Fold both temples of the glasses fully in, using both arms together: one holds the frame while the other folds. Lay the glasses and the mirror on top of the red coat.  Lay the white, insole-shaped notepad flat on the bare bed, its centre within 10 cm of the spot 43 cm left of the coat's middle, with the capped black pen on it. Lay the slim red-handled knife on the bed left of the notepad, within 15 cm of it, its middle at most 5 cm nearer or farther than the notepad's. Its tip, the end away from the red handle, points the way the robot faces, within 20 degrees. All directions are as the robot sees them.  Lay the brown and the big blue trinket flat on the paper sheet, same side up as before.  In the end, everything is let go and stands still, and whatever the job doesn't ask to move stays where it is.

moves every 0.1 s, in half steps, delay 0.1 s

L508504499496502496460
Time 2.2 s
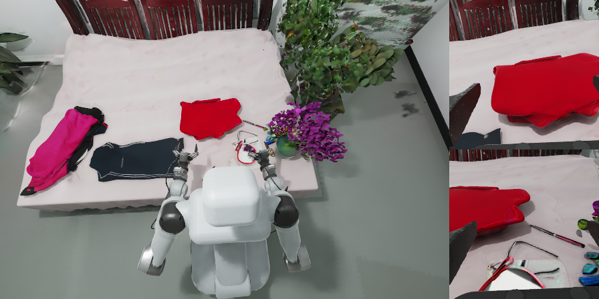C570 R544801372479530593598501522101e579775212 L440796370509523597600500491101e415773208

L516510499493504493460
L536518497485510485460
L554524496478516476471
L573532496470522470483
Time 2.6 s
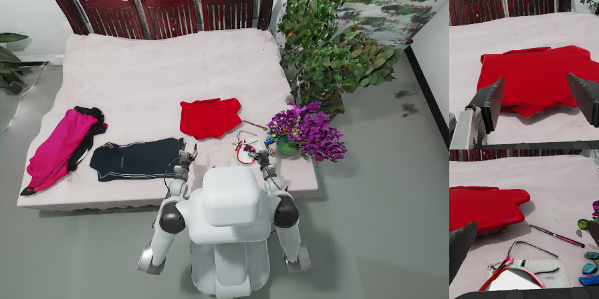C570 R544801372479530593598501522101e579775212 L446800369516532593598489486055e415774210

L583538497465524463492
L589542497461526461500
L589548497461526461500e466530579
L588548499461526459500e459526591
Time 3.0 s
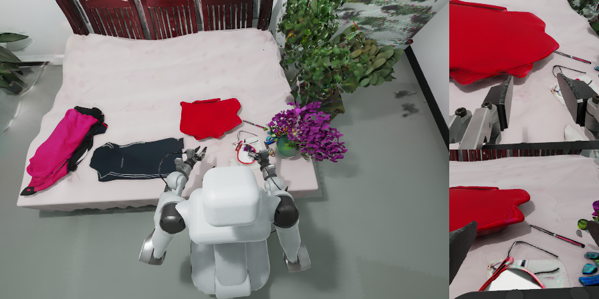C570 R544801372479530593598501522101e579775212 L465810367544547576587457476043e412779220

L589558495457528460500
L589558497457528460500
L587562497459528463500e411478639
L585566495459528465500e428474645
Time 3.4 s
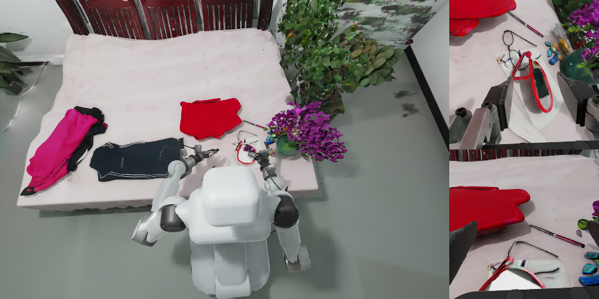C570 R544801372479530593598501522101e579775212 L483818366570548553566428478043e402781238

L583568493459528467500
L569558495464524471500
L554552496472520478500e486474625
L532540499481512486500
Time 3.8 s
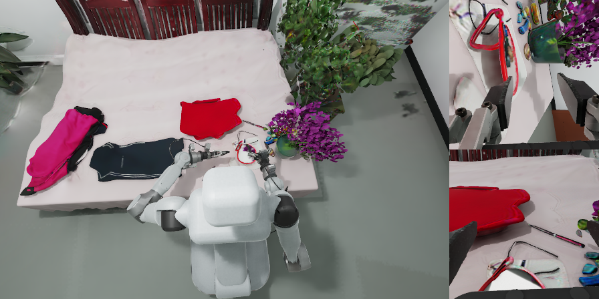C570 R544801372479530593598501522101e579775212 L503830364591534522536407493043e392777268

L516530499488508495500
L510512501494504498500e498490530
L504504502
hold
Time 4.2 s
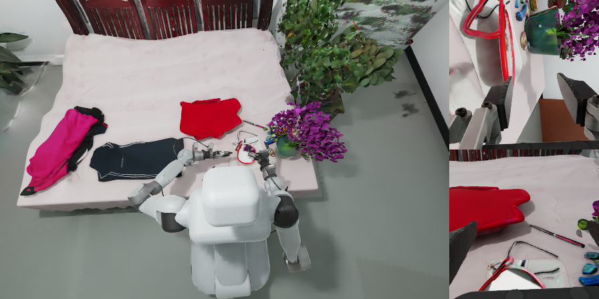C570 R544801372479530593598501522101e579775212 L507834363594531515532405498043e392775279

L496502502
hold
hold
hold
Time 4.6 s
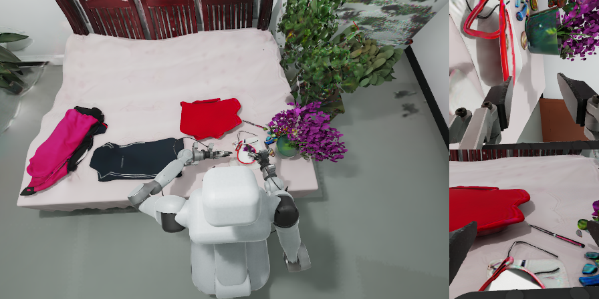C570 R544801372479530593598501522101e579775212 L507834363594532515532405498043e391774279

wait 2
L506512500
L512524503
L528548504498502498500
L537564509e532510551
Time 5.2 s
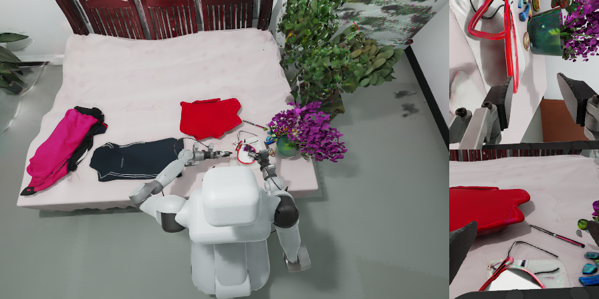C570 R544801372479530593598501522101e579775212 L508838364594531515532405498043e393775281

L541562509e530504557
L542552505
L550532506
L554524506
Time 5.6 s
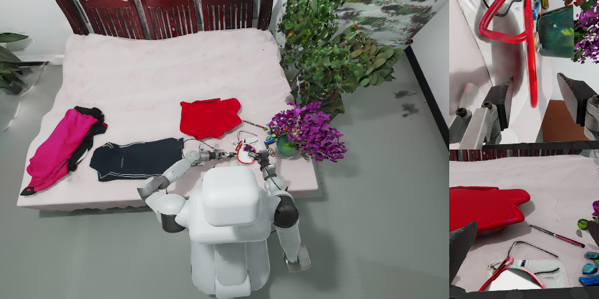C570 R544801372479530593598501522101e579775212 L517848366594531515531405499043e400778289

L544516506e523498538
L536512503e515490539
L518510497500504502460
L508504497500502500460
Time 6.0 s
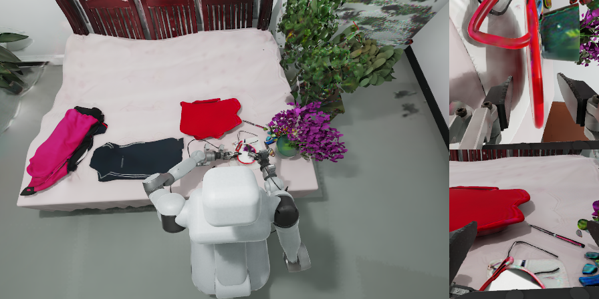C570 R544801372479530593598501522101e579775212 L524851367594531515531405499037e405778295

L502500500500500500470
L502500498500500500490
L504500498500500500490
L504500498500500500490
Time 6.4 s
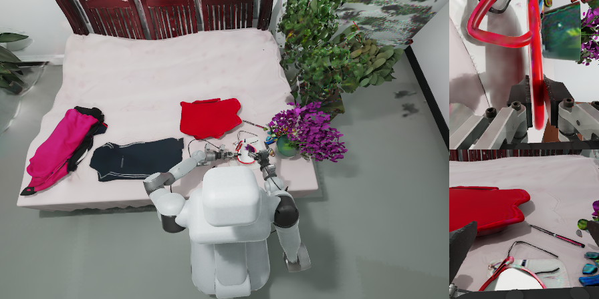C570 R544801372479530593598501522101e579775212 L525851367594531515531405499011e405778295

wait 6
L500484498
L500470498
L495440508
L491416517502498498490e457462511
L474406546502490496490e451454514
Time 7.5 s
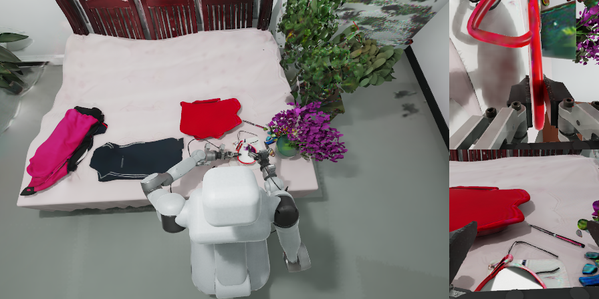C570 R544801372479530593598501522101e579775212 L525845367594532515532405500011e401776295

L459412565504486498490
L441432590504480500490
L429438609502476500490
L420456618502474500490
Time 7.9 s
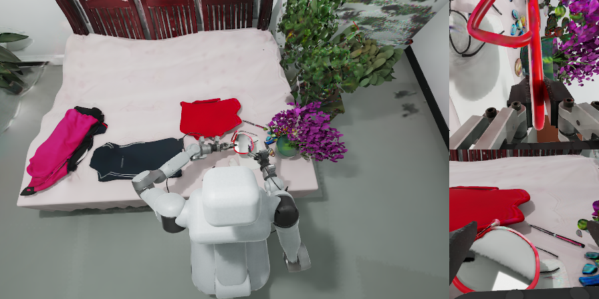C570 R544801372479530593598501522101e579775212 L517832378592531524532405503011e394770296

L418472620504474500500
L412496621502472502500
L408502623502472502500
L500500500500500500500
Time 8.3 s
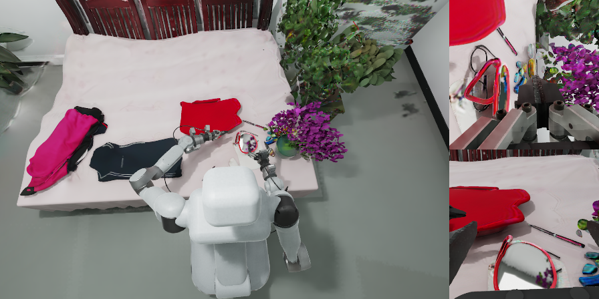C570 R544801372479530593598501522101e579775212 L499827404585531542530405508000e393767298

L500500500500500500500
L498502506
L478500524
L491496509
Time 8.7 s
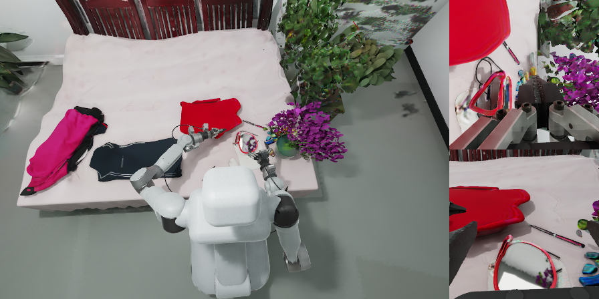C570 R544801372479530593598501522101e579775212 L499827405585531543530405509000e394767299

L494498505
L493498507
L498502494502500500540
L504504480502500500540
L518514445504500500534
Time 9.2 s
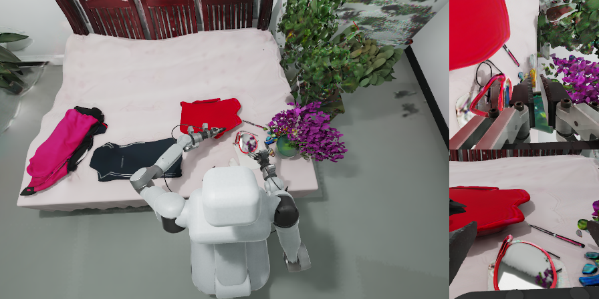C570 R544801372479530593598501522101e579775212 L498827406584531544530405509018e393767298

L533522418506502498514
L547530387506506496500
L550534376508504497500
L546530383506504498500
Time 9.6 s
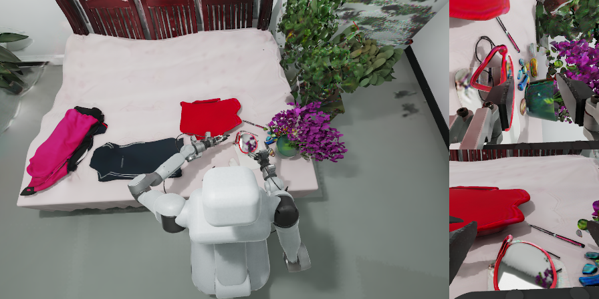C570 R544801372479530593598501522101e579775212 L504831390584528546530405503041e391769290

L543526393504504498500
L528512430
L518510451
L508502481e503508482
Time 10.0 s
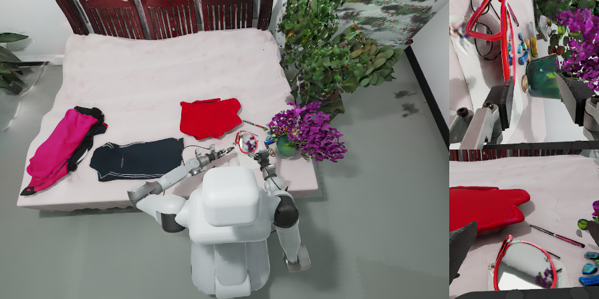C570 R544801372479530593598501522101e579775212 L511836373585526546529404500041e390772282

L503500492e503508488
hold
L502496498
L504498498
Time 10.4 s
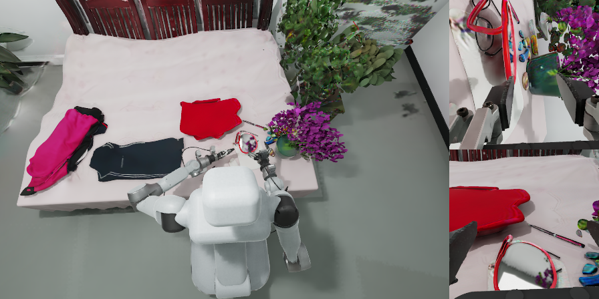C570 R544801372479530593598501522101e579775212 L511837371585526546529404500041e390773280

L504498498
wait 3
L505510506502500498500
L513520511
L522548524502496500500
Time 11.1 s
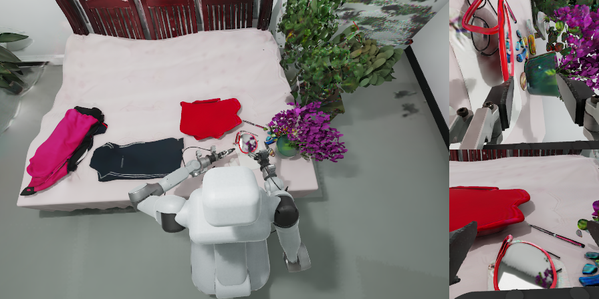C570 R544801372479530593598501522101e579775212 L512837372586524546528404498041e392774281

L531564533
L537562533500496500500
L535550535
L537534533
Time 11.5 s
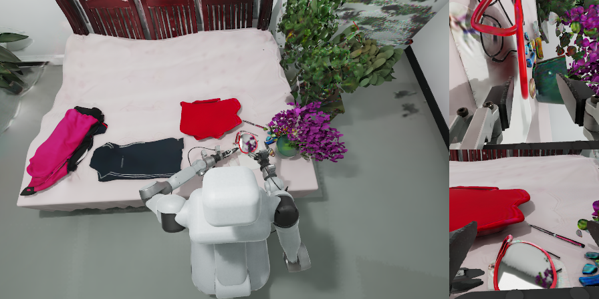C570 R544801372479530593598501522101e579775212 L520847377585523547527404498041e402781285

L541524533
L536516527e545520514
L528514520e538516507
L509510515500498500460
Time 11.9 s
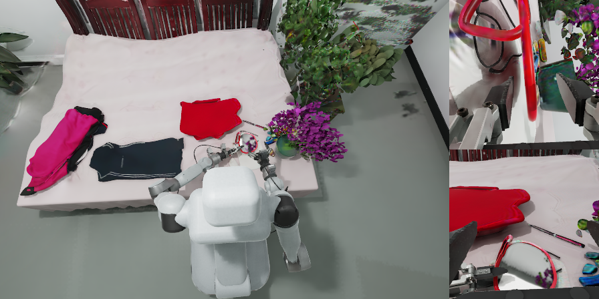C570 R544801372479530593598501522101e579775212 L529851382585523547527404498041e411785289

L498508506500498502460
L496504504500498502471
L498500504502500500491
L498498502502500500490
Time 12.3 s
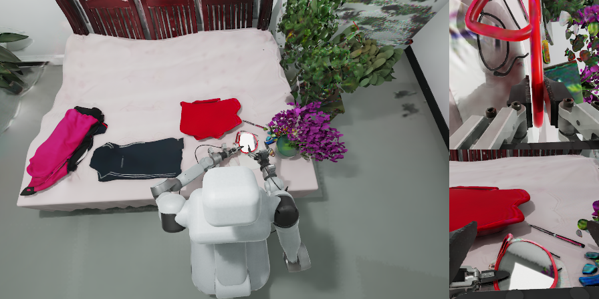C570 R544801372479530593598501522101e579775212 L529852383584524548528404498011e413786289

L498498504500500500490
hold
hold
hold
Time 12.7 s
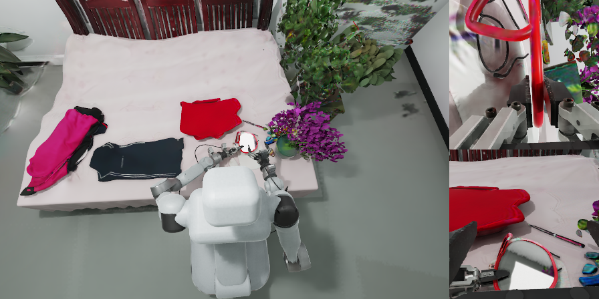C570 R544801372479530593598501522101e579775212 L529852384584524548528404498011e413786289

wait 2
L500488500
L500476500
L498448502
L495426508
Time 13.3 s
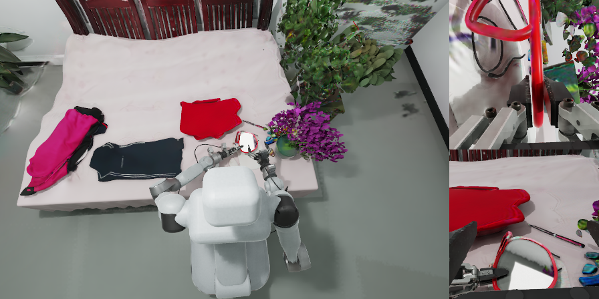C570 R544801372479530593598501522101e579775212 L529849383584524548529404498011e411785289

L480414526500496498490
L465414541498494500490
L441424563496492502490
L425430578496492502490e473480506
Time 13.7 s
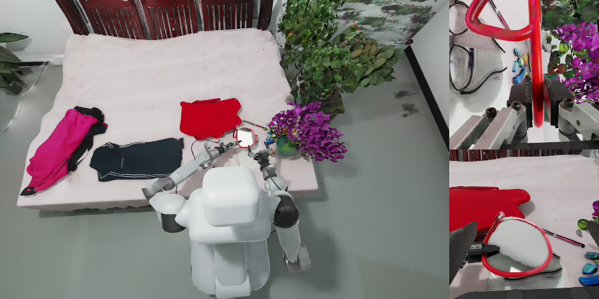C570 R544801372479530593598501522101e579775212 L523835389583526550529404502011e404780289

L414454591496490504490e483484509
L408472597494488502490
L404492597492488503490
L398502598494488505490
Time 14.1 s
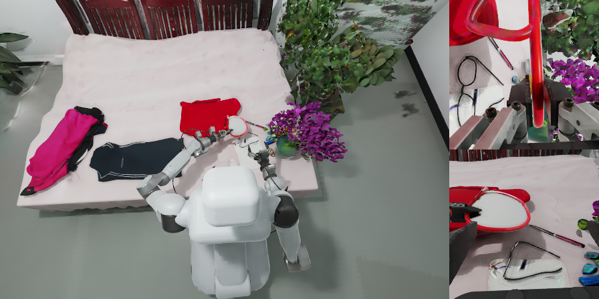C570 R544801372479530593598501522101e579775212 L509826403580529552529405507011e400777291

L400506598494490505490
L402510596492490503490
L417512584494490504490
L434516569496490504490
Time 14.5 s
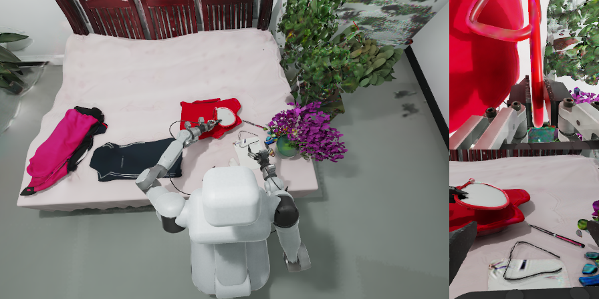C570 R544801372479530593598501522101e579775212 L488828424575535556532406515011e400772300

L463526539498494502490
L482534519
L494534504
L498526502e501490516
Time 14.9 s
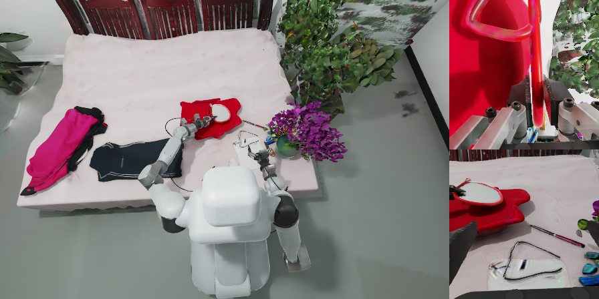C570 R544801372479530593598501522101e579775212 L481832431573536558532407517011e403771304

L500512502498500500526e497488514
L498508500498500502526
L494504502500498500521
L494508500500500502506
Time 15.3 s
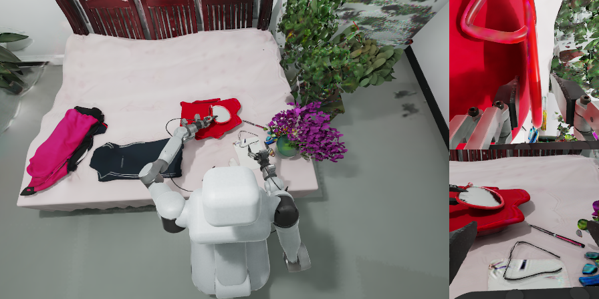C570 R544801372479530593598501522101e579775212 L482834431573535558531407518033e403770306

L496508498
L494508498
L496506500
L498504500
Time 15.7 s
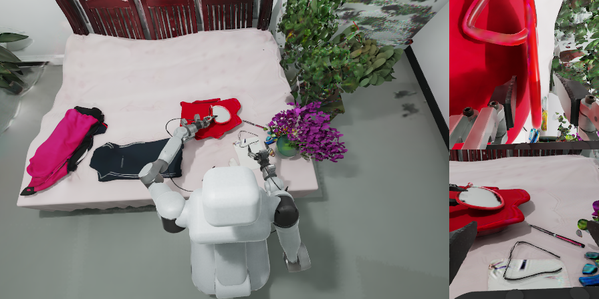C570 R544801372479530593598501522101e579775212 L481834431573536558532407518036e403770306

hold
hold
hold
R504506502496496494460 L491496491
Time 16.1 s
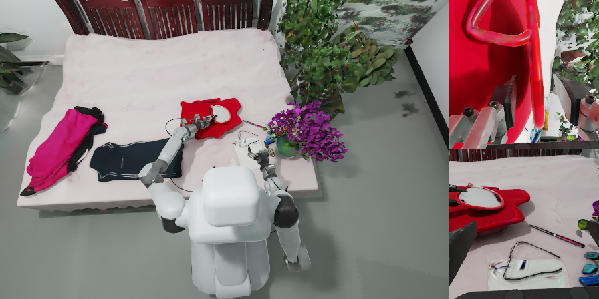C570 R544801372479530593598501522101e580775212 L481834431573536558532407518036e402770306

R508510505495492488460 L479490484
R517518513490482473460 L466482469502502500500
R523530518483472461464e609490567 L459474457504506500500
R534532525482466450476e633480593 L480480444516524503500e455468486
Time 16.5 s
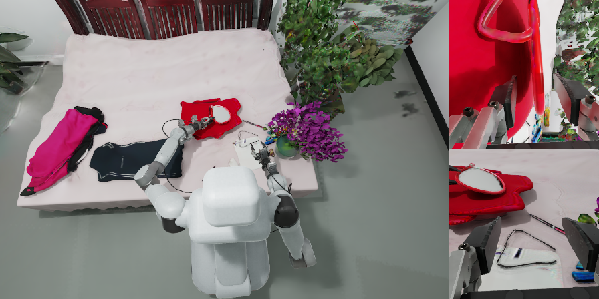C570 R546806373475540588594490532055e589774218 L475832427573537557533407517036e398768303

R534538527478464446487 L503488436528540506500e473464510
R536540529478464446500 L521508435531550513527
R534538529478462446500 L525516440535552515527
R536542527476464446500 L532514446535554513518
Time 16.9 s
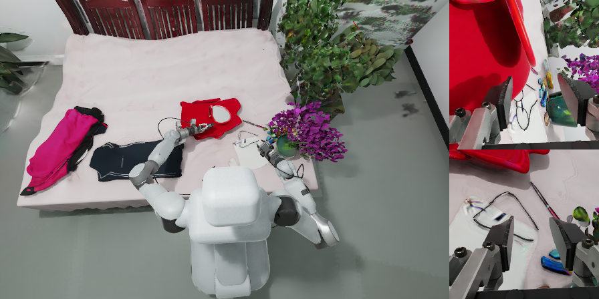C570 R553815377473564572573465559037e614767241 L477830413587531539539409486051e394762305

R536540529478464446500 L536514447535556513505
R534542529478462446500e592348684 L532514448537554513500
R542546527478458448500e563342686 L532512448537554513500
R547536516483474459500e536354645 L518508471521532508500
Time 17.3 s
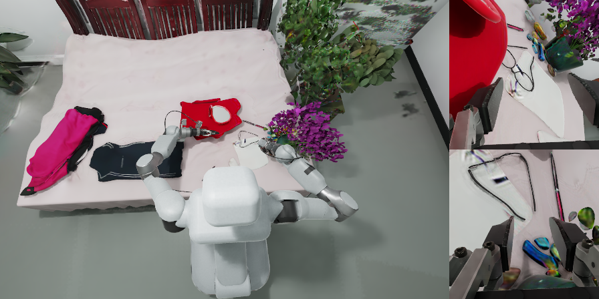C570 R555823382479581555541456580037e631749271 L486833401594533509532422446062e401759315

R551518514488494469500e521358614 L504500498506508502500
R557526517485482461500e497358632 L510508477518524505500
R555522512487488463500e481342639 L514506473516524505500
R572532524482478446500e441316682 L526504470520532506500
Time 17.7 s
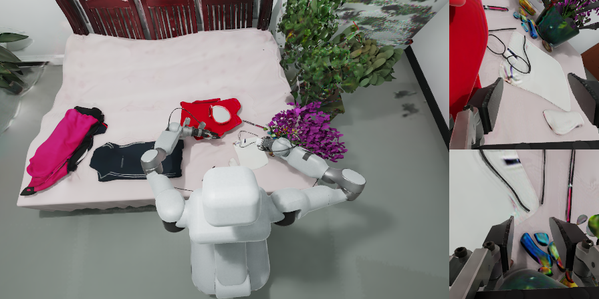C570 R556828383486587547524457587037e633731293 L489834396593536497525431433062e406757321

R590542531478466430500e395304712 L530510450533548511500
R617546544473456414500e356312723 L541510443539556513500
R644540560474450402500e320330712 L543504441537558511500
R649528572478450402500e301372681 L543504439537558511500
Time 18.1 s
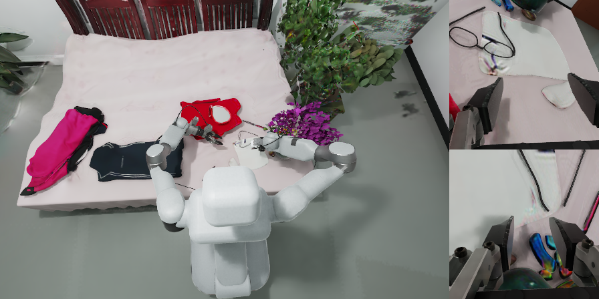C570 R557838382503595531494469595037e620714321 L495837386585547476503450413062e411754327

R609516569484458424500e324438620 L543506437537558511500
R559528539482468448500 L543506437537560511500
R533526519487480467500 L545506435537560511500
R519518514494488479500 L545504435537560511500
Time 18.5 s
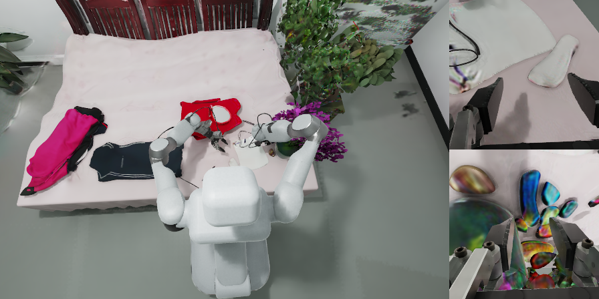C570 R574844392540588525457494590037e588700346 L502839373565564460469474409062e416747333

R512508505497494490500e457498515 L544504431537560511500
R504504500e469490510 L546504431537560511500
R504498502 L543502435531556509500
R504498502 L539502441527550508500
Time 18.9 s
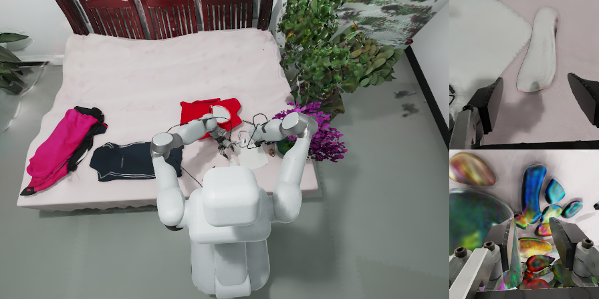C570 R576846392545586524453499588037e579700349 L510842361540581458435493424062e419739338

L525502458520534506500
Re482490505 L519498469512522503500
Re482490505 L505500486506510502500
R502496504 L505498492
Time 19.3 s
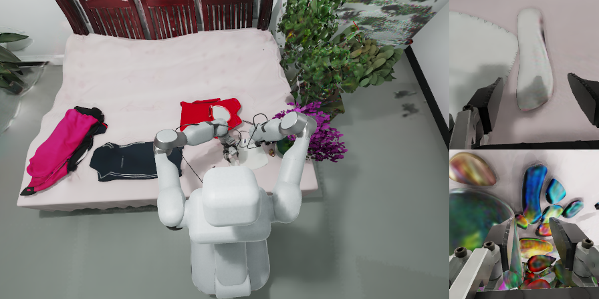C570 R576846392545586524454499589037e578700350 L514842354528588461420499440062e423735341

L502498496
L502498496
L502498496
hold
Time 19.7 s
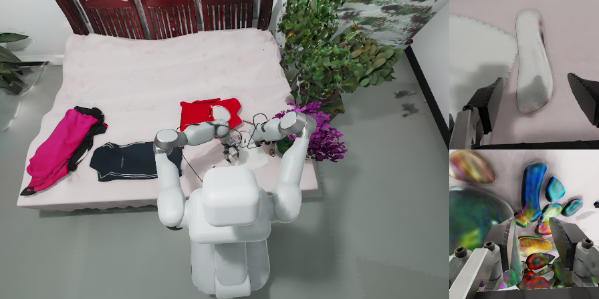C570 R576845392545586524453499588037e577699350 L515842353528588461420499440062e424734341

hold
hold
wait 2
R504510502 L500514500500502500505
R509520507 L498526502500502500505
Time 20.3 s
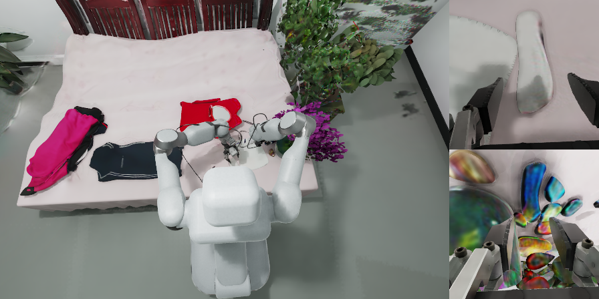C570 R576845393545586525453499588037e577700350 L515842353528588461419499441063e424735341

R521542510 L496552502500504500500
R529558514 L494572502500508500500
R533560513 L496574494498506502500e531558486
R529552510 L501566492e523558484
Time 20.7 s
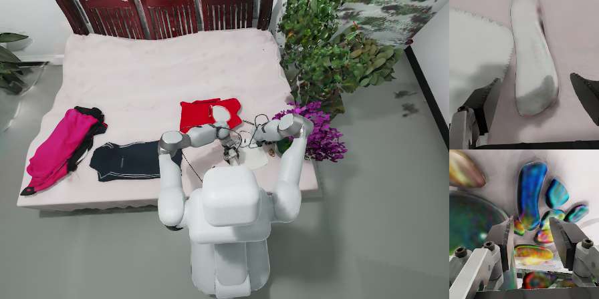C570 R580854395544586525453499588037e576706351 L514853353526588460417500445066e428740340

R521538510e488530503 L509546489
R518530505e488522503 L509532489
R512520505 L507522493
R510516501 L505518492
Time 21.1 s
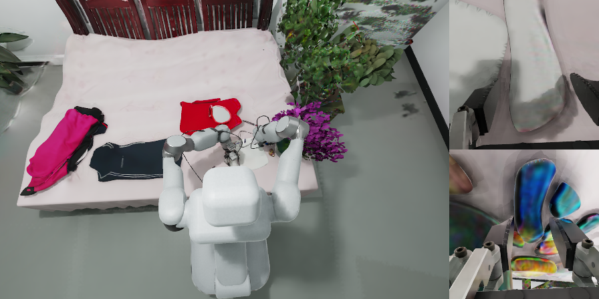C570 R584861398545586525453499588037e575712351 L515861351525588460417499445066e432747338

R504510500500502500463 L502510496500502500460e501518492
R502504498500502500463 L500504498500502500460e499514492
R500500500500500500470 L500500500500500500460
R500500500500500500470 L500500500500500500460
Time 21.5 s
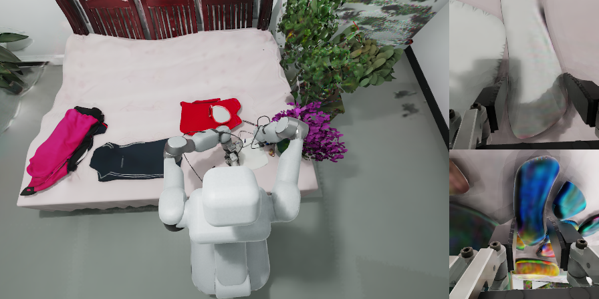C570 R585862398545586525454499589031e575714351 L516863350524588460416499446054e432749337

R500500500500500500469 L498500502500500500460
L498500502500500500460
hold
R500490498 L498486502
R500478498 L498472502
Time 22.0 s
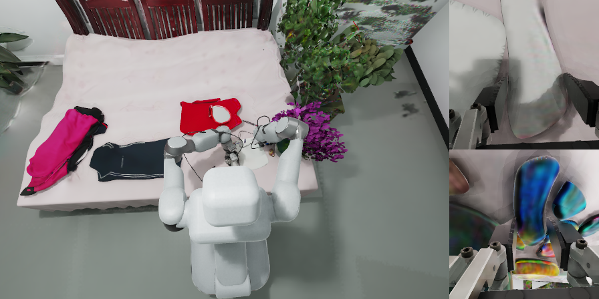C570 R585862398545586525454499589031e575713351 L516863350524588460416499446054e431749337

R491470491500492500490 L483454511500488500490
R482470480500484500490 L468444518500478500490
R459478457498470500490 L437436533500464498490
R445484441498460500490 L420430542500452498490e373474456
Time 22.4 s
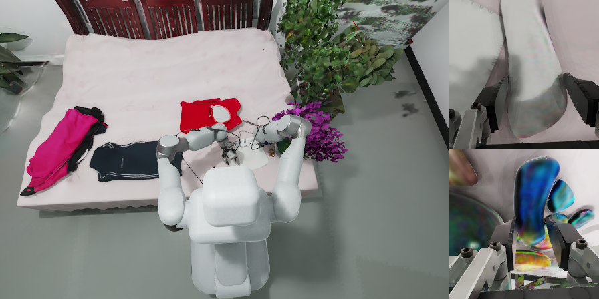C570 R581856396542586529446498584031e575707351 L510854353528588463423498436054e421745336

R424492420496448500490 L402430548500444498490e364476439
R415494409498440500490 L406428549500440496490
R417502407496442500490 L398438550500440498490
R427510410496446498490 L393446556502440498490
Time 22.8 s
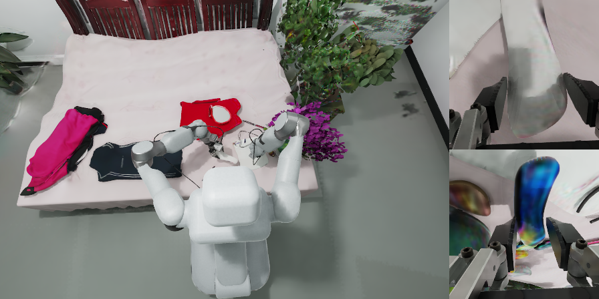C570 R565854383528586543418498557031e570701352 L490841365541588478456498410054e396739324

R443512433498456498490 L387462557502438498490
R457518440496468500490e469516506 L385470555500438498490
R478524468498482500490e465520505 L383480555500440500490
R493532483498492498490 L383486559500440500490e456504428
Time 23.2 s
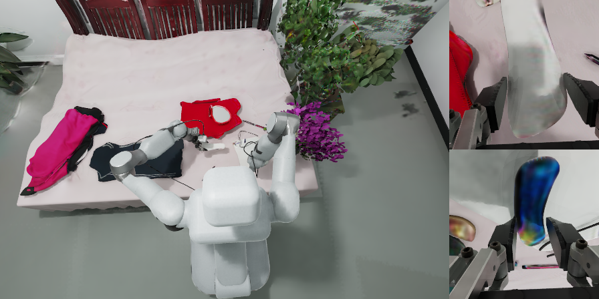C570 R554856372515586549406498533031e562702353 L469834376547588497495499400054e381734310

R502526494 L381492559500440498490e463508433
R502518500 L379496558500438498490
R502510500502500500514 L373502560500438500490
R502504500500500500512 L375504560500440500490
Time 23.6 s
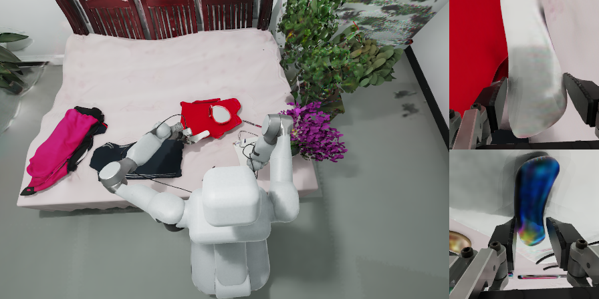C570 R553861370514586549405499530031e556706354 L441832391543588520543499410054e373734296

R502502498500498498510e510502501 L373514558500438500490
R504500500e522504500 L373518560500436500490
Re520504500 L373528556500436500490
Re518502499 L375532556500436500490
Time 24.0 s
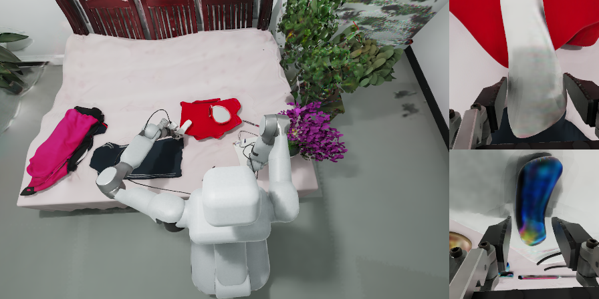C570 R553861370514586549404499529042e553707354 L418834402532588535575499434054e371735291

Re518502499 L381550553498438498490
Re518502499 L389560553500438498490
Re518502499 L394574546500440500490
Re516502499 L402578540498442500490e541540543
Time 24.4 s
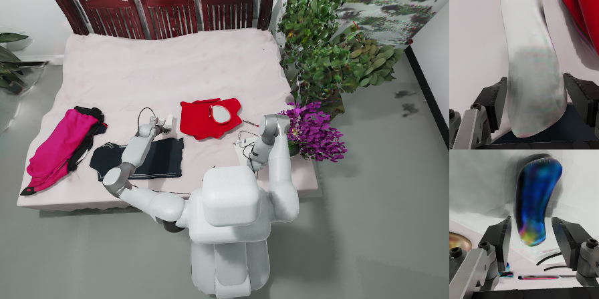C570 R553861370514586549404499529042e553707354 L393842414513588547597499474054e374743293

Re516502499 L419568532498452498490e538528545
Re516500499 L430554526500464502490
Re516500499 L453546516500476502490
Re516500499 L477546506500488500490
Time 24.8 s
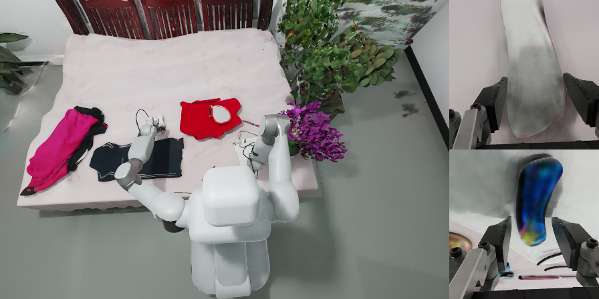C570 R553861370514586549404499530042e554707354 L376856421496588548600499510055e383751301

Re516500499 L488536501
Re516500499 L490526497
Re512500499 L494514498500498500514e503494510
Re512500499 L498506498500498500508e499492508
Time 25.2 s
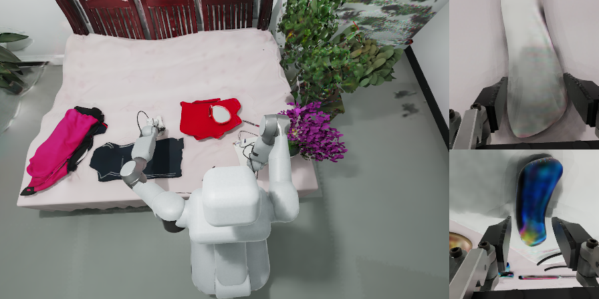C570 R553861370514586549404499530042e554707354 L374863422495588548599499514055e386754304

Re512500499 L496500500498500502505
Re512500499 L496498500
Re512500499
Re512500499
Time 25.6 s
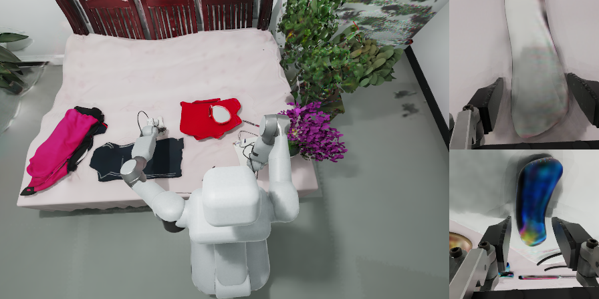C570 R553861370514586549404499530042e553707354 L374863422494588547599499514062e386753305

Re512500499
Re512500499
Re512500499
Re514500499
R498488496 L500488496
R498474494 L501474492
R499464492502506504500e488462497 L512458481502504500500
R503462492503514510500 L526450470502506498500
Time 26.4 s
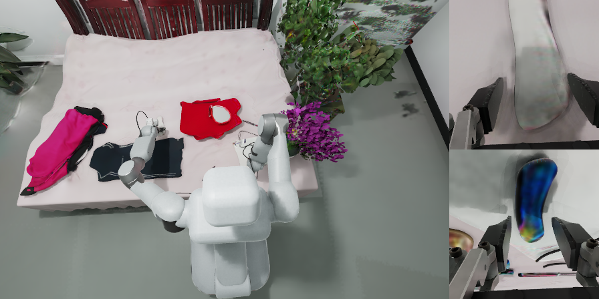C570 R553859369514586549405498531042e552704353 L374860420494588547599500514062e384751302

R509466491506530521514e524468496 L561464445500514498465
R519470491510548531515 L586480429500522498465e454464442
R521476492511552535510 L605490412500526498476e456462442
R517480491513554539500 L606490402500526500492
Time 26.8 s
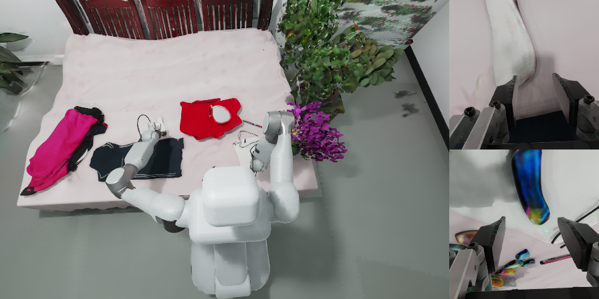C570 R554853367513586550415483550053e556698353 L382854411498588548600499507034e375746293

R517484491513556539500 L610490403500526500500
R517488489511556539500e613514473 L610490401498528500500
R513490489511554539500e599516468 L608488400498528498500
R515490491511554539500 L604486402500526498500
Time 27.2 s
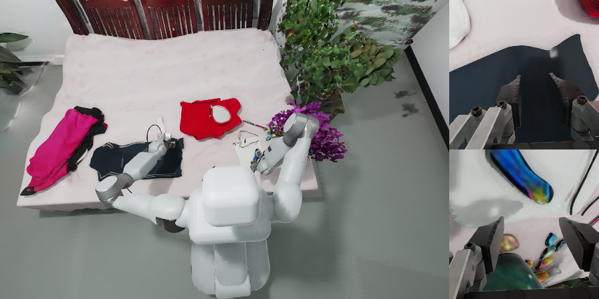C570 R559848367510583555455454577056e583701348 L404852389507588547599499487027e369739281

R515492489511556541500 L604488402500524498500
R515492491511556541500e578524458 L606490400500526498500
R515494491511554539500e561524463 L604488400500526500500
R517492493513554537500 L603488398498524500500
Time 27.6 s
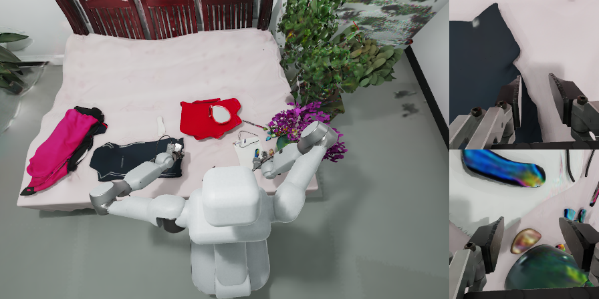C570 R563846366509581558504441581056e602706338 L424850370515588545595500470027e366735274

R519498489511556539500 L606486400500526498500
R515500491511554539500 L604486400500526498500
R517500493513554539500 L603488398498524498500
R517502491511556539500 L603486398498524498500
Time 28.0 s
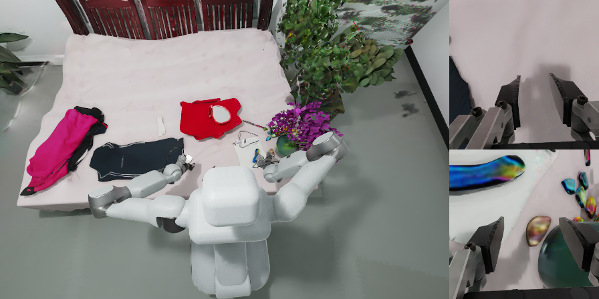C570 R567845365511578562550442564056e615714328 L444847350522588542589500453027e365734271

R519504489511556539500 L592488409498522498500
R516504495513554539500e539544445 L585488421498520498500
R521508492511556539500e534544447 L556492448500514498500
R525508494513556539500 L539494465500508498500
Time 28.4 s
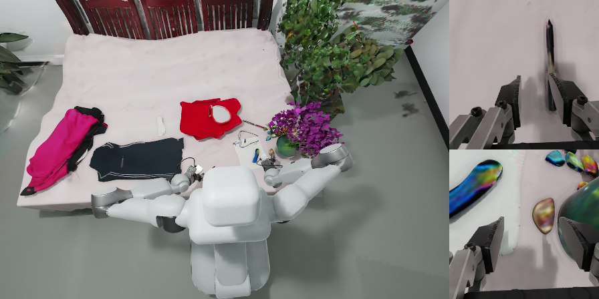C570 R571846363515576563585458531056e623722318 L460846334528588538581499441027e366736270

R520508496513556537500 L517496485
R525510494511556537500 L510496495
R518508495513550535500 L502496500
R520508496511548533500e517532457 L502496500
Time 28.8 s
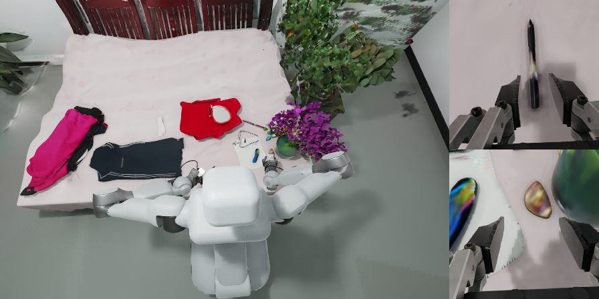C570 R576848362519575563598484489056e626728311 L463845331529588537580499440027e366738271

R514508495506534525500e517528457 L504496500
R512502499505522514500 L502498502
R504500502504510506500
hold
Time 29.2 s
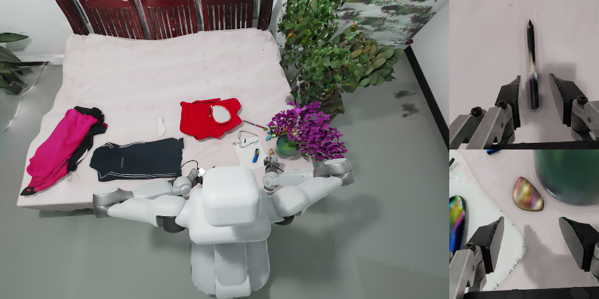C570 R578849361522575562595499468056e628733306 L463845331529588537580499440027e366738271

hold
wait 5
R503510508
R505522516
R512536531
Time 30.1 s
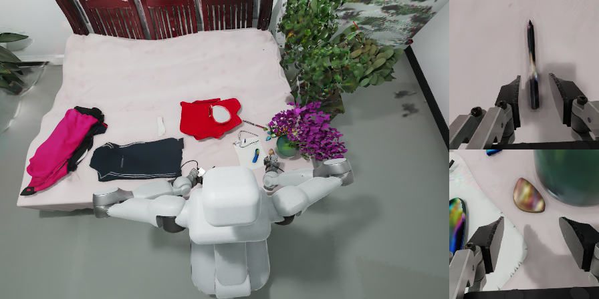C570 R578850361522575562595500467056e628733306 L463845331529588537580499440027e366738271

R513548539e490536495
R517544539e495538488
R518540530
R509526519
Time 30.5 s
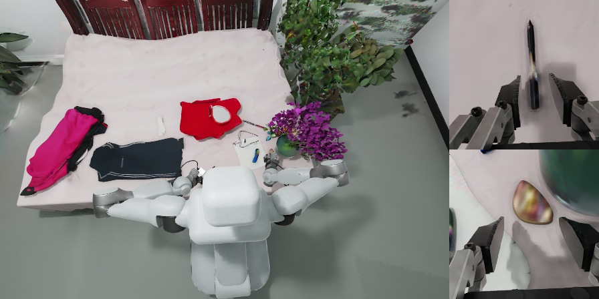C570 R580859369521575563595500467056e626739306 L463845331529588537580499440027e366738271

R499514508
R488506497500500500495e499518488
R485502491500500500495e499520484
R485502487498502500493
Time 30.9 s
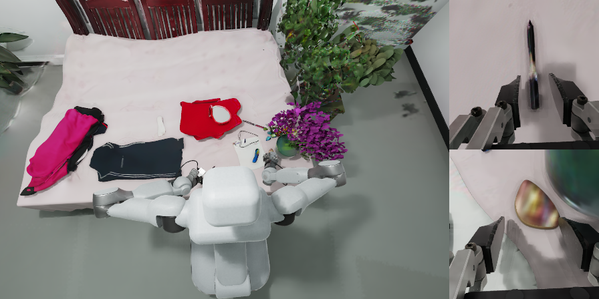C570 R579861371522575563594500467054e625742306 L463845331529588537580499439027e366738271

R483502487
R484500495
R494500498e503506490
Re505504488
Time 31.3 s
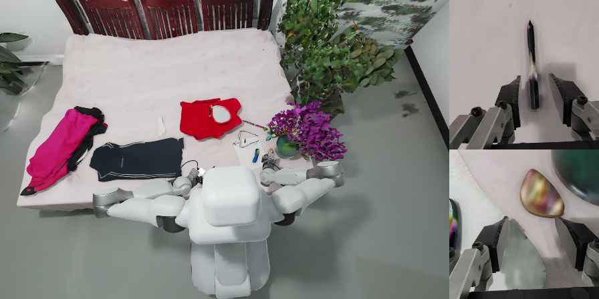C570 R577862369522575562594500467049e624744306 L463845331529588537580499439027e366738271

R504500496
R504500498
hold
hold
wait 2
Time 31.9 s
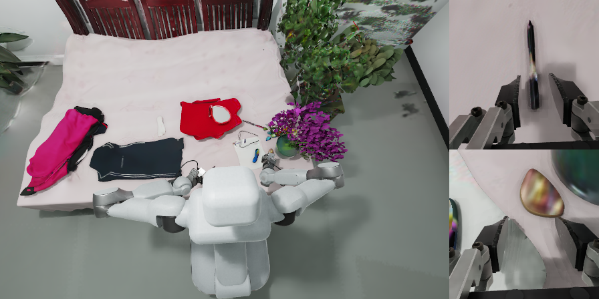C570 R577862369522575562594500467048e625745304 L463845331529588537580499439027e366738271

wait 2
R504498494504494498500 L504510504
R511498489506490498500 L507520507
R523504486512480497500 L511542515
R530504496520468496500 L514560521
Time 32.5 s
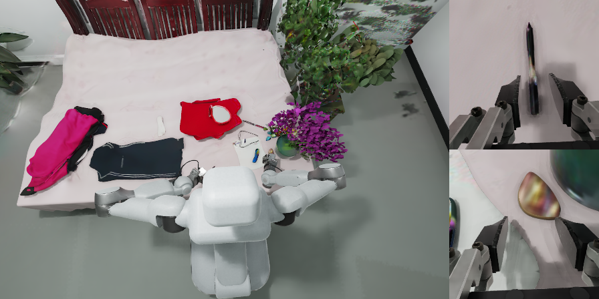C570 R577860369518572567596500473048e626744302 L465847332530588538579499439027e367740272

R532512503514474495500e519498457 L514562521
R523512512510482495500e511508465 L511556519
R504504520506490498500 L507544513
R503504516 L503534508
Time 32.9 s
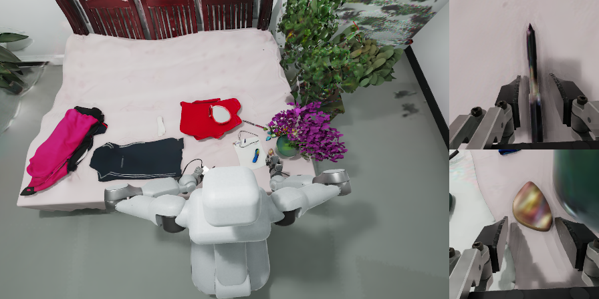C570 R581861371507564576600500491048e629743296 L469858337530588538579499439027e372749277

R497502518 L502524504
R494500520 L502518502
R495500512e499510490 L500510498500498500474
R500500506e501508488 L498506496498498500474
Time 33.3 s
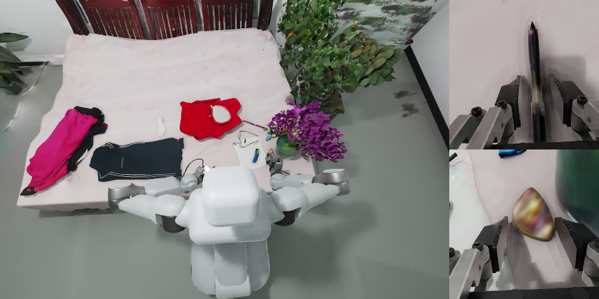C570 R581862374507564577600500491048e629744296 L469862338530588538580499439021e373751279

L496504496498500500485e499494508
L496504498500500500492
L496504498500500500492
L496504498500500500492
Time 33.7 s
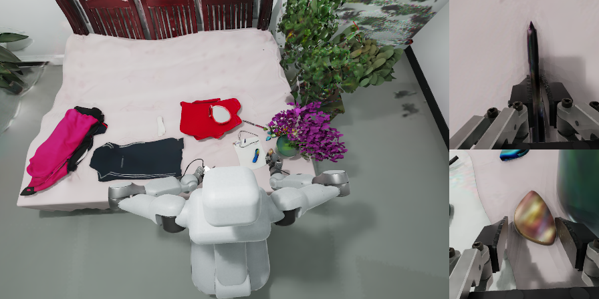C570 R581862374507564577600500491048e629744295 L470862338530588538580499440010e374751280

L496504498
L496502498
L496502498
L496502498
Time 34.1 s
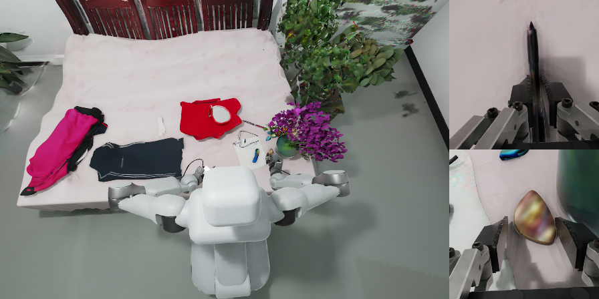C570 R581862374507564577600500491048e629745295 L470862338530587538580498440010e373751280

L496502498
hold
R500500504
R499500510
R499500510502500500460
R497498508502500500460
R496498504502500500461
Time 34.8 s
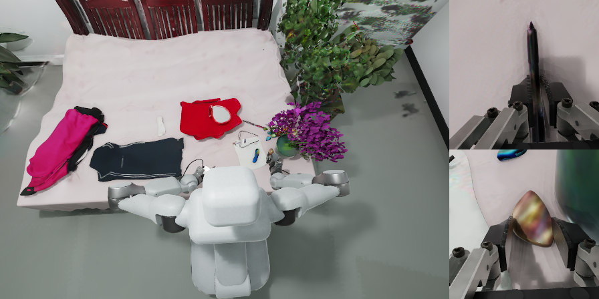C570 R581862375507564577600499491039e629745295 L470862338530587538580498439010e373751280

R496498502500500500461
R496498502500500500461
R498498502
R498498502
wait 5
R496486500 L500488500
R492472499 L500476500
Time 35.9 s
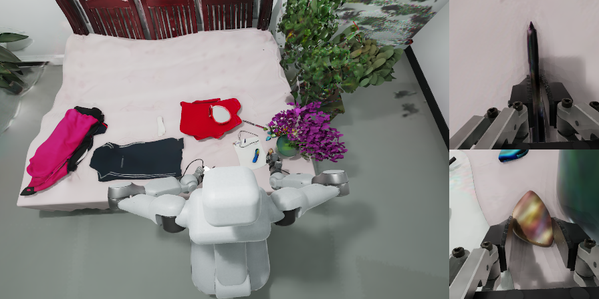C570 R581862375508564577600499491039e629745295 L469862338530588538580499440010e373750279

R466460495 L491462515500496500492
R441456491 L483452531502494498492
R397460488e486530503 L453452562504486498492
R373466486e471554510 L432460577502482496492
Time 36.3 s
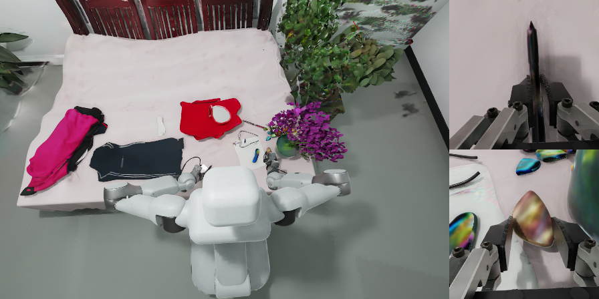C570 R573854374509563577599498490039e628745296 L463857340527589537582499443010e371746278

R359492481 L416464596504478498492
R361510479 L405470603504476500492
R385524483 L409474603504478498492
R411530487e442570503 L405478605506476500492
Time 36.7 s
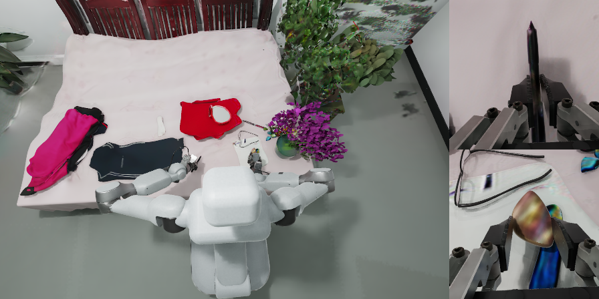C570 R545852371507563577600500491039e618759301 L445852356522589541590498456010e368739276

R452538492e461552489 L405482605504476500492
R479544492 L409484605504478498492
R500536496 L405486609504476500492
R502524498 L409488607504476500492
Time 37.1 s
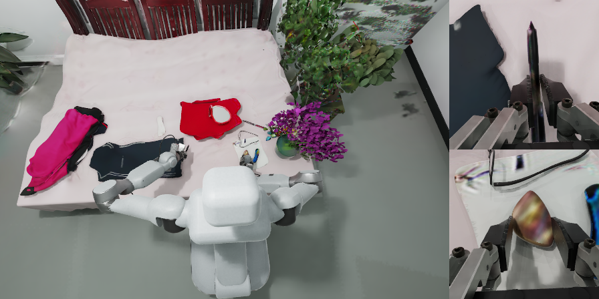C570 R535859370507564577600500491039e610768301 L424851374514589544596499472010e367737278

R502514498500500500514 L413488607504478498492
R502508498500500500511 L411490607504476498492
R502504498500500500509 L409492609504476500492
L413494607504476500492
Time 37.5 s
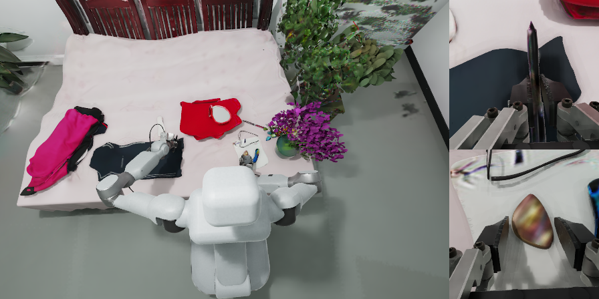C570 R535860370507563577600500491047e609770301 L407851391507589546599499487010e369739283

R500504498 L413498609504476498492
R500504498e503504486 L413500609502476498492
Re503504486 L411506607502476500492
L417508608504476500492
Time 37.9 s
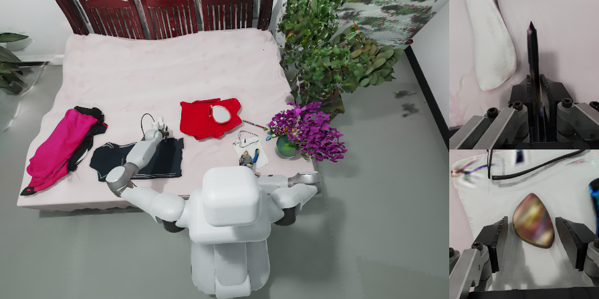C570 R535861370507563577600500491049e609770300 L386853413498589546600499505010e377745296

L431512589502480500492
L444510574502484500492
L466518547502490500492e548504556
L484528525502494500492e539506539
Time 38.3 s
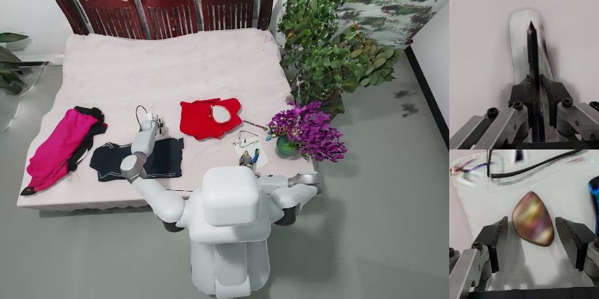C570 R535861370507563577600500491049e609770300 L373857428492588546598499518010e388749310

L495524512
L505516508
L511506509502502498515
L513502507502502498515
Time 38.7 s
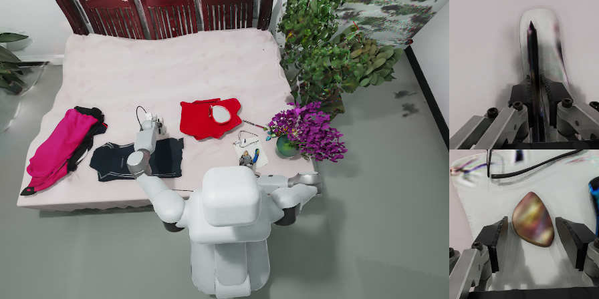C570 R535861370507563577600500491049e609770300 L370861429491588546598500520010e393750315

L513498509502500498512
L513498509
L515496509
L515496509
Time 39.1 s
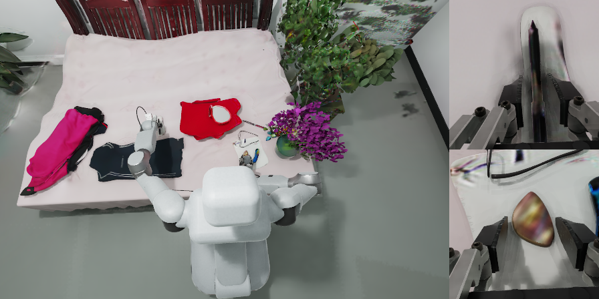C570 R535861370507563577600500491049e609770300 L370862429491588546598500520023e393751315

L513498507
L510498505
L506498502
hold
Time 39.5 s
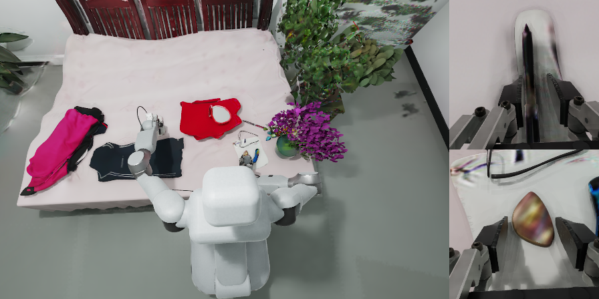C570 R535861370507563577600500491049e609770300 L372861430492588547598499520023e394751315

hold
hold
R501488492 L498488496
R499474486 L497474492
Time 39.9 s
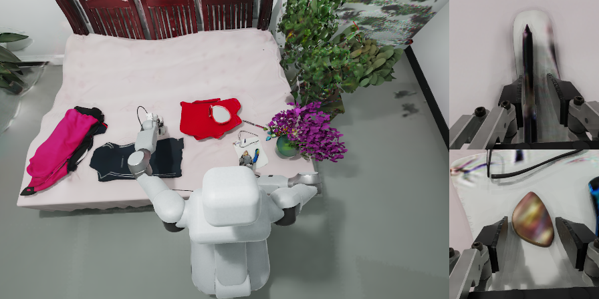C570 R535861370507563577600500491049e610770299 L372861430492588547598499520023e393750315

R490462479496488502500 L507456485500506500500
R482456478494476504500 L519440484502510498500
R479456488488456505460 L564440483504524496540
R468458493484438505460 L598446480504534496540
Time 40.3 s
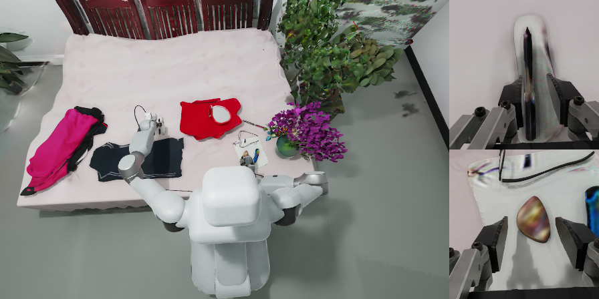C570 R534855367501565576600500499049e615765299 L372854427493588547599499517023e386746309

R476454504484436505461e570398484 L623450472504542494540
R472456504484436505480e552412482 L631446470506546495521e464454473
R475456510486436505494 L627450468506546495510e472456480
R477458514486436505500 L629456466504546494500
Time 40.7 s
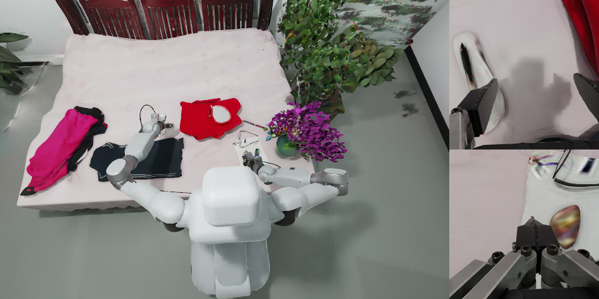C570 R526847363460575552585509552000e629744297 L397841422512585551599495486073e377738301

R480460518486436503500 L629466466504544494500
R482460519486436503500 L629472466506544495500
R484464521488440503500 L631482464506546495500
R482468521488444503500 L629488464506544496500
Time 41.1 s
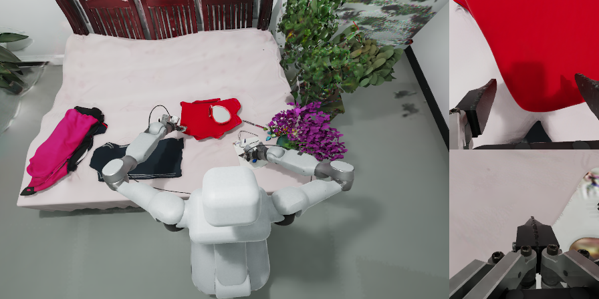C570 R520840362440578517550521584000e629736302 L425835416531582548589492454074e375734301

R489480517492462501500e470508550 L631494466506544496500
R494488520496480500500e477508532 L637498465504546494500
R500496506496492500500 L631506464504544494500
R498498506 L629510466506542495500
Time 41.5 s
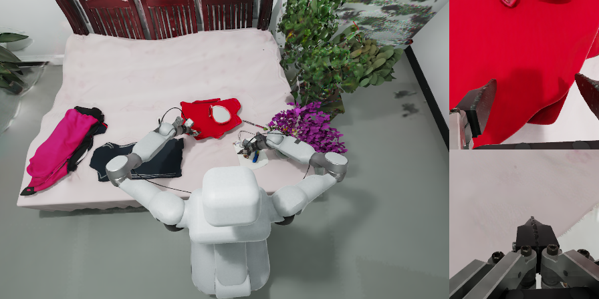C570 R517836364437578496528527592000e624736311 L449833410546579540572492431074e377734305

L627518464504542496500
L625522466504544496500
L621528470506544496500
L617536471506542496500e566542547
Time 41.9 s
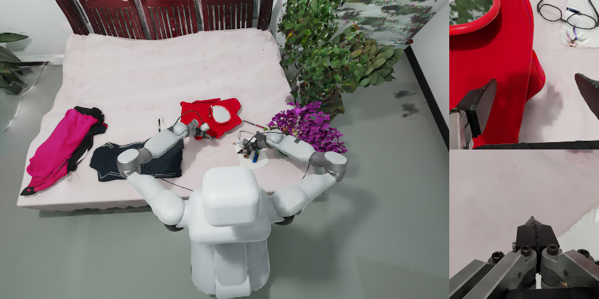C570 R517836365437578496527527592000e624736312 L481836402562575524542494409074e387739315

L615542471504542496500e575550544
L615546471504540496500
L596540480504532498500
L578538482504528498500
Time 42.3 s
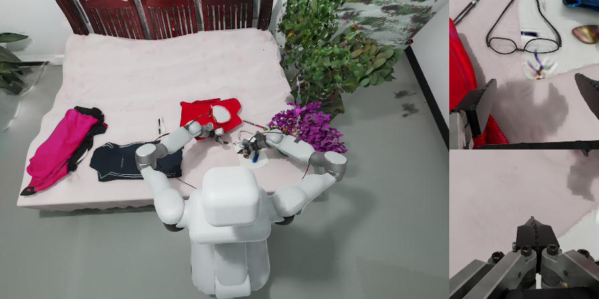C570 R517836365437578496527527593000e624736312 L506843395569572507512497401074e402747325

L547530490502520500500
L525522494500510502500
L506512500
Re500490506 L498508500
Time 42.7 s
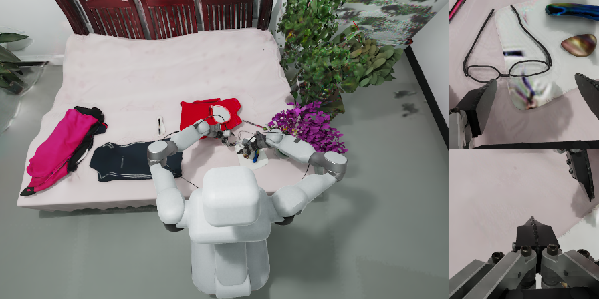C570 R517836365437578496527527593000e624736312 L517847392570571499500499400074e413750330

Re500490506 L494506500
L496506500
L496504498
L498502498
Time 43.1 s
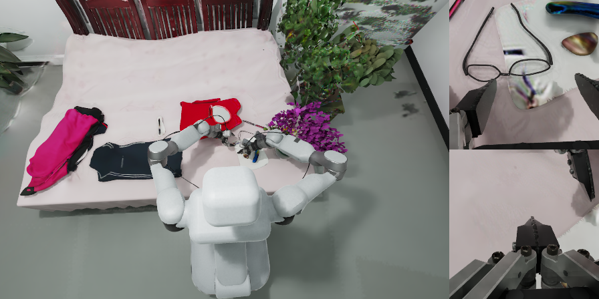C570 R517836365437578495527527593000e623735313 L516848392570571499500499400074e413750330

hold
hold
hold
hold
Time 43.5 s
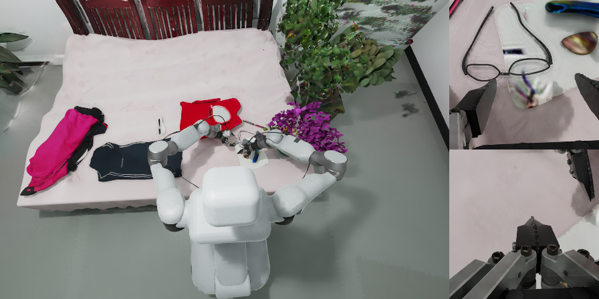C570 R517836364437578495527527593000e623735313 L516848392570571499500499400074e413750330

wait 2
L506508500
L514516501
L528530502
L534538505
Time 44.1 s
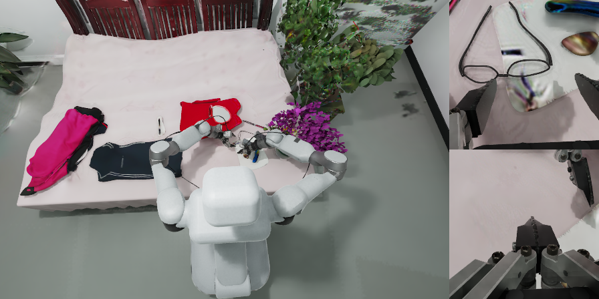C570 R517836365437578496527527593000e623735313 L518850392570571499499499400074e416751330

L530536506498500500500
L522530506
L519526508
L522526504
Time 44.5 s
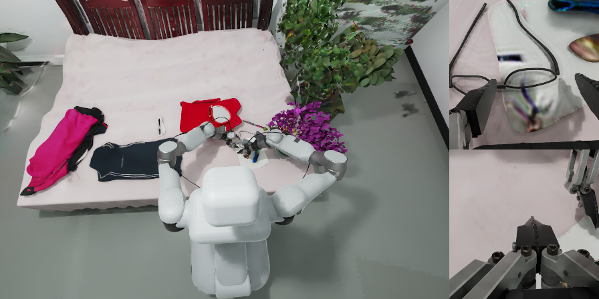C570 R517836365437578496527527593000e623735313 L524856392570571497499498400074e424755332

L520522502
L514520503
L506512504502500500494
L502504504502500500494
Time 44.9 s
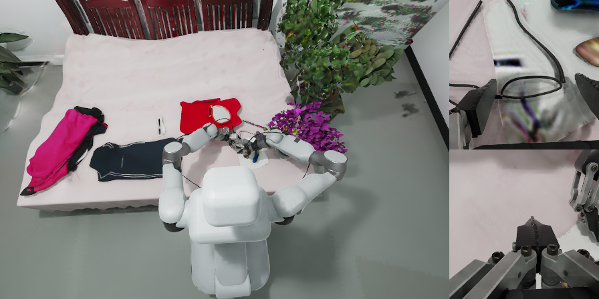C570 R517836365437578496527527593000e623735313 L528860392570571497499498400074e429758332

L500500506500498500488
L500500504500498500488e500508494
L500500504500498498488
L502498502500498498488
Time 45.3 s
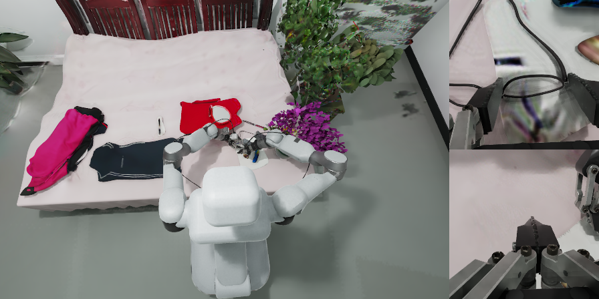C570 R517836365437578496527527593000e623735313 L528861392570571498499498400062e429758331

L498500504500500500494
L498500504500500500494
L498488504500500500494
L500474500500500500504
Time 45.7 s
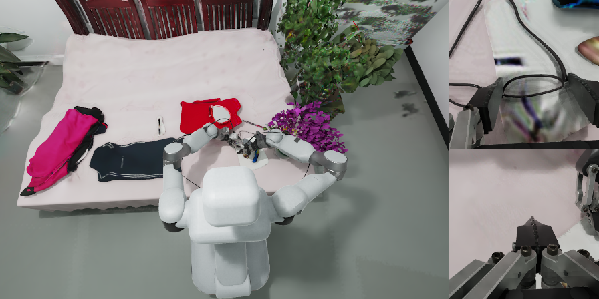C570 R517836365437578496527527593000e623735313 L528861393570571498499498400062e429759331

L489454493
L479442486
L448444468502496498500
L428448450
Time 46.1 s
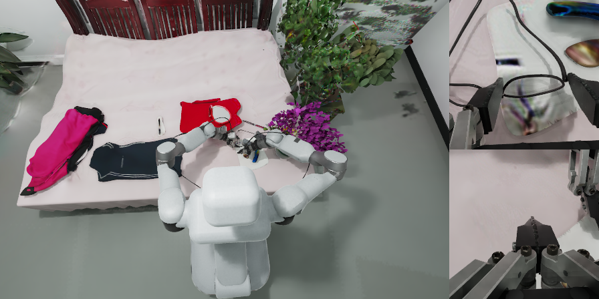C570 R517836365437578496527527593000e623735313 L523853391570572499501498400062e418754329

L411452435500496498500
L409448434502494498500e383474428
L421452439e403478428
L434458447500498498500
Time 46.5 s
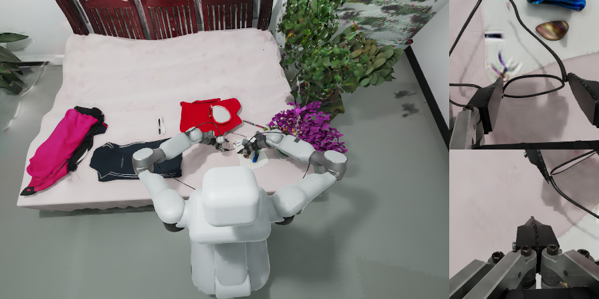C570 R517836365437578496527527593000e623735313 L506845381569572503505499400062e397749320

L461470463
L474480478500498500500
L493488491
L498494498
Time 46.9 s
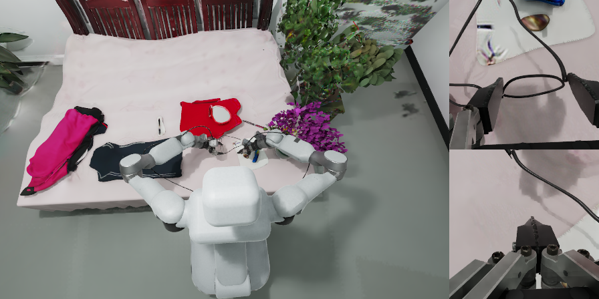C570 R517836365437578496527527593000e623735313 L495839373570572504507498400062e386745311

L502496502
L502496502
L502496502
L502496502
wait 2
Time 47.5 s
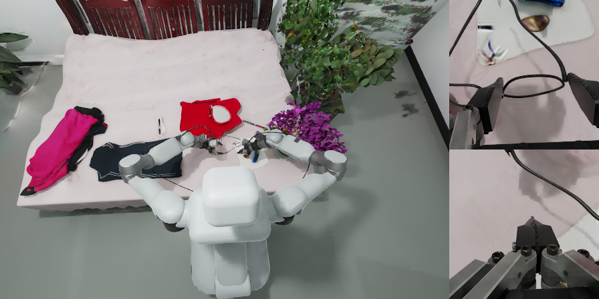C570 R517836365437578496527527593000e623735313 L495839373570572504507499400062e385744310

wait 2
R492508501
R482516503
R464534503500498500500
R452548504500496498500
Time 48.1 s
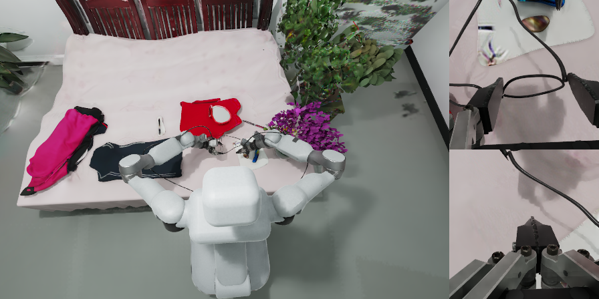C570 R515837365437578496527526593000e622736314 L495838373570571504507499400062e385744310

R455534516
R466512529
R475498542
R470490546
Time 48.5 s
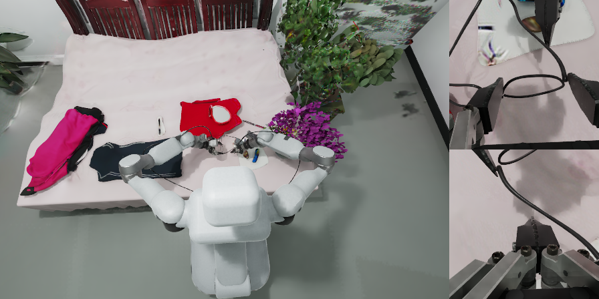C570 R505843369438578495525526593000e614741322 L495838373570572504507499400062e385744310

R465486541
R461484533
R466484519
R473486512
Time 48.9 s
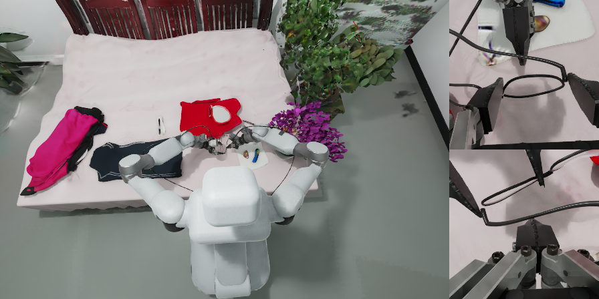C570 R498840376438578495525526593000e608742327 L495838373570572504507499400062e385744310

R481492507
R484492503
R492496501
R498496500e500490506
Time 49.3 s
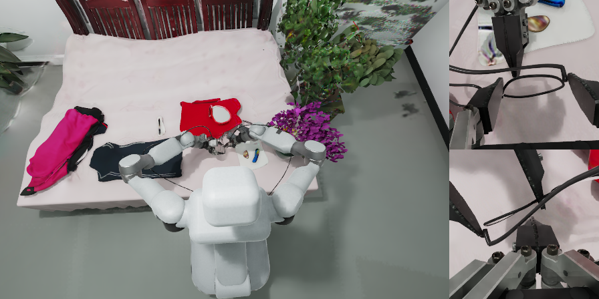C570 R494839377438578495525526593000e606743329 L495838373570572504507499400062e385744310

Re500490506
hold
hold
hold
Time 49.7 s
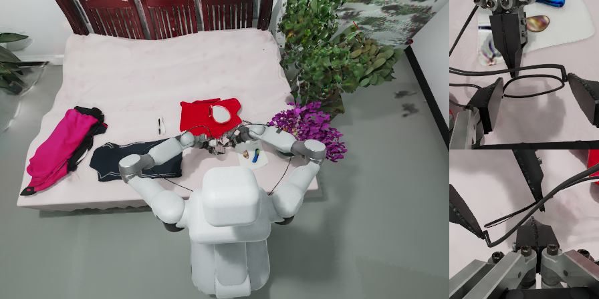C570 R494838378438578495525526593000e606741330 L495838373570572504507499400062e385744310

R510496503
R521492510
R544484530
R560482547
R558492577
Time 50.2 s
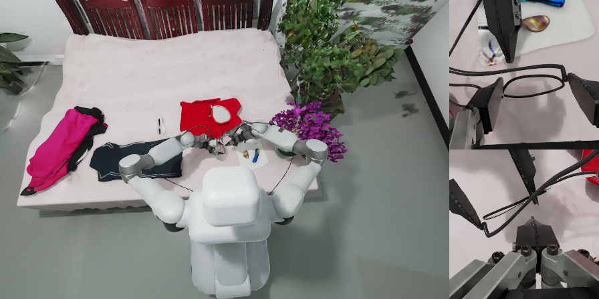C570 R497837379437578494524527593000e607740329 L495838373570572504507499400062e385744310

R547502594
R536510597
R535514593
R521534562
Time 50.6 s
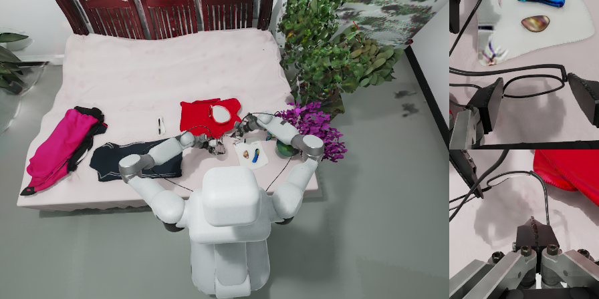C570 R506836396437577494524527593000e601739334 L495838373570572504507499400062e385744310

R507552535
R497546492
R495530467
R492508453
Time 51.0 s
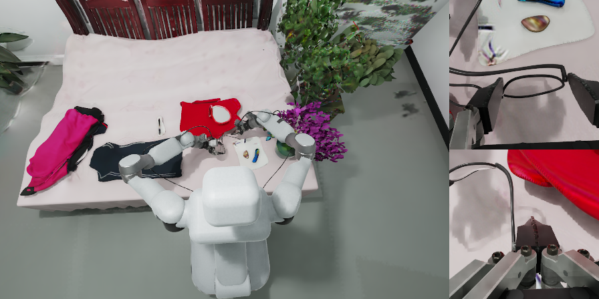C570 R507843402438578495525526593000e595742337 L495838373570572504507499400062e385744310

R488498445
R478488444
R470484447
R463482457
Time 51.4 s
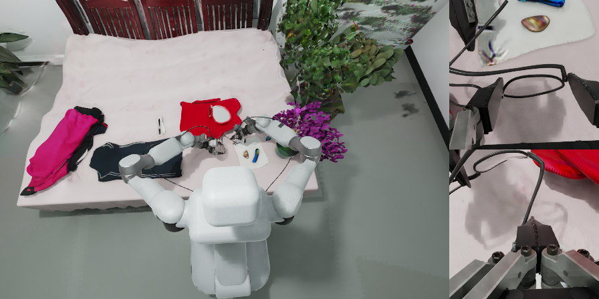C570 R505843393438579496526526593000e601742333 L495838373570572504507499400062e385744310

R463482465
R472486478
R481490486
R489494493
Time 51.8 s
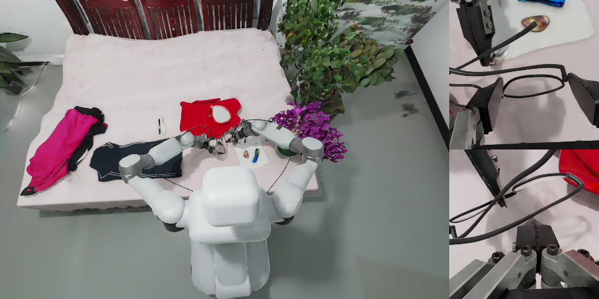C570 R497840386438578495525526593000e603741332 L495838373570572504507499400062e385744310

R486492495
R492496497
R496498500
hold
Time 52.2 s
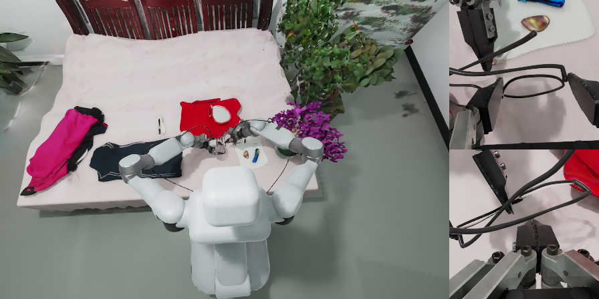C570 R496839385438578495525526593000e603741332 L495838373570572504507499400062e385744310

hold
R510490503 L491500509500500502500
R520484504 L480500518502502504500
R543474513500500494500 L454500544503502510500
R563472521501500490500 L437500565503502514500
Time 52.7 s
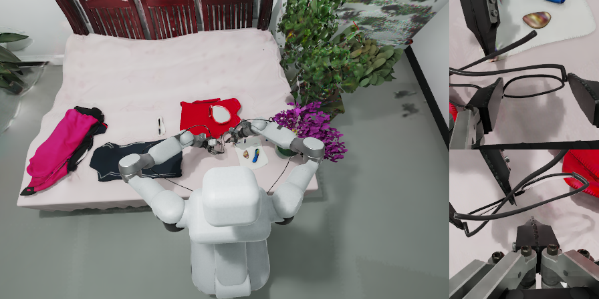C570 R498837385438579494525526593000e604739332 L492839375568573503506499400062e385743311

R578486550506502478524 L415498589504500520500
R589508569507504464524 L402498598504502522500
R592514582509504459519 L397496604504502522500
R595512588512504457506 L395498606504500524500e533488539
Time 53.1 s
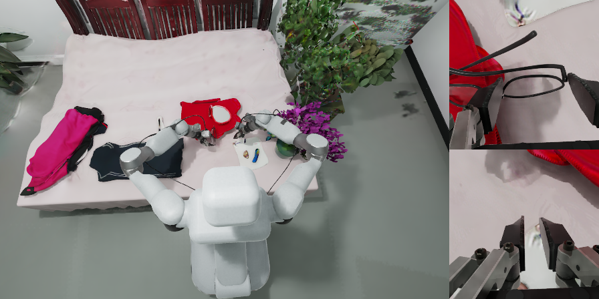C570 R514836395454589498531518594020e604732334 L476839391558582503503501400062e389739317

R601516590510504455500e452452542 L395498604504500524500e539492541
R601516590510504455500e440456545 L401494602504500520500
R605514591510504453500 L412496591505500518500
R607516589510504455500 L422500576505500518500
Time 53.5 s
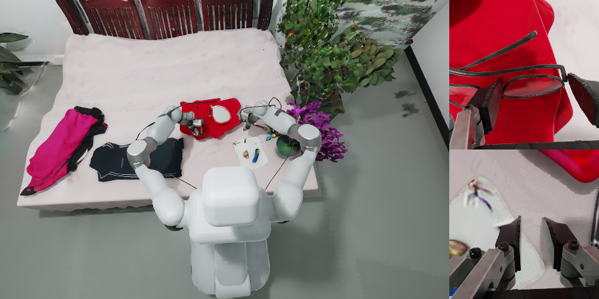C570 R531839411481598505535502594023e596725342 L459839408546589503500504400062e396737325

R588514575509504463500 L450516544503500512500
R577510562509504467500 L474526524
R555506543504504478500 L487530507
R538502529503502486500 L494526502
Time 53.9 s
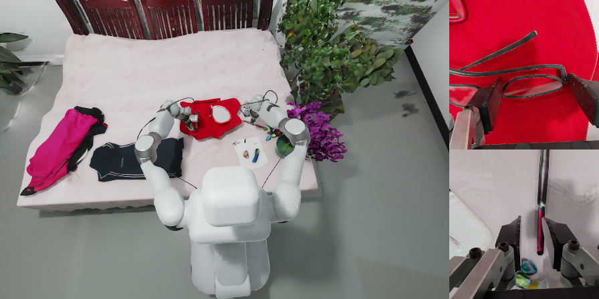C570 R549842426510599511535486593023e582723348 L449841418539592505499506400062e403737331

R523500516503502492500 L496512502500498502514
R512502505 L498504502500498502509
L498502500500500500506
R504500502
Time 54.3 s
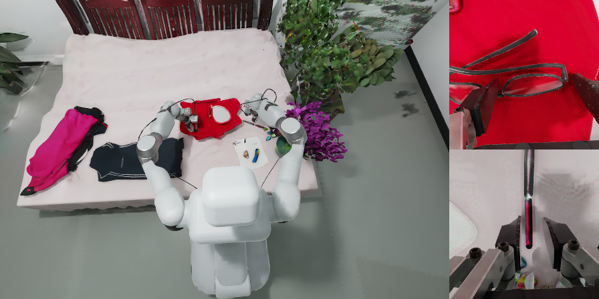C570 R552842429515598512535483592023e578723349 L448844418538592505500506400070e405738331

R504500500
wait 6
R506512500
R512524501
R522552498
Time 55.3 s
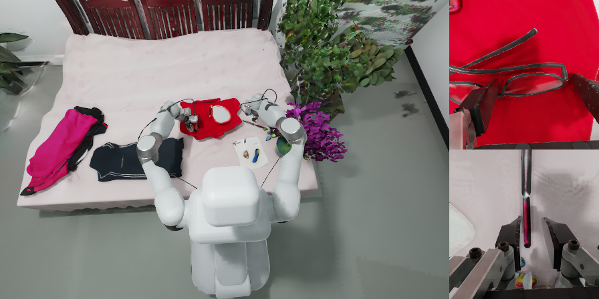C570 R553843430515598512535483592023e578724349 L448844418538592505500506400070e405738331

R529572494
R529574494498502500500
R524566498
R514550503
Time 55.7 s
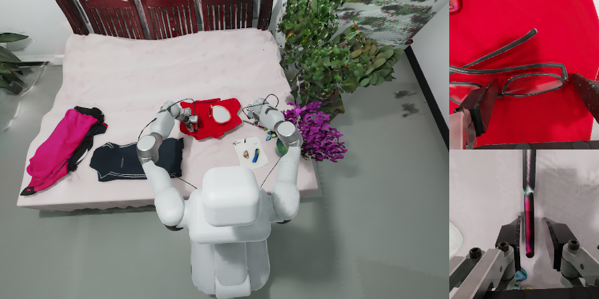C570 R558856429515598512536483592023e576732348 L448844418538592505500506400070e405738331

R508540501
R506526502
R504520500
R502510500500500500476
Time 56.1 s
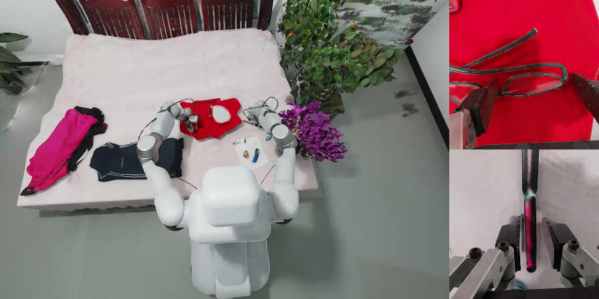C570 R560862430515598512536483592023e571738348 L448844418538592505500506400070e405738331

R500506498500500500476
R498502500500500500486
R498502500500500500489
R498502498500500500489
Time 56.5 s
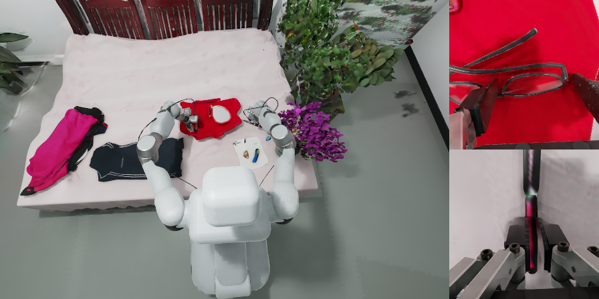C570 R560863430515598512536483592012e570739348 L448844418538592505500506400070e405738331

R498504498500500500489
R498502498
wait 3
R498488498 L496486500
R498476498 L490474499
R496458500504516506490 L486450497502496500500
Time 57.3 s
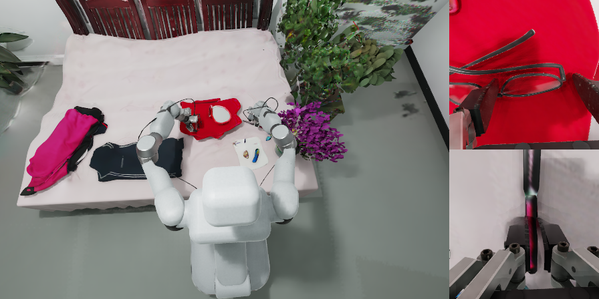C570 R560863429515598512536484592012e573738347 L448843418538592505499505400070e403737330

R494446502509532513490 L487436493504492498500
R486446495514548521490 L512442479513476491500
R475448488516558527490 L535458465521460486500
R472436478516564523490e550390498 L559476437524452482494
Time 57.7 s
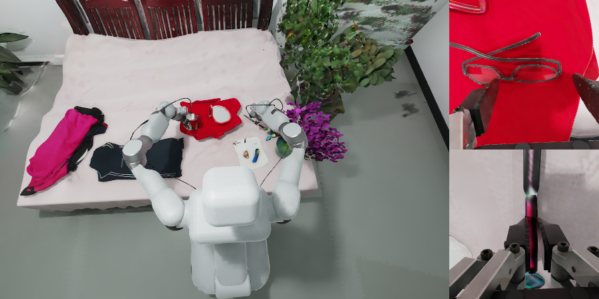C570 R557854429507599516560483578012e583729346 L445832417539590518516512402070e391733321

R470422470516568523490e568410481 L576484426524448478494
R435408461511554519490e556422482 L582484422526448478488
R401402454507536515490e531436488 L576486424526446480488
R375406462505518510490 L578484424526446478488
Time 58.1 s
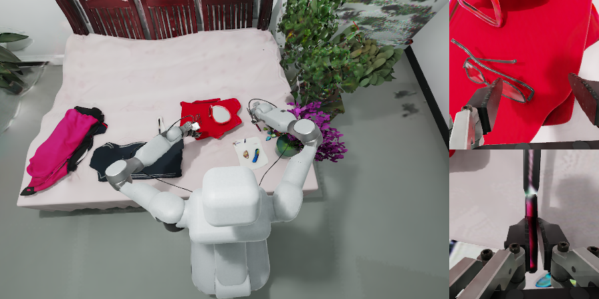C570 R552843425503597523586486549012e592716345 L453829409536580548553525419063e376738301

R380416468505514508490 L576486426526446478488
R376430468507516509490 L572488426526444478488
R368442467507516511490 L576488424524442478488
R363464463505516510490e442486523 L574490426524444476488
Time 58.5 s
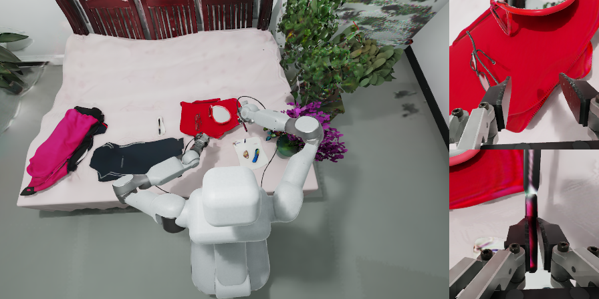C570 R525825417500596527594491533012e589709346 L465825395515560578587529461044e381758287

R364478465505516508490e430500526 L572490432524444476491
R367492463505516506490 L559498439520448482495
R367504461505518508490 L553502446517454483500e633604446
R380512464504514506490e435568515 L531504464511468489500e601574440
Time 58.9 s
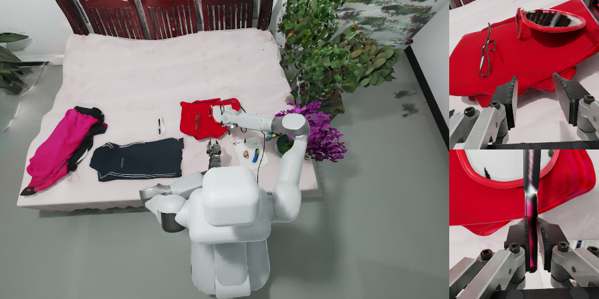C570 R497821410498595531598496519012e576710351 L478821383489544589598518503034e402782282

R396512472504512506490e443580507 L514512475505480492500
R429512480502512506490 L496502494504488498500
R453506486500506504490 Le523516464
R484500501 L496498502e515512465
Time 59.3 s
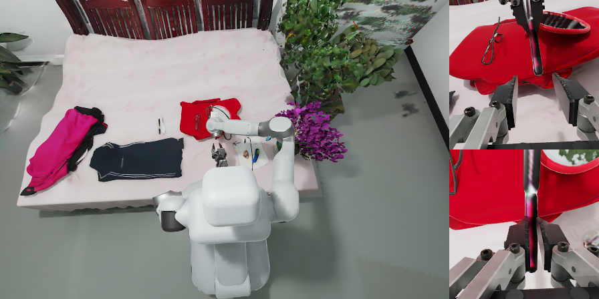C570 R478824403497594533599499512012e565721353 L481822378480540589598513516034e415791274

R498498506e502518498 L494504498
R502498506e504516496 L496498502
L498498502
R502498504
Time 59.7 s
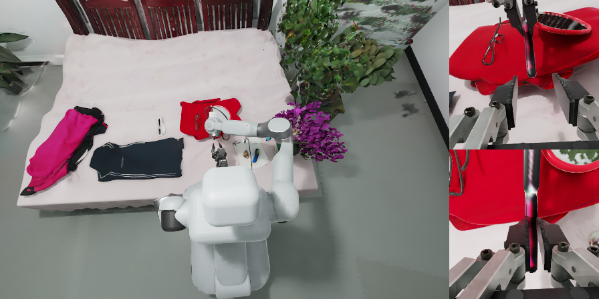C570 R477824403496594533599500511012e564724352 L481822378479541589598513517034e417792271

R504498504
R502498504
R502498504
hold
hold
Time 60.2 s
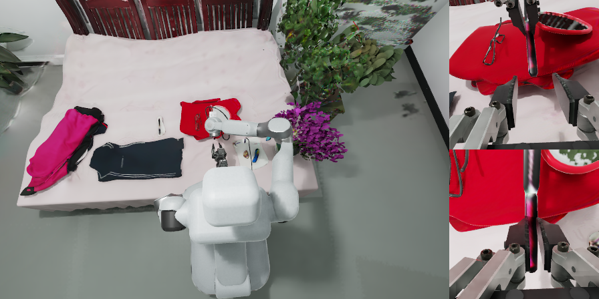C570 R477824404497594533599500511012e564724352 L481822378479540589598513517034e417792271

hold
L497504512
L494510524
L488518543e514506495
L486522555e518508495
L480526551498498502500
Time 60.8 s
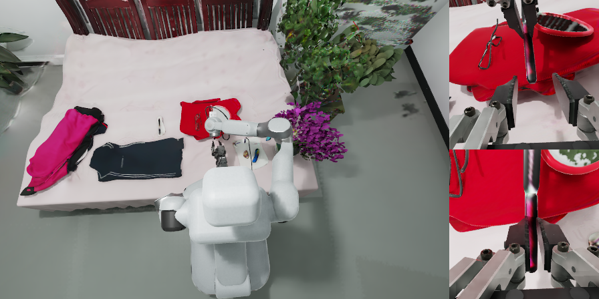C570 R477824404497594533599500511012e564724352 L480825384480540589598513516034e418792271

L484522545
L491514537
L492512529
L495506518500500498467e504502498
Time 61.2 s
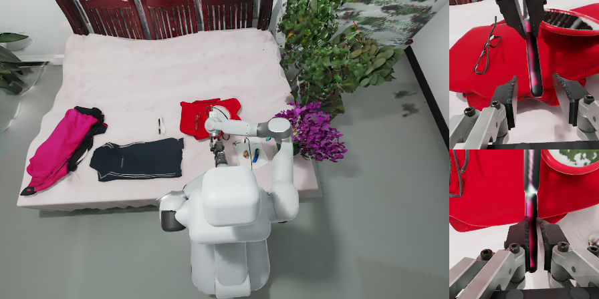C570 R477824404497594533599500511012e564724352 L477829392479541589598514516034e420793273

L497500508500500498467e504502494
L500500500500500500479
L500500498500500500489
L500500498500500500489
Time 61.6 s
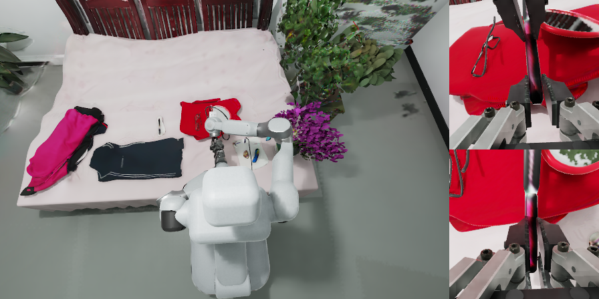C570 R477824404496594533599500511012e564724352 L477829394480541589598514516013e421793273

L500500498500500500489
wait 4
R500500500502502500519
R500500500502502500519
R500502500500500500515
R498502496498500500505
R498502496
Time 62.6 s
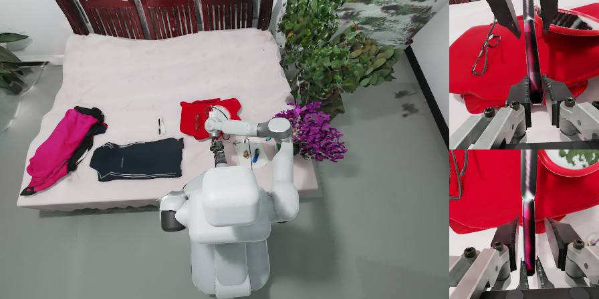C570 R478824404497594534599499510028e564724352 L477830394480541589598514516013e421793273

R498500498
R496500498
R498490494
R501478490
R503450484
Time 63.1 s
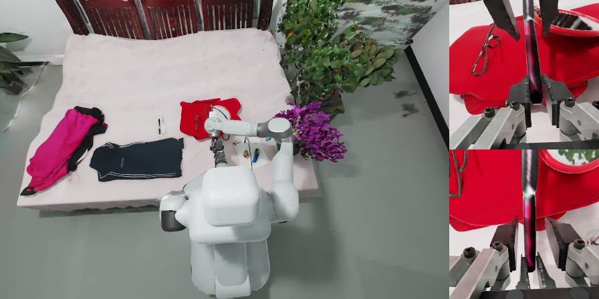C570 R478823403497594533599499510029e565723352 L477829394480541589598514516013e421793273

R506428476e535492495
R528430476e557496491 L486502503
R548448472 L474502504498500500490
R588466477 L441504507494498498490
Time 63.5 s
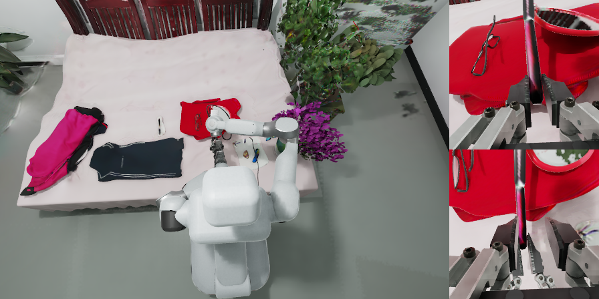C570 R482811399497594534600499510029e573721351 L476830394480541589598514516013e419792273

R606472478 L419504512492498495490
R602480480 L386504515490498495490
R586484481 L374506516490498495490
R555488486 L366506519490498495490e428462470
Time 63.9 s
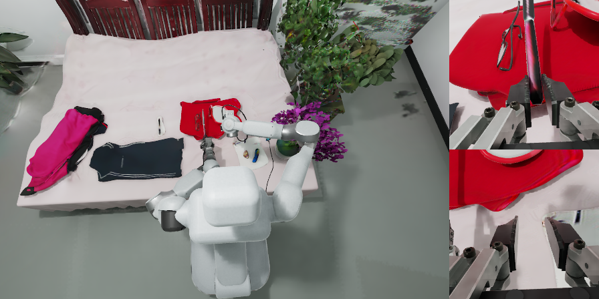C570 R503806395497594533600499509029e591717345 L458832397482548586598511515013e407787271

R537492493e538500479 L370512518488498495490e436462471
R512496495 L364516517488496495490
R504500498 L364518517490498495490
L362524517488498497490
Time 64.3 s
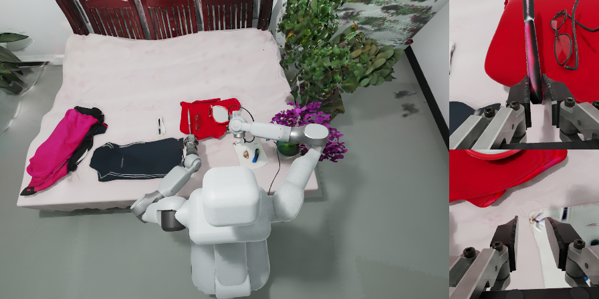C570 R509805394497594534600499510029e598716341 L433835400484556581599507514013e394779266

L360526517488496497490
L362526519488496497490e466466493
L360528517488496497490e472470498
L360532517488496495490
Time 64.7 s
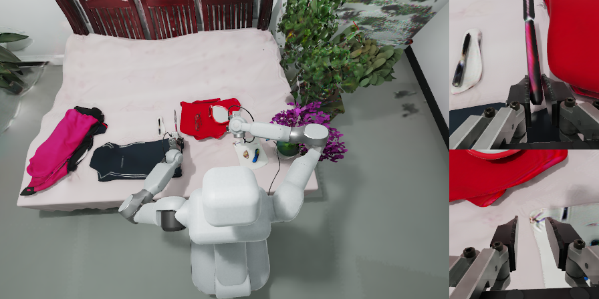C570 R509805394497594533600499510029e598716341 L407840404487563576599504514013e384770265

Re500486500 L358536517488496497490
Re500486500 L358538517488496497490
L360540515486496495490
L363542513488496497490
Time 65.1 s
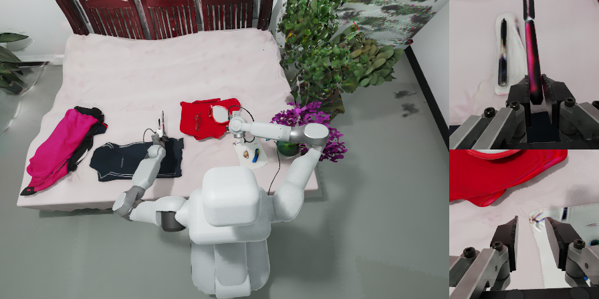C570 R509805394497594534599499510029e598715341 L386847407490569571599501513013e380765268

L369542511488496497490
L395542506488496497490
L417534507492496499490
L456538502
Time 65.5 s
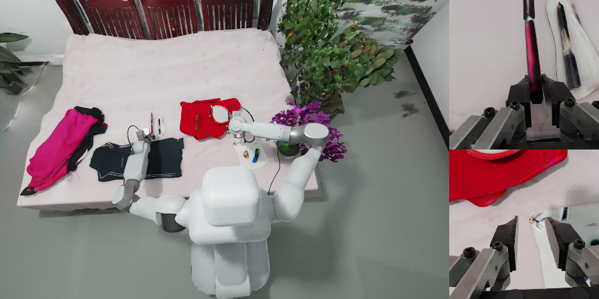C570 R509805394497594534599499510029e598715341 L360855410491575565599499514013e380763277

L476544498
L492538495
L496526498
L496512500500498500515
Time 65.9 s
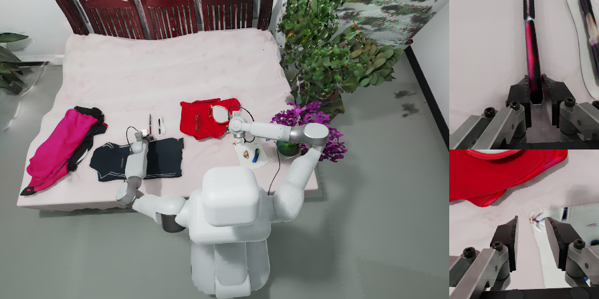C570 R509805394497594534599499510029e598715341 L356862411491576564599499515013e383764282

L500506500500498500515
L500504498498500500512
hold
hold
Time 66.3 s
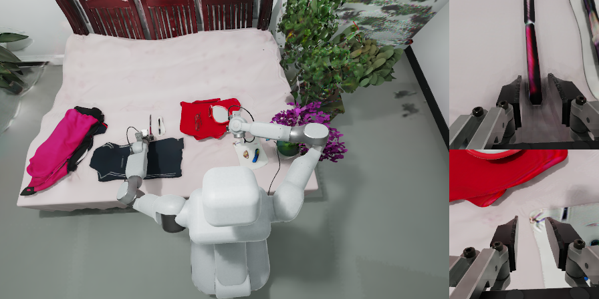C570 R509805394497594534599499510029e598715341 L356862411491576564599499515026e383765282

L498504496
L500504498
hold
hold
hold
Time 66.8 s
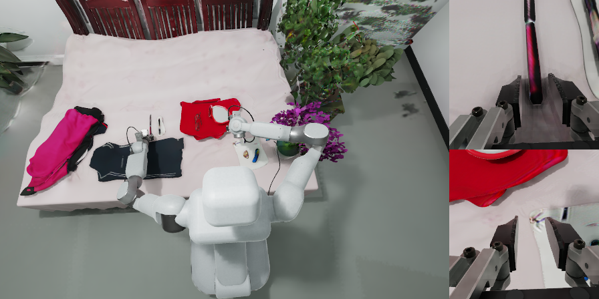C570 R509805394497594534599499510029e598715341 L356863411491576564599499515026e383765283

hold
L500486494
L501472488
L496438474
L495412461
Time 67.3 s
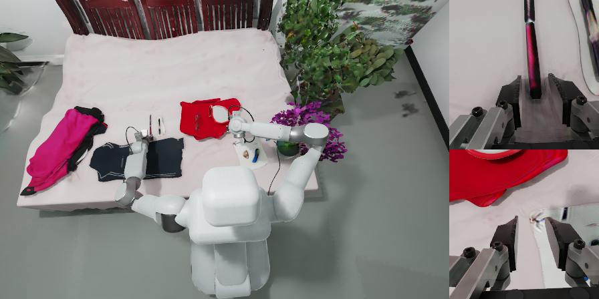C570 R509805394497594534599499510029e598715341 L356859408491577563599499516026e381762279

L492402453
L494404451
L497432464
L500456478
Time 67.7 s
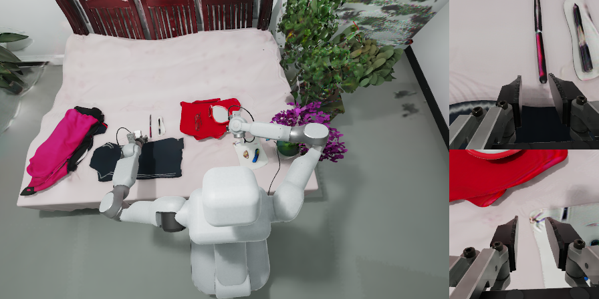C570 R509805394497594534599499510029e598715341 L352842399490577563599499516026e372752266

L507482489
L502494496e492484497
L502496500e494488502
L500496502
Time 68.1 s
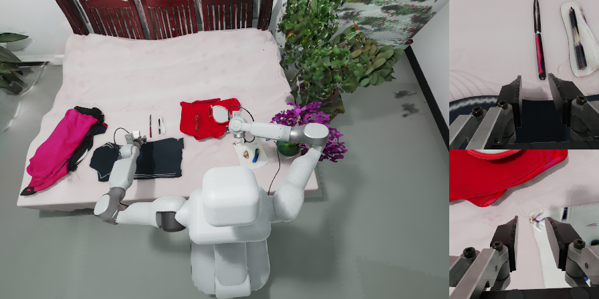C570 R509805394497594534599499510029e598715341 L353839397491577563599499515026e369748263

L500496502
L500496502
L500496502
hold
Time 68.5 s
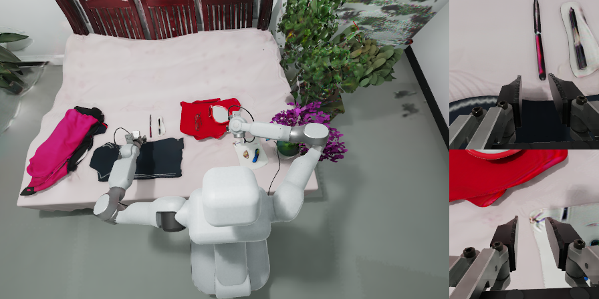C570 R509805394497594534599499510029e598715341 L353838397491577563599499515026e369747264

hold
hold
hold
hold
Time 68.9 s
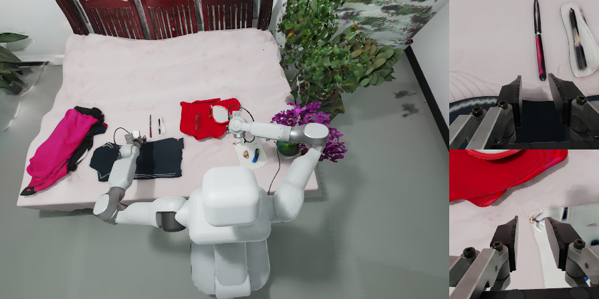C570 R509805394497594534599499510029e598715341 L353838397491577564599499515026e369747263

hold
hold
hold
hold
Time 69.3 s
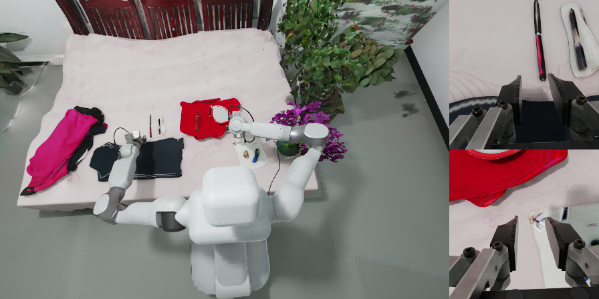C570 R509805394497594534599499510029e598715341 L353838397491577564599499515026e369747263

done
